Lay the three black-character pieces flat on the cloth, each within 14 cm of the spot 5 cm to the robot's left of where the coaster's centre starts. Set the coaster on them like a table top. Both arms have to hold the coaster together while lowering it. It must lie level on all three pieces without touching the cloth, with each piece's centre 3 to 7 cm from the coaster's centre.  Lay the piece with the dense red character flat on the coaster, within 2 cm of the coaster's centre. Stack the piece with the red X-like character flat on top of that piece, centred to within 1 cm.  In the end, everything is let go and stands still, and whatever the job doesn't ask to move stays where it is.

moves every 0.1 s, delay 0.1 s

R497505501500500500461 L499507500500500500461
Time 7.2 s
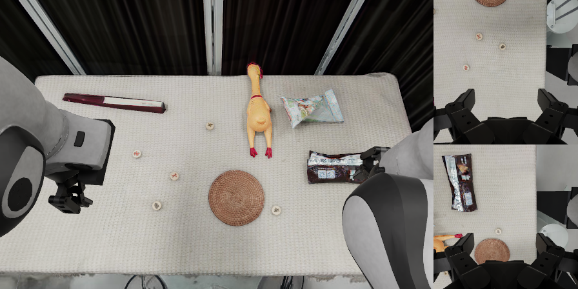C568 R564642276501600499494499400085e555557158 L440641285502600499494499400085e430557167

R494511502500500500461 L499513500500500500461
R488524505500500500464 L497529501500500500465
R484532507500500500473 L496538502500500501474
R478543509501500500482 L494553502500500501483
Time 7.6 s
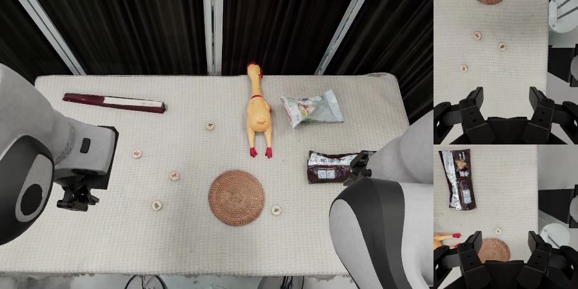C568 R560650277501600498494498400055e556556163 L439651285501600499494499400054e431555171

R474549510501500501491 L494560503501500501492
R471555510 L494567503
R470557512 L494568503
R471557513 L495564503
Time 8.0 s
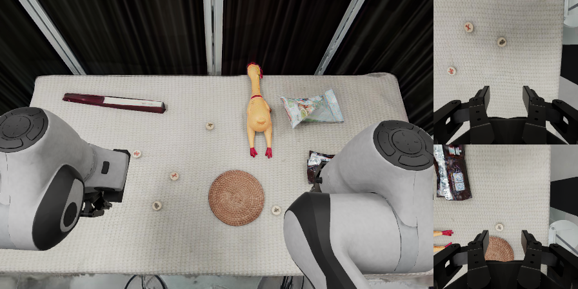C568 R550669280500600499494499400046e556552175 L437674285501600499494499400046e432552183

R472558511 L495559504
R479555509 L497547503
R484552507 L498538502
R492542505 L499523502
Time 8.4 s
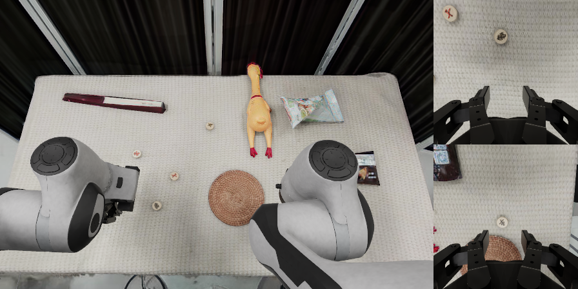C568 R539695283500600499494499400046e554550203 L436698285500600499494499400046e433549209

R497534504 L500516501
R500522503 L500506501
R500514502 L500502501
R500506501
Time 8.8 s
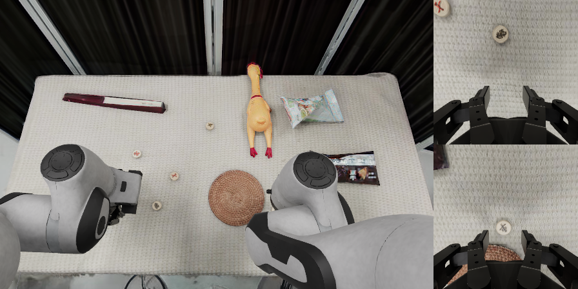C568 R538706284500600499494499400046e554552218 L436702285500600500494500400046e433550217

hold
hold
hold
hold
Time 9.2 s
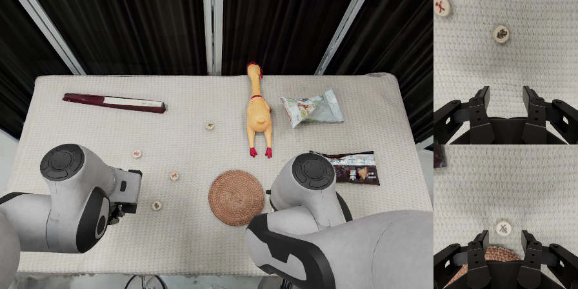C568 R538706284500600499494499400046e554553220 L436702286500600500494500400046e433550217

R502506501
R504511502
R503514502
R501512501
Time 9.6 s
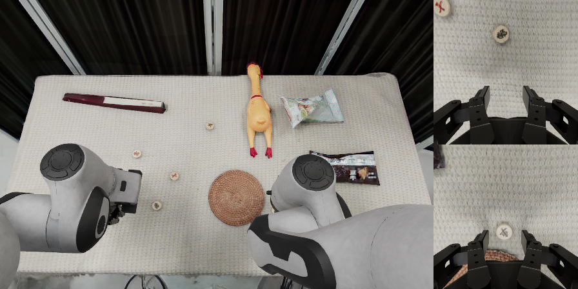C568 R539710284500600499494499400046e554554223 L436702286500600499494499400046e433550217

R499505500501500500460
R499500500501500500460
R500498500500500500460
R500499499500500500466
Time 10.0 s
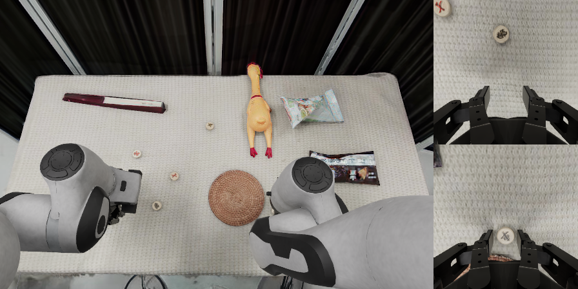C568 R539711284500600500494500400029e554555226 L436702286500600499494499400046e433550217

R500500499500500500475
R500500499500500500476
R500500499500500500476
R500500499500500500476
R500494499
R500488499
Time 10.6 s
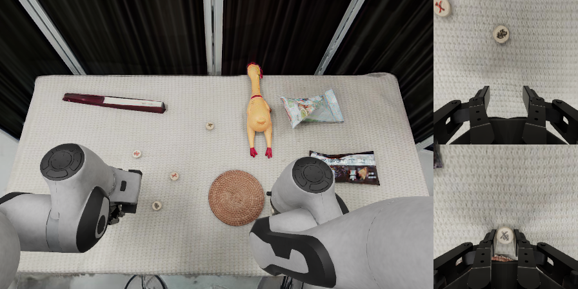C568 R539710285500600500494500400024e554554223 L436702286500600499494499400046e433550217

R489481498500497500490
R478479496499494500490
R457486494499492500490
R446493493499491500490
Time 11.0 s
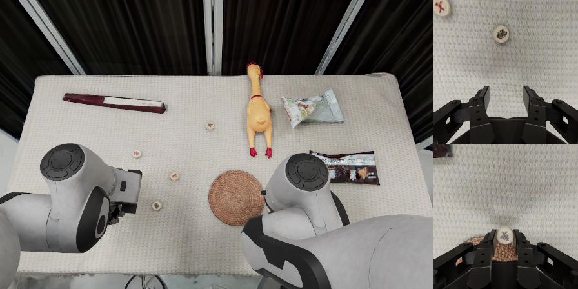C568 R531703283500600500502500400024e552552217 L436702286500600499494499400046e433550217

R438500493500490501490
R440501494500489500490
R446501496500488500490
R451502496499489500490
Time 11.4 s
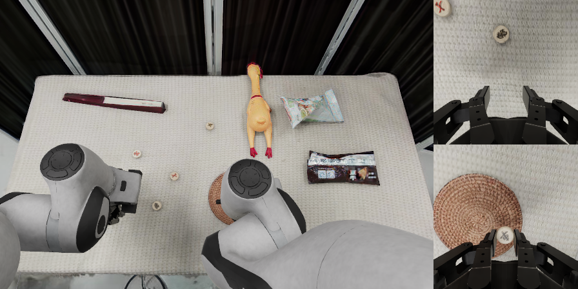C568 R508703280500600501517501401024e547553218 L436702286500600499494499400046e433550217

R460505496499490500490
R465508497499491499490
R479514498500493499490
R489518500500495500490
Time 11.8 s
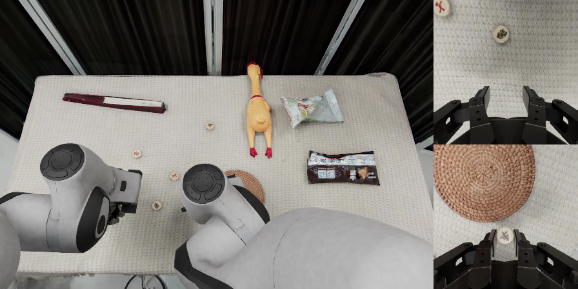C568 R490706278500600500532500405024e542556225 L436702286500600499494499400046e433550217

R500516501
R500511501
R498503500
R498501500
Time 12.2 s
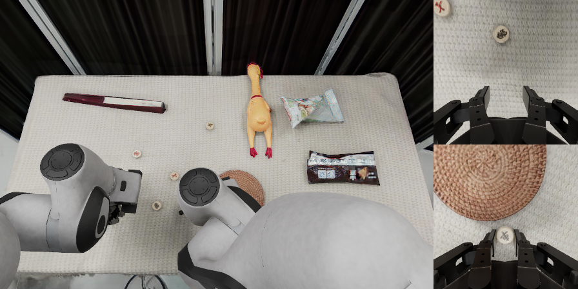C568 R491711278500600500534500406024e541559230 L436702286500600499494499400046e433550217

hold
hold
hold
hold
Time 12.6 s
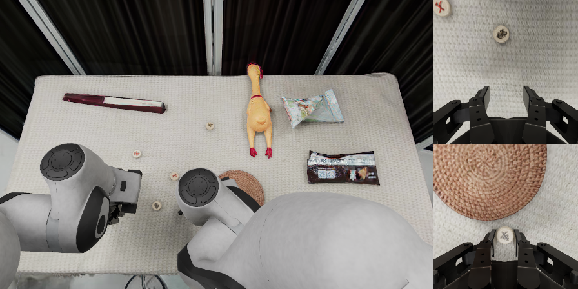C568 R490711279500600500534500406024e540559230 L436702286500600499494499400046e433550217

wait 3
R500499500500501500522 L503500500
R500499500500501500522 L505500500
R500493499500500500522 L510501500
R500488499500500500516 L513501500
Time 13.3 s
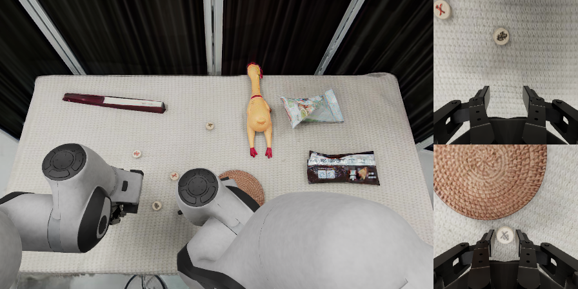C568 R490710279500600500534500406039e541558228 L437702286501600499494499400046e434550217

R508479500500503500507 L518502501
R517476501499505500500 L521501501
R536481503499508500521 L524502501
R548489504499510500521 L525502500
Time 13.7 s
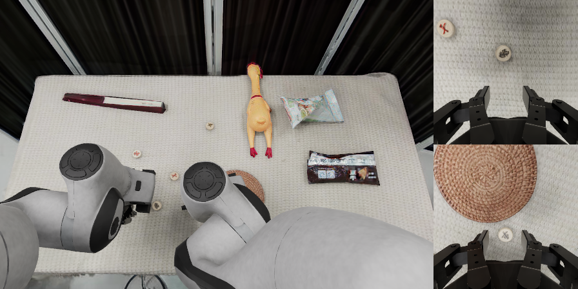C568 R497702280500600500526500403048e545554221 L446703286501600499494499400046e436550218

R559497506500511501519 L522502500
R560499508500512501510 L519501500
R560500508500513501500 L514501500
R558500507500513501500 L512501500
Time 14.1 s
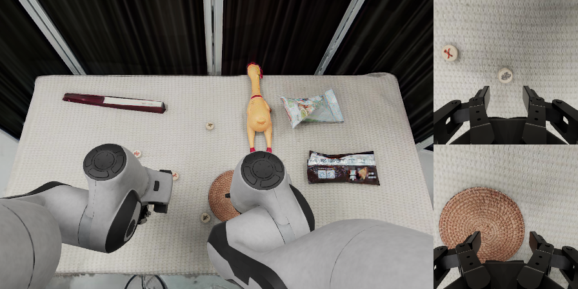C568 R522701284499600500507500400067e550552216 L454704286501600499494499400046e438551220

R553499507501513501500 L509501500
R548499505500513501500 L507500500
R536499504500511500500 L503500500
R530500503500510500500
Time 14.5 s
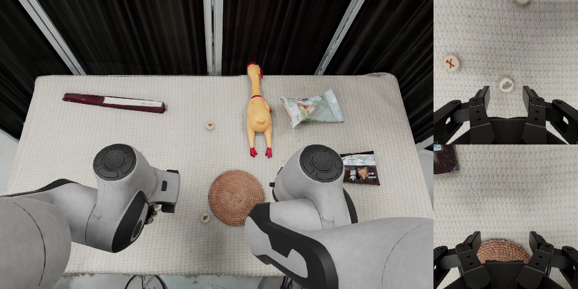C568 R542701287498600500487500401067e554551215 L457704286501600499494499400046e438551221

R519499502500509500500
R513499501500507501500
R505499500500504501500
hold
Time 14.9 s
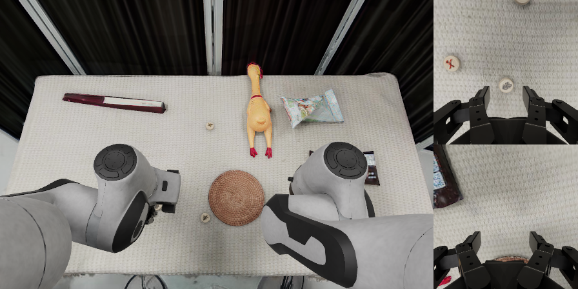C568 R548701288497600501477500403067e556551215 L456704286501600499494499400046e439551221

hold
hold
L500505500
L499509500
L499515500
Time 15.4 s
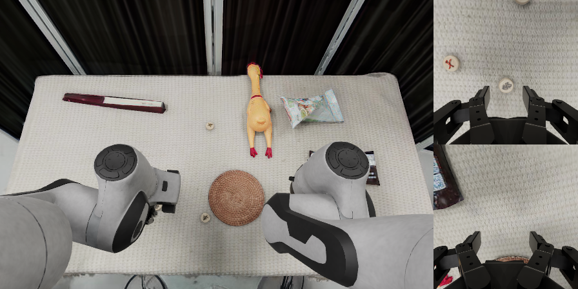C568 R548701288497600501477500403067e556551215 L456705286500600499494499400046e439551222

L499516500
L500512501
L500508501
L500502501501500501460
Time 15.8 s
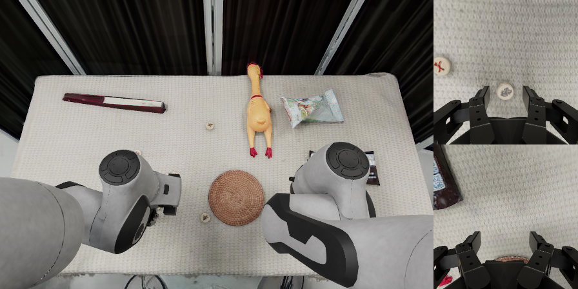C568 R548701288497600501477500403067e556551215 L456711286501600499494499400046e440553229

L499499500501500501460
L499499500500500500460
L499499499500500500467
L499499499500500500476
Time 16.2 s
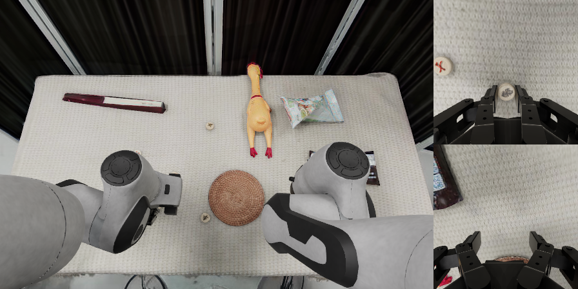C568 R548701288497600501477500403067e556551215 L456711286500600500494500400024e440554230

L500499499500500500476
L500499499500500500476
hold
L500492499
L500485499
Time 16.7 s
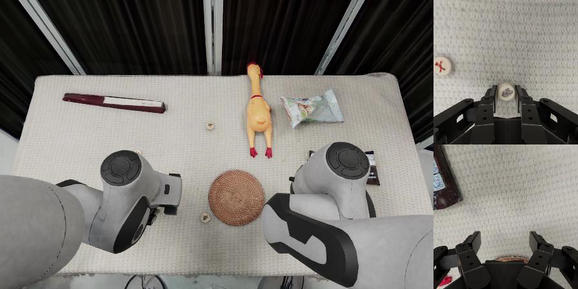C568 R548701288497600501477500403067e556551215 L456711286500600500495500400024e440553229

L512478497
L523477494
L536490492
L539501493
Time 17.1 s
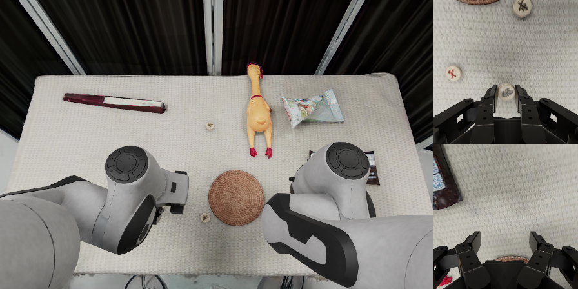C568 R548701288497600501477500403067e556551215 L465702285500600500494500400024e440551222

L526516496
L512522499
L499519501
L499512501
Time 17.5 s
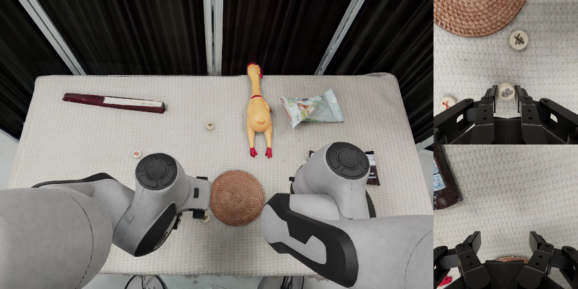C568 R548701288497600501477500403067e556551215 L472710284500600500494500400024e443553228

L500503502
hold
hold
hold
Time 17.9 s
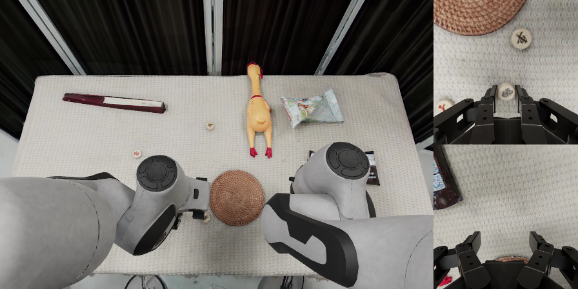C568 R548701288497600501477500403067e556551215 L472711284500600500494500400024e444554231

L500499500500500500522
L500499500500500500522
L500493500500500500522
L500487500500500500514
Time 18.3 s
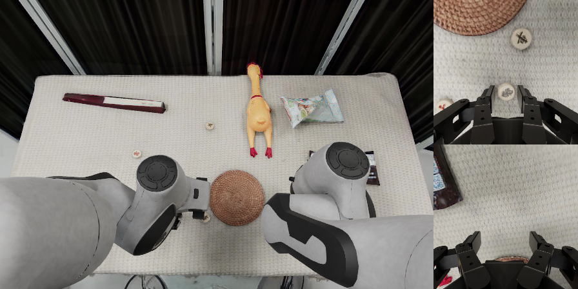C568 R548701288497600501477500403067e556551215 L472711284500600500495500400040e444554229

L503482510500501500506
L507482521
L513489541
L518496552
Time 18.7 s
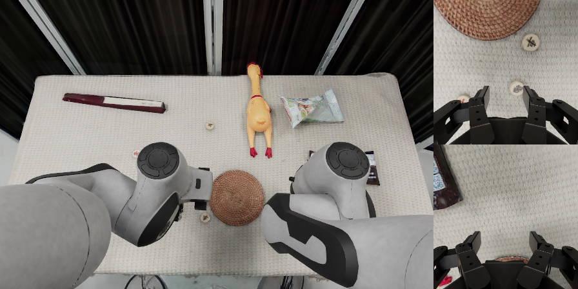C568 R548701288497600501477500403067e556551215 L475703293500600501494501400047e444554229

L520502560
L520502561
L521499561
L521499561
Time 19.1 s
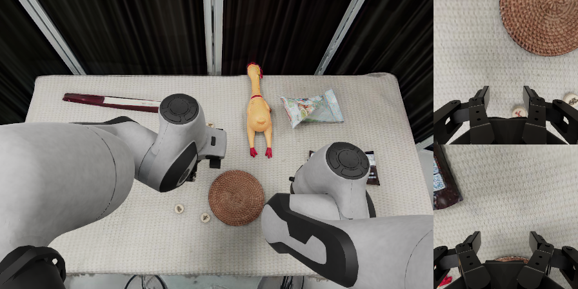C568 R548701288497600501477500403067e556551215 L482704316500600501494501400047e446560242

L520500556
L518501552
L514499541
L511499533
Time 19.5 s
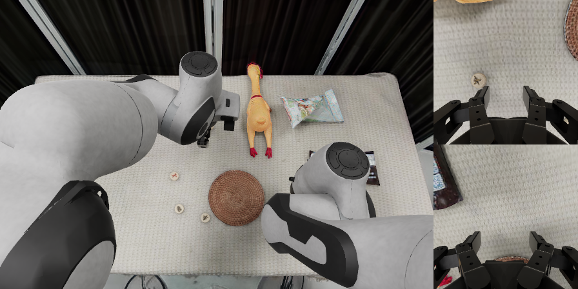C568 R548701288497600501477500403067e556551215 L490704338500600500494500400047e450569254

L507499521
L506499514
L502499505
L500499502
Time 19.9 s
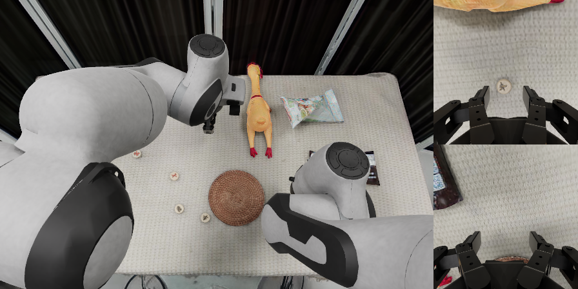C568 R548701288497600501477500403067e556551215 L492704347500600500494500400047e451574259

hold
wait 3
L499504500
L498508501
L498514502
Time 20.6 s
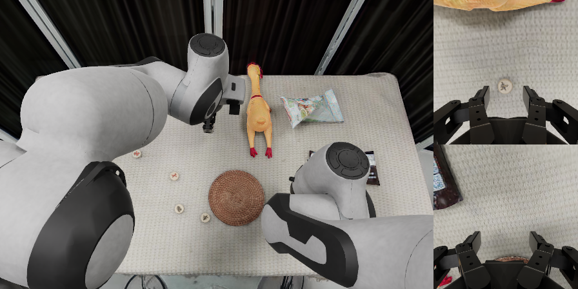C568 R548701288497600501477500403067e556551215 L492705347500600500494500400047e451575260

L500517502
L500513501
L500508501
L500501501500499500460
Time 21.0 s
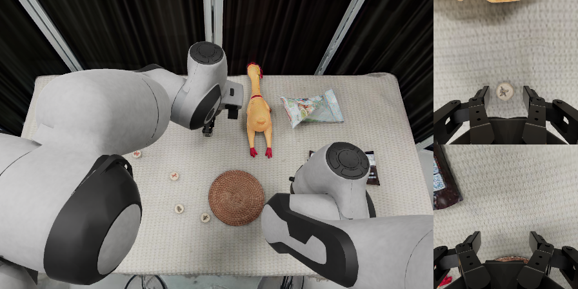C568 R548701288497600501477500403067e556551215 L491711347500600500494500400047e452578262

L500500501500499500460
L501500500500500500460
L501500500500500500467
L501500500500500500476
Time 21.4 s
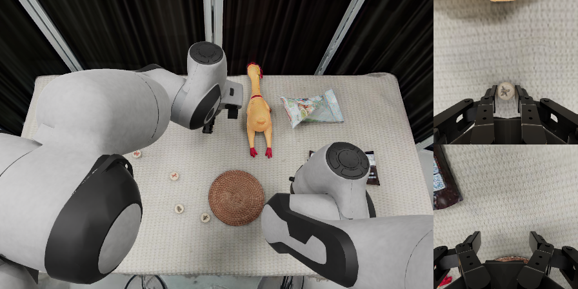C568 R548701288497600501477500403067e556551215 L492711347500600500494500400024e452578262

L500500500500500500476
L500500501500500500476
hold
L500494500
L500488500
L498481488
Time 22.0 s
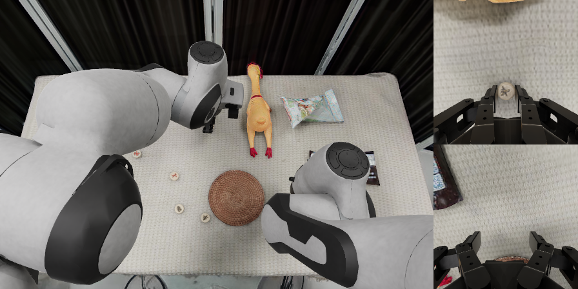C568 R548701288497600501477500403067e556551215 L492710348500600500494500400024e452577261

L497478476500499500490
L494486454500497500490
L493493443500497499490
L492500435500497499490
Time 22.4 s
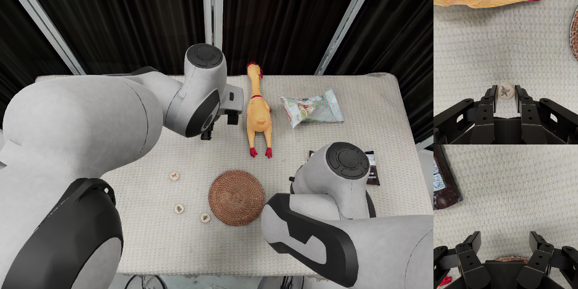C568 R548701288497600501477500403067e556551215 L490703332499600499497499400024e450567251

L491500437501497499490
L492499443501497500490
L494500447
L495503457500497500490
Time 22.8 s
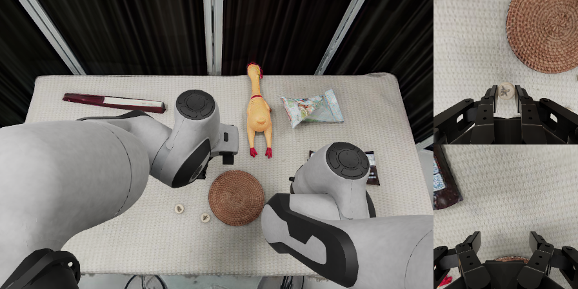C568 R548701288497600501477500403067e556551215 L487703310499600499500499400024e448559240

L495506463500497499490
L497512478
L499517488501499499490
L501515498
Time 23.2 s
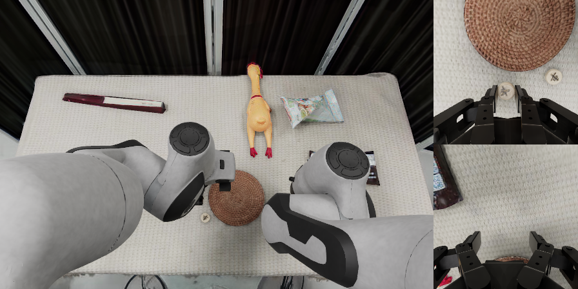C568 R548701288497600501477500403067e556551215 L486708297500600499503499400024e448557235

L500512500
L500504501
hold
hold
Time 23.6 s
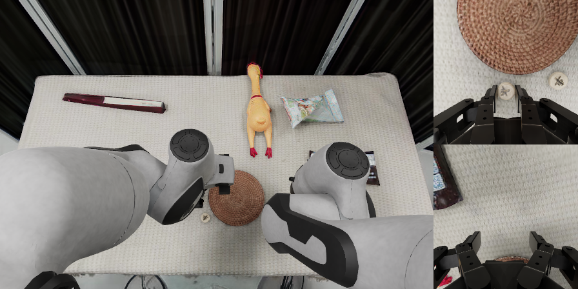C568 R548701288497600501477500403067e556551215 L486711297500600500503500400024e449558238

hold
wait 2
R495501500 L500500500500500500522
R490501500 L500499500500500500522
R480501500 L500493500500500500522
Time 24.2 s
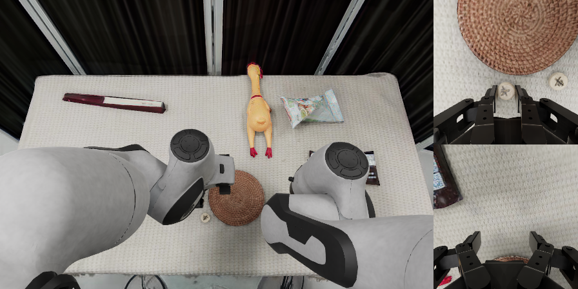C568 R547701288497600501477500403067e555551215 L486711297500600500503500400032e449558237

R474501500 L500487500500501500514
R473502500 L503478500500508500506
R476502500 L507474499499515499500
R484502501 L509483499499517498521
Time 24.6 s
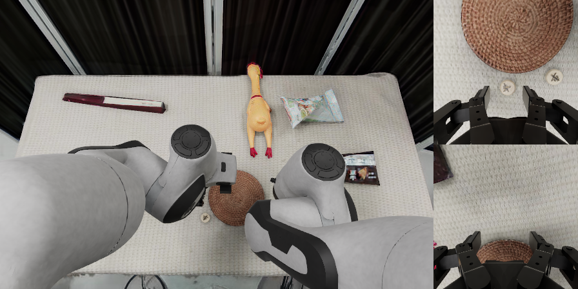C568 R536701287497600500477500403067e553551215 L488703297501600500491500400047e448556234

R489501502 L510493501499516498521
R495501501 L505501500499508499519
R498501501 L502501501499502499510
hold
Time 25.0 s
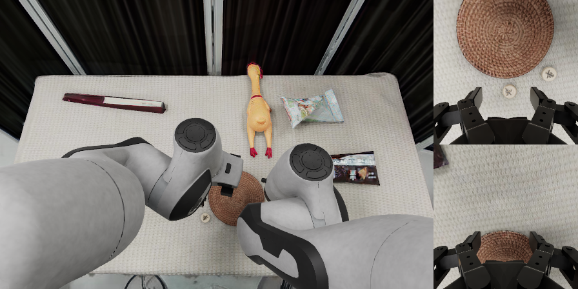C568 R533701287497600501477500403067e553552216 L490702298502600499478500403068e447555232

hold
hold
hold
hold
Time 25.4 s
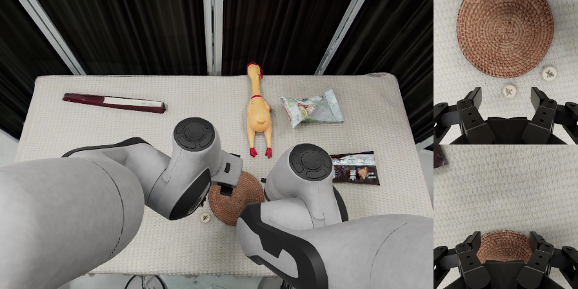C568 R533701287497600501477500403067e553552216 L490702298503600499477500403067e447555232

hold
hold
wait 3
R500507501 L500506500
R501513503 L500512500
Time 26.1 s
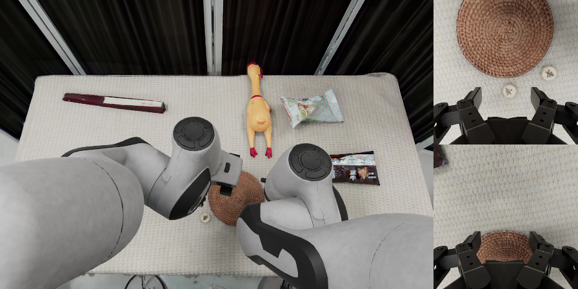C568 R533702288497600501477500403067e553552219 L490702298503600499477499403067e447556233

R501522503 L501522501
R501526503 L500527502
R500520501 L500522502
R500513501 L501514501
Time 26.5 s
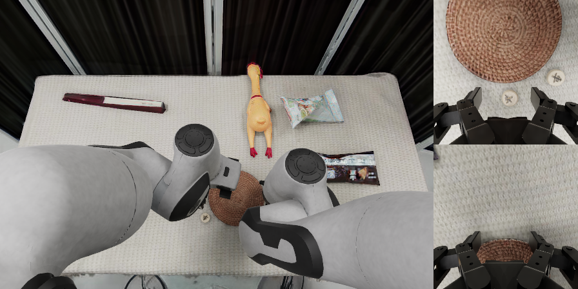C568 R534712288497600500477500403067e553555227 L490711298503600498477499403067e449559239

R498504502 L503505501
R496502501 L505503500
R496502501 L504503500
R497501501 L502503500
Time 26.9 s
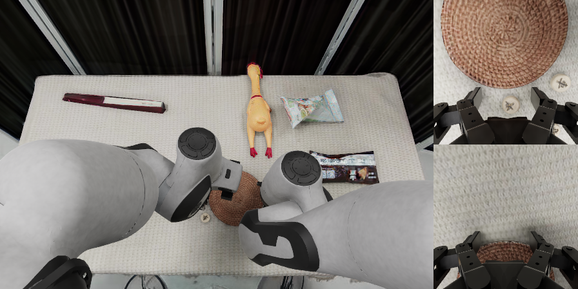C568 R532713289497600501477500403067e552557230 L491712297503600498477499403067e450560241

L501502501
hold
hold
hold
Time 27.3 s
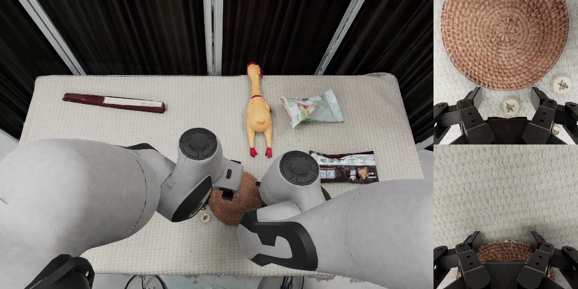C568 R532713289497600501477500403067e552557231 L491713298503600499477499403067e450560241

hold
hold
hold
hold
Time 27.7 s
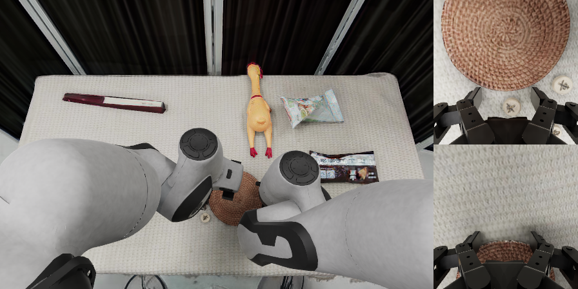C568 R532713289497600501477500403067e552557231 L491713298503600499477500403067e451561242

hold
L500502499
R499501501 L500503500
R499501501 L501503499
R498502502 L502503499
R497501502 L503501498
R496500502 L503500498
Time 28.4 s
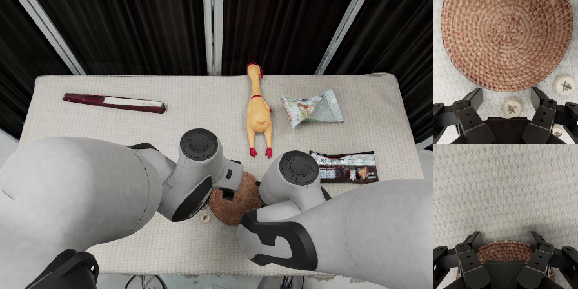C568 R532713289497600501477500403067e552557231 L491714298502600499477500403067e451561242

R496499502500500500495 L504499498500500500495
R495498502500500500495 L504498497500500500495
R495495502 L504493497
R495492500 L504489495
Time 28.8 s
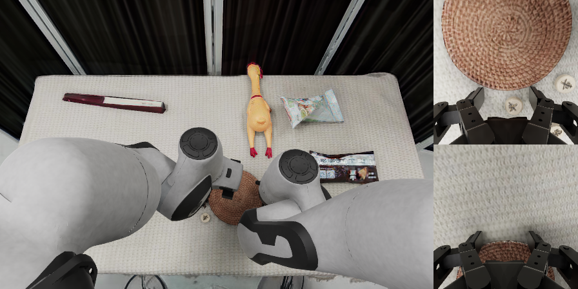C568 R532713289498600500477500403062e552556229 L491713298502600499478500403062e450560240

R492482500 L502480495
R489475500 L498474496
R480480493 L476479495
R470488490 L461486494
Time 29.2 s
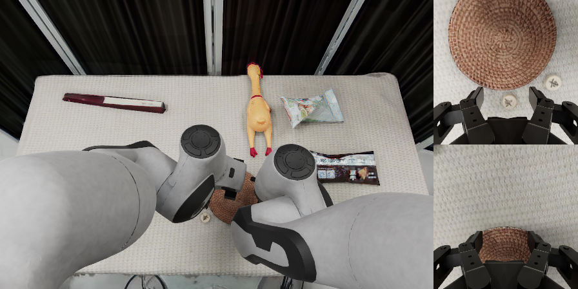C568 R528706290497600501477501403062e551554224 L491706297502600499477500403062e448557235

R459497487 L455494490
R460499489 L459496491
R467500492 L464498492
R471503493 L466500493
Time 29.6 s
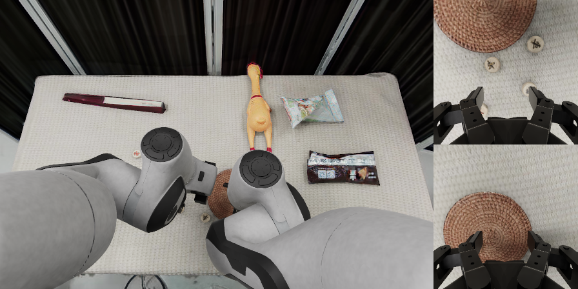C568 R510704285497600501477500403062e547554221 L473704293502600499477499403062e443553228

R476506494 L472502494
R480508495 L476505495
R491512498 L487509498
R499514500 L496513500
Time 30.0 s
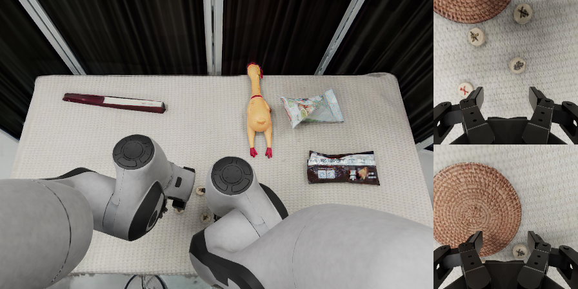C568 R502706283497600501477500403062e545555224 L464706291502600499477499403062e441553227

R504513501 L501511502
R502509500 L500507502
R500504499 L498502502
R501503500 L498502500
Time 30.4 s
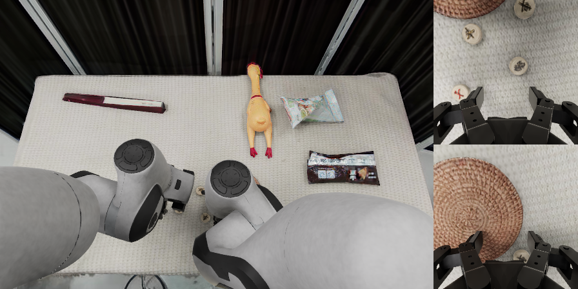C568 R502710283497600501477500403062e543557229 L464710291503600499477499403062e441554232

R502503500 L498502500
R503502500 L498500501
R505501498 L495499502
R508500498 L492499503
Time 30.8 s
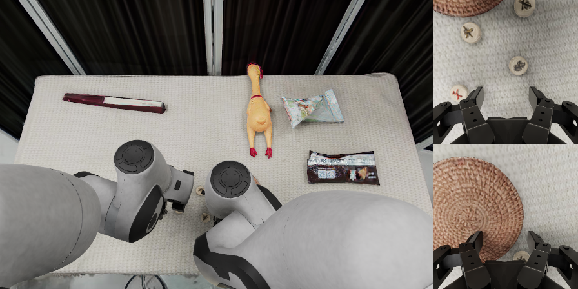C568 R502711283497600501477500403062e543558229 L464711291503600499477499403062e441555232

R510500497 L490499503
R510499498 L490499503
R506499498 L494499501
R503500498 L497499500
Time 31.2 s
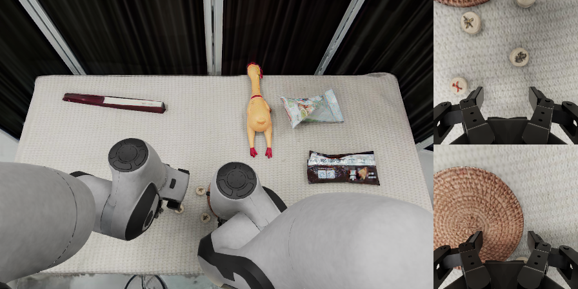C568 R505711282498600501477500403062e544557229 L461711292502600499477500403062e441555233

R501500498
L499498500
L499498500
hold
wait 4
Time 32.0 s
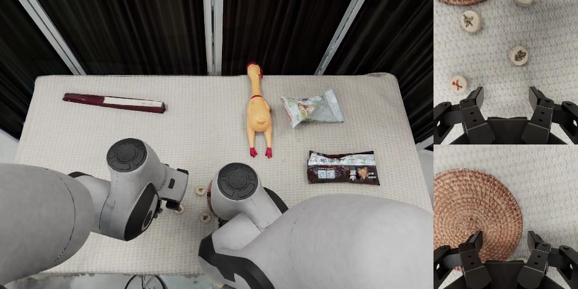C568 R505711282498600501477500403062e544557228 L460710291502600499477500403062e441554232

hold
hold
R500493500 L500493500
R500486500 L500486500
R513478503 L513479503
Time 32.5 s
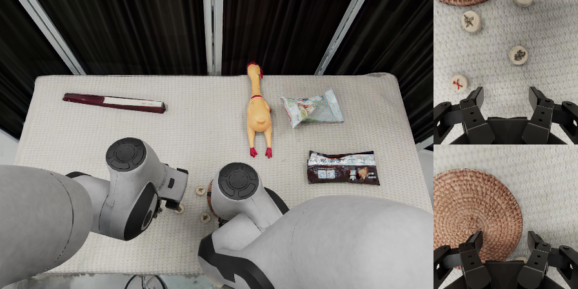C568 R505708282497600501477500403062e545556225 L460708292503600499477500403062e441554230

R525476505 L526478505
R543485510499500500504 L545486510500499500505
R551493511 L554494512500499500505
R547500511 L549501512
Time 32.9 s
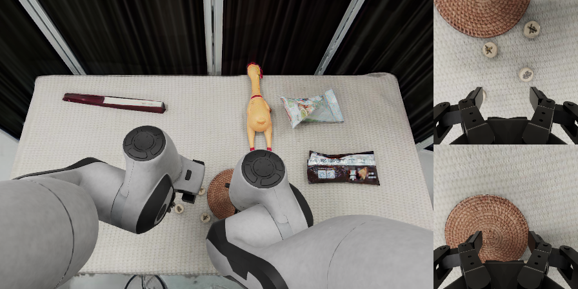C568 R517701285497600500477500403065e549552218 L473701294503600500477500403066e442552225

R539500509 L539503511
R522500505 L523502508
R515500503 L516501505
R506500502 L507501502
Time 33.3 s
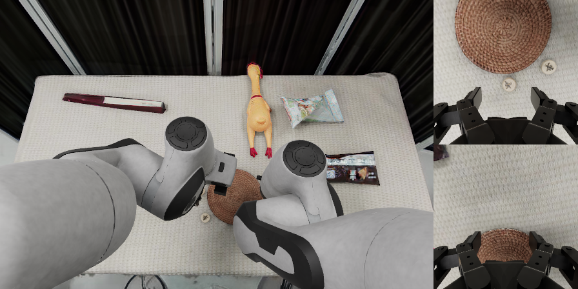C568 R532702289497600500477500403066e552552218 L488701298503600499478500403067e446555231

L502501501
hold
hold
hold
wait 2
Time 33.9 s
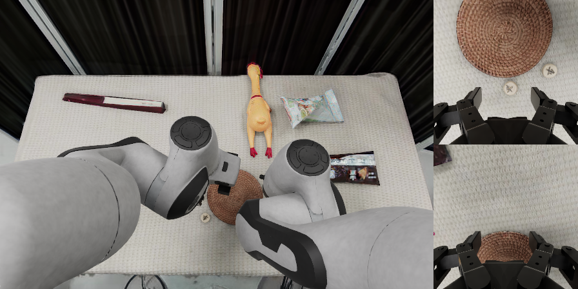C568 R533702289497600500477500403066e553552218 L489701298503600499478500403067e446555231

hold
hold
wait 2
R500506500 L500507501
R500513500 L501513502
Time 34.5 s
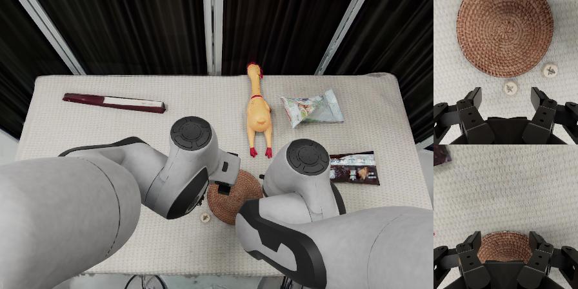C568 R533702289497600500477499403066e553553220 L489702299502600500478500403067e447556233

R500522501 L501522502
R501526502 L501525502
R501520502 L500520501
R500513501 L500513501
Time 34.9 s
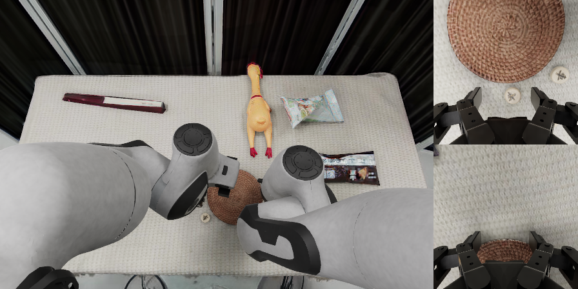C568 R533712289497600499477499403066e552556227 L489712299503600499478500403067e449559239

R498504501 L501504500
R497502501 L503501500
R498501501 L503501500
R499501501 L502501500
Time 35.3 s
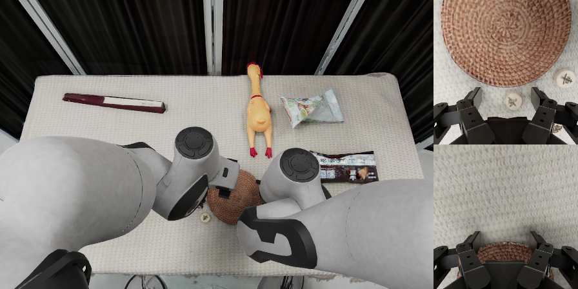C568 R532713289497600500477499403066e552557230 L490713299503600500478500403067e450560242

hold
hold
hold
hold
hold
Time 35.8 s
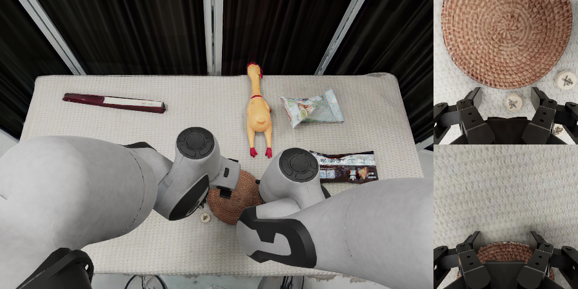C568 R532713289497600500477499403066e552557231 L490713299503600499478500403067e450561242

hold
R499501500 L501501500
R499502501 L502501500
R498502501 L502502499
R498502501 L502502500
R497502501 L502501500
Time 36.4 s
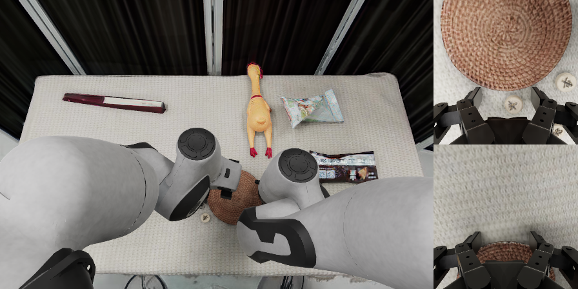C568 R532713290497600500477499403066e552557231 L490713299503600500478500403067e450561242

R496502501 L502501500
R495501502 L503500500
R495500502 L502499500
R495500502500500500495 L503499500499500500495
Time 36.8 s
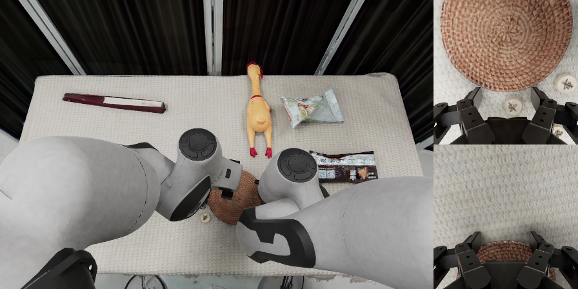C568 R532713290498600500477500403066e552557231 L491713299502600500478500402067e451561242

R495499501500500500495 L504498499499500500495
R495499501 L504499499
R495499500 L505500497
R495499501 L505500497
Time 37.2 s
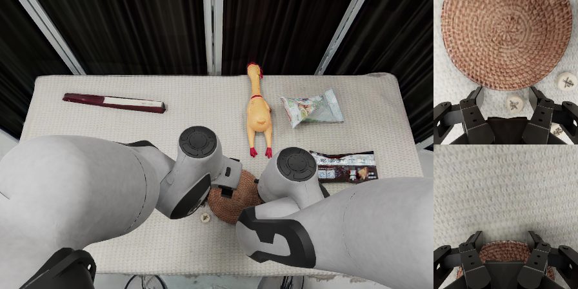C568 R532713290498600500477500403061e552557230 L490713299502600499478500402062e450561242

R495499501 L505500497
R495499501 L505500497
R495499501 L505500498
R495499501 L505500498
R495499501 L505500498
R495499501 L505500498
R495499501 L505500498
R495499501 L505500498
R495499501 L505500498
R495499501 L505500498
R495494501 L505495498
R495490501 L505490498
R492481500 L501481497
R488475499 L497476496
R473479495 L483481492
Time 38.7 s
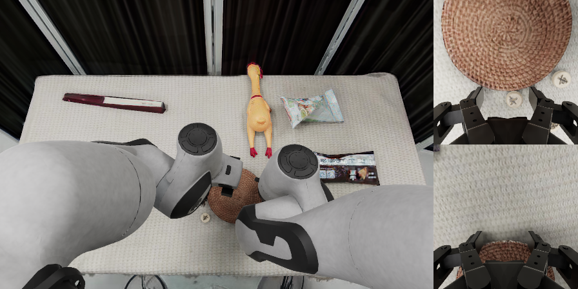C568 R531708290498600500477499403061e552555227 L490708299502600499478500402062e449558238

R461486493 L471487489
R453495490 L462496487
R454496492 L464498488
R460498493 L470499490
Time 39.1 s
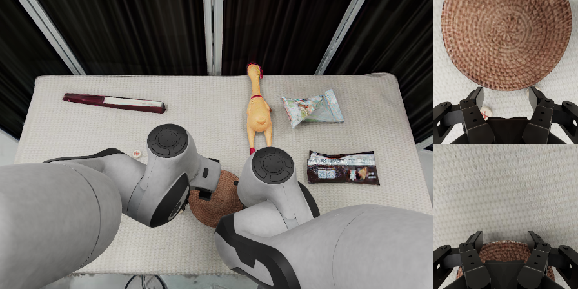C568 R516704285498600500477499403061e548553221 L474704294502600499478499402062e443554229

R463500494 L473500491
R469504496 L479503493
R473506497 L483506494
R483510500 L493511497
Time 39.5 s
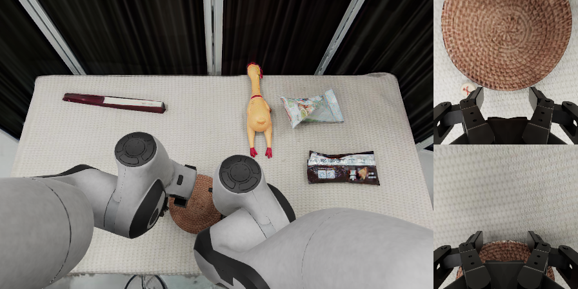C568 R505705282498600499477499403061e545555223 L464705291502600499478499402062e441553227

R491513502 L500515499
R496510504 L506513501
R495506504 L505508501
R493502503 L503503500
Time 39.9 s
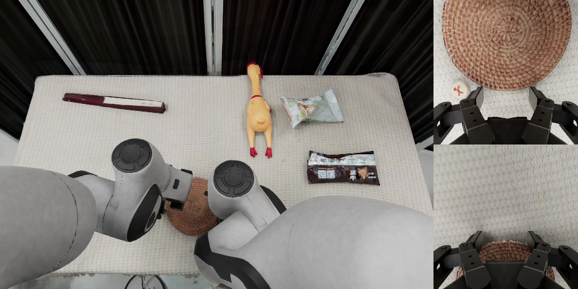C568 R504710282498600499477499403061e544557228 L463710291503600499478499402062e441554232

R493502502 L503503499
R494501502 L503503499
R495499503 L502502500
R498498502 L500501500
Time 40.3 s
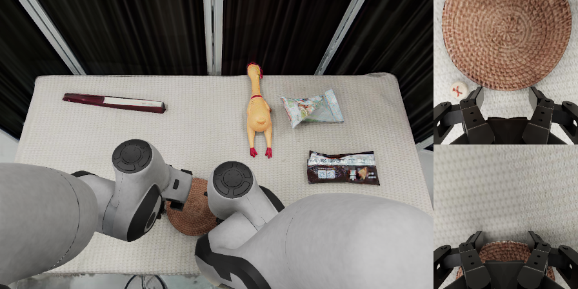C568 R504711282498600499477499403061e544557228 L463711291502600499478500402062e441555233

R501499501 L497501501
R504499500 L494501502
R507499498 L491501502
R505498498 L493500502
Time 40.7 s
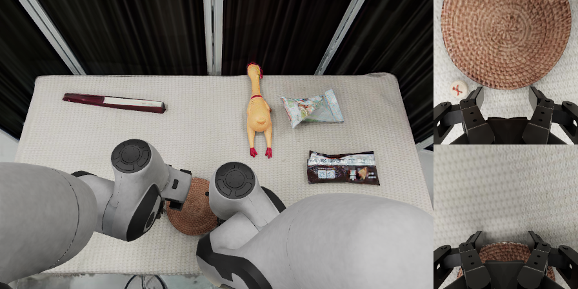C568 R505711282498600500477500403061e544557228 L461711291502600499478500402062e441555233

R501498499 L497500501
hold
hold
hold
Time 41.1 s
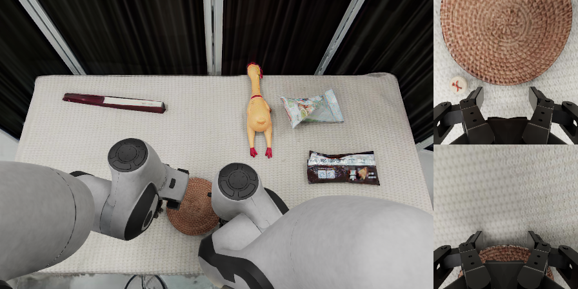C568 R505711281498600500477500403061e544557228 L461711292502600499478500402062e440555233

hold
hold
hold
hold
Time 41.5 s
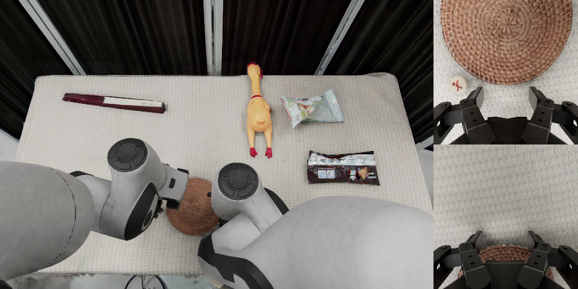C568 R505711281498600500477500403061e544556227 L461711292503600499478500403062e440555232

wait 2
R500494500 L500493500
R500487500 L500486500
R506474500 L493476509
R511467499 L487472517
R530463499500500499523 L473480536500500501484
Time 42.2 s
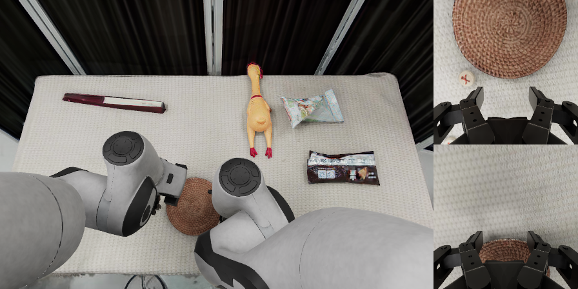C568 R507701282498600500477500403061e547553217 L458703295503600499478500402062e439553229

R543464499500500499523 L466490549500500502484
R552470499500500499521 L463501554500500502488
R550475500500499500512 L466503551
R540483500 L475502540
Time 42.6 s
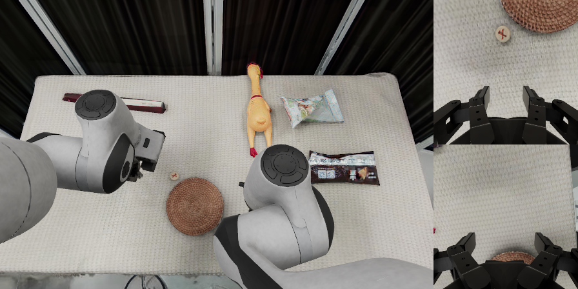C568 R527688282499600500477500403085e552549199 L443700316501600500478500402046e435555234

R533486500499500499500 L480502531
R520491500 L491508515500501501500
R513493500 L498513504
R506497501 L501509498
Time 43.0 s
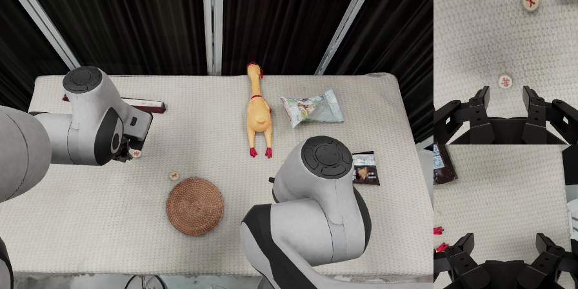C568 R536683283500600500477500403085e554549192 L438703324501600499477499403046e434558242

R503500500 L500503500
hold
hold
hold
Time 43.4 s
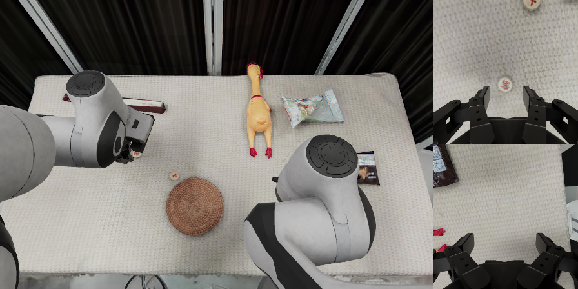C568 R537683282500600499477499403085e554549192 L438704324501600500477500403046e434559243

hold
L500504500
L501509501
L501515502
L500518502
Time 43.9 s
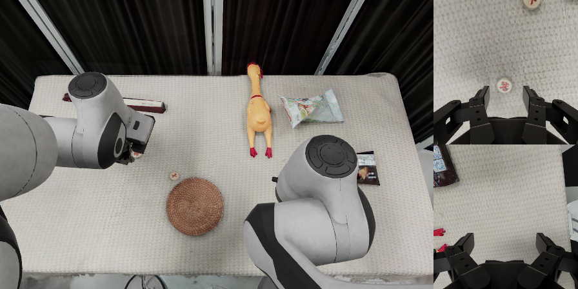C568 R537683283500600500477500403085e554549192 L438706324500600499477499403046e434560244

L499513502
L500508501
L500502502500500500460
L500501501500500500460
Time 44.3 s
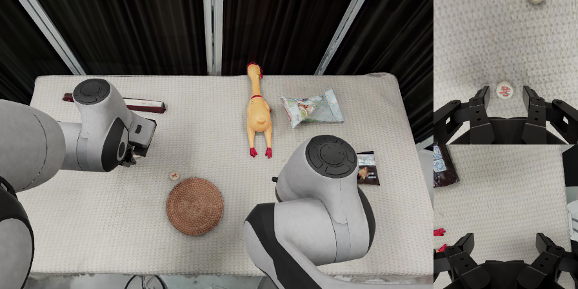C568 R537683283500600500477500403085e555549192 L438711324500600499477500403043e434562248

L500500501500500500460
L500501500500500500467
L500501501500500500476
L500501501500500500476
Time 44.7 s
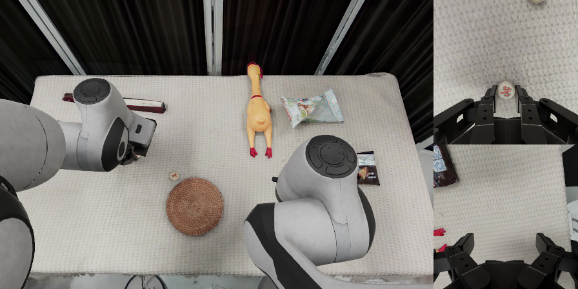C568 R537683283500600500477500403085e555549192 L438711324500600499477500403024e434562247

L500495501500500500476
L500489500
L506478495
L511472490
L527478476
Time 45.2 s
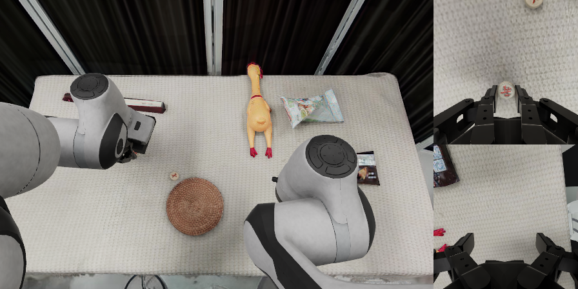C568 R537683283500600500477500403085e555549192 L440703323500600500477500403024e435559242

L537487466
L546497458
L547499459
L545500461
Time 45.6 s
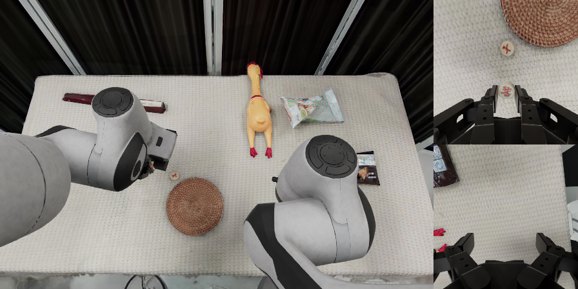C568 R537683283500600500477500403085e555549192 L455700309500600499477499403024e438554232

L544500462
L540500465
L536500468
L529503475
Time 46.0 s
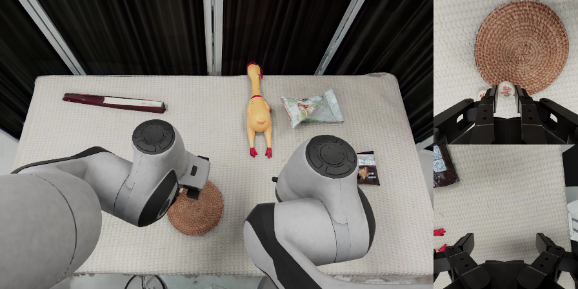C568 R537683283500600500477500403085e555549192 L475700293500600499477499403024e442552224

L525505478
L515511487
L508517493
L501517500
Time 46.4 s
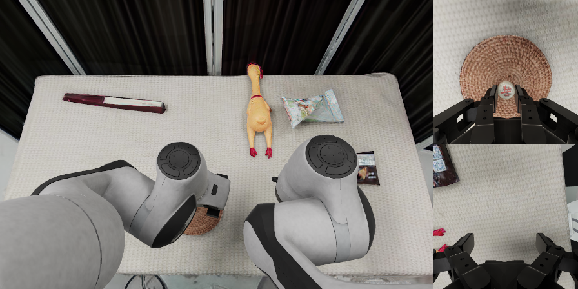C568 R537683283500600500477500403085e555549192 L483704286500600499477499403024e445552224

L500512502
L500503503
hold
hold
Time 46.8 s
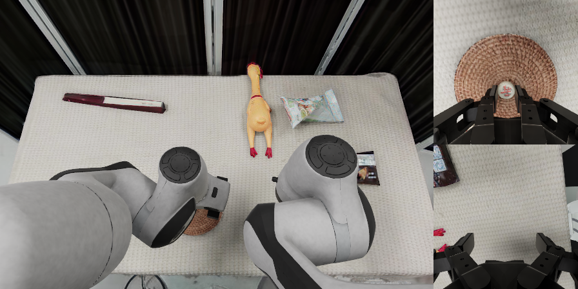C568 R537683283500600500477500403085e555549192 L482707286500600499477499403024e446554229

hold
L501500500500500500522
L501499500500500500522
L500492500500500500522
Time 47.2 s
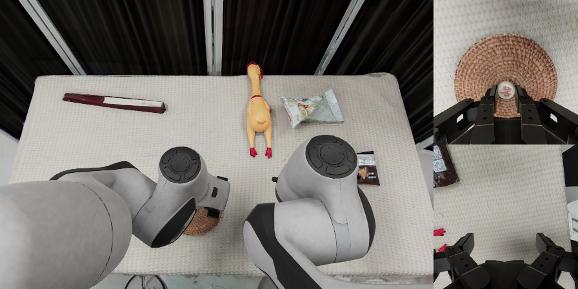C568 R537683283500600500477500403085e555549192 L482707286500600500477500403032e445553227

L500486500500500500514
L491483512500507500506
L482485523500514500500
L471493539500518500500
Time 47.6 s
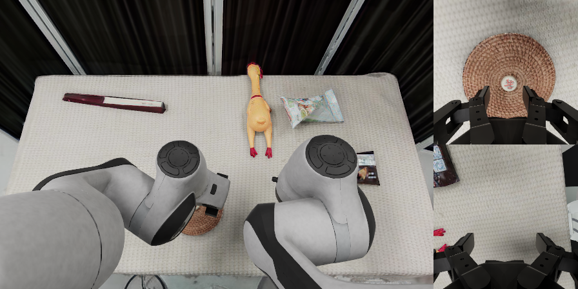C568 R537683283500600500477500403085e555549192 L479701291500600500467500405046e443553226

L468498545500520500500
L474504538499518500500
L480505530499516500500
L493507513500509500500
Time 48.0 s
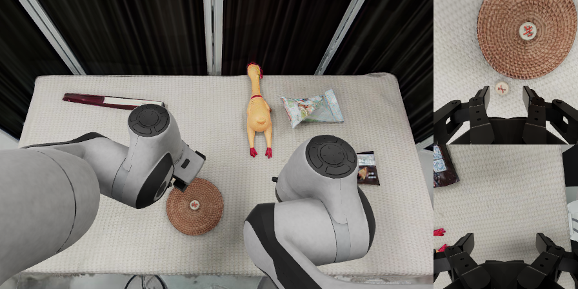C568 R537683283500600500477500403085e555549192 L468701306500600500446500416046e441554231

L499511503
L501510498
L501504500
L500498501
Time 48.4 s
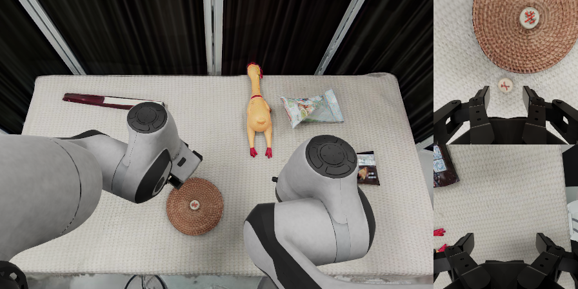C568 R537683283500600500477500403085e555549192 L467704308500600500442500419046e441556236

hold
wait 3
L500504499
L500509499
L500516500
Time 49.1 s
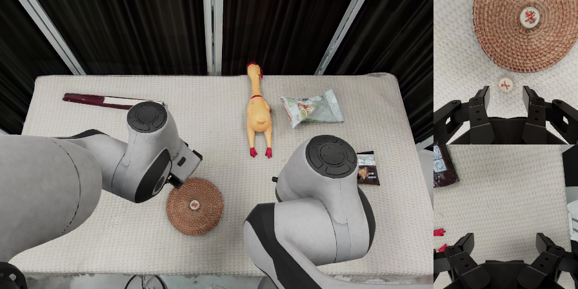C568 R537683283500600500477500403085e555549192 L467705307500600500442500419046e441557237

L500519501
L500515502
L500509502
L500502502500501500460
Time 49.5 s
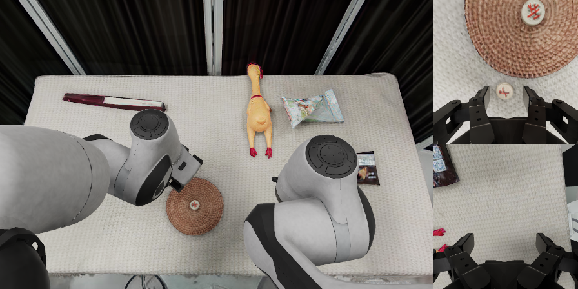C568 R537683283500600500477500403085e555549192 L467711307500600500442500419046e442559241

L500500501500501500460
L500500501500500500460
L500500500500500500467
L500500500500500500476
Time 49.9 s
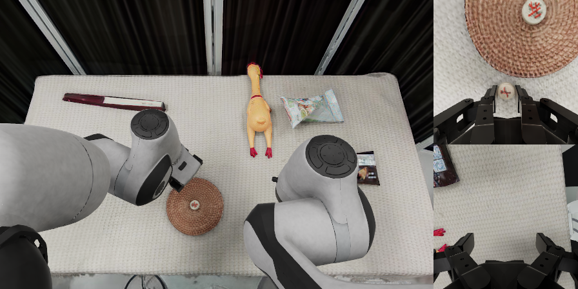C568 R537683283500600500477500403085e555549192 L467711307500600500441500419024e442559241

L500501500500500500476
L500494500500500500476
L500487500
L505473493
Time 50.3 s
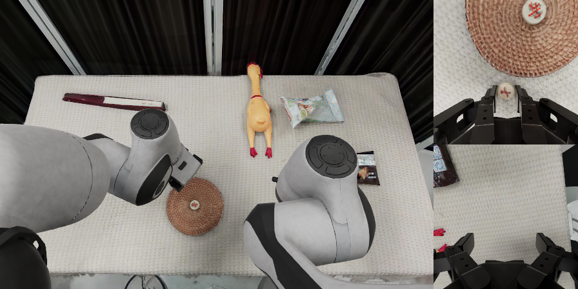C568 R537683283500600500477500403085e555549192 L467709308500600500441500419024e442557238

L509466486
L520474470
L527487459
L530501457
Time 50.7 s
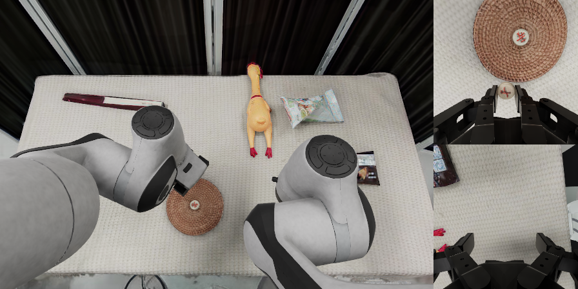C568 R537683283500600500477500403085e555549192 L474698297499600500441499419024e442553226

L525503464
L514509480
L509515487
L503516497
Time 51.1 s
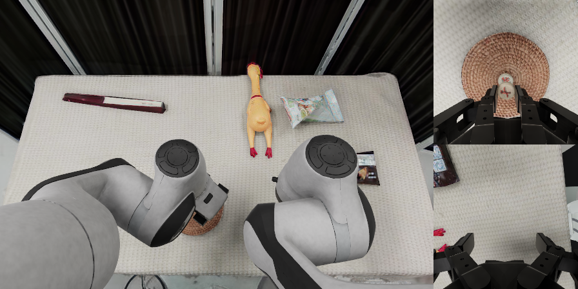C568 R537683283500600500477500403085e555549192 L482701286500600500441500419024e444552222

L501513500
L500506502
L500502502
hold
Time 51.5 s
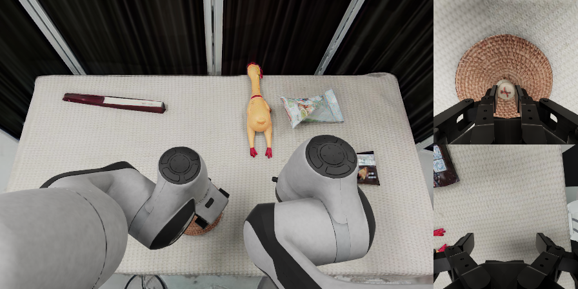C568 R537683283500600500477500403085e555549192 L482704286500600500441500419024e445553226

hold
hold
hold
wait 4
L500499500500500500522
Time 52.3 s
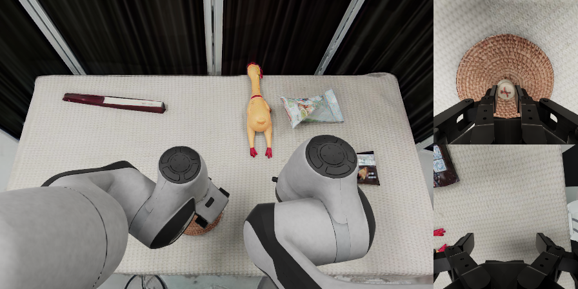C568 R537683283500600500477500403085e555549192 L482705286500600500441500419024e445553226

L500499500500500500522
L500493500500500500522
L500487500500500500515
L496473498499500500506
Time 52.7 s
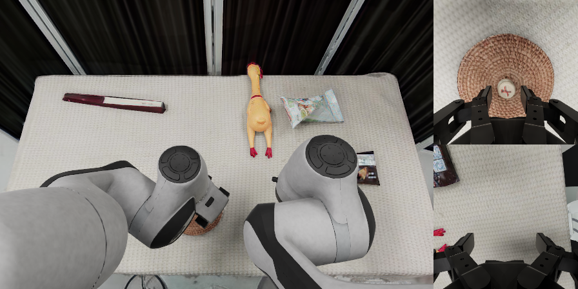C568 R537683283500600500477500403085e555549192 L482703287500600500441500419043e444552224

L493465497
L481460494500500500539
L473461492500500500539
L470469491500501500535
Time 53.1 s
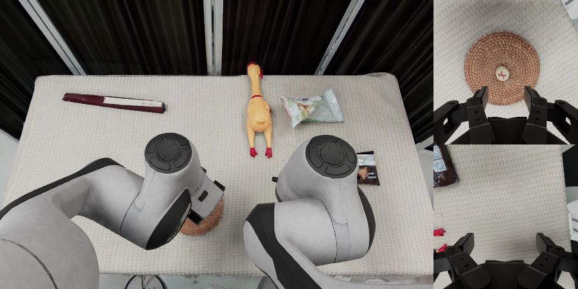C568 R537683283500600500477500403085e555549192 L476687285499600500442500419059e440549206

L474475494499501499526
L484486495499500499518
L489491496499500500509
L496496497
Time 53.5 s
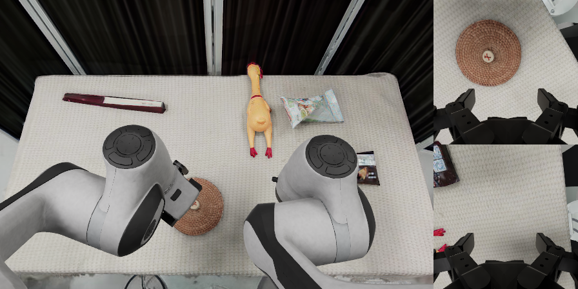C568 R537683283500600500477500403085e555549192 L468680284500600500442500419085e435549194

L499498498
hold
hold
hold
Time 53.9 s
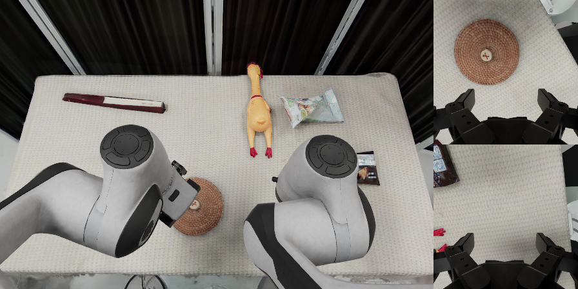C568 R537683283500600500477500403085e555549192 L468680284500600500441499419085e435549193

hold
hold
hold
hold
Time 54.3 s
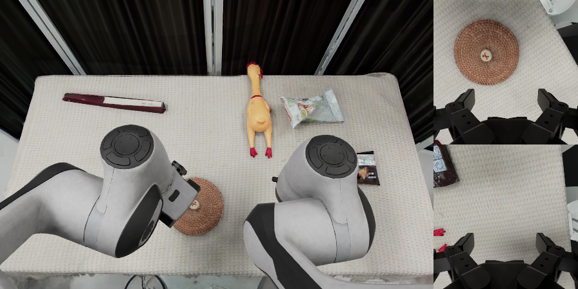C568 R537683283500600500477500403085e555549192 L468679284500600499441499419085e435549193

hold
hold
hold
hold
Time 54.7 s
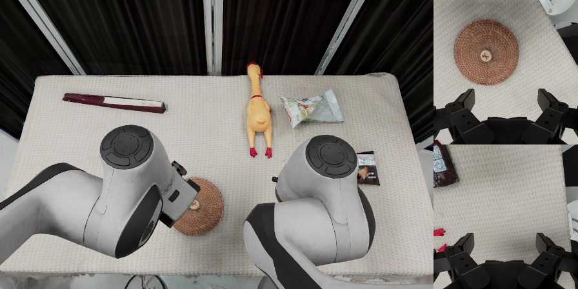C568 R537683283500600500477500403085e555549192 L468679283500600499441499419085e435549192

hold
hold
hold
hold
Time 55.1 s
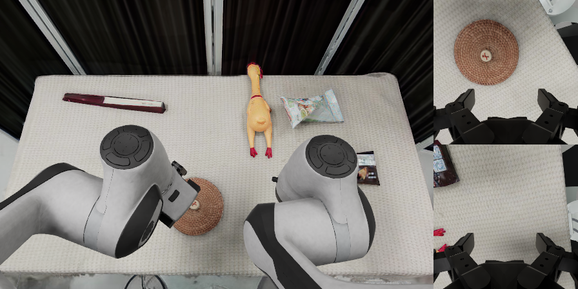C568 R537683283500600500477500403085e555549192 L468679283500600499441499419085e435549192

done
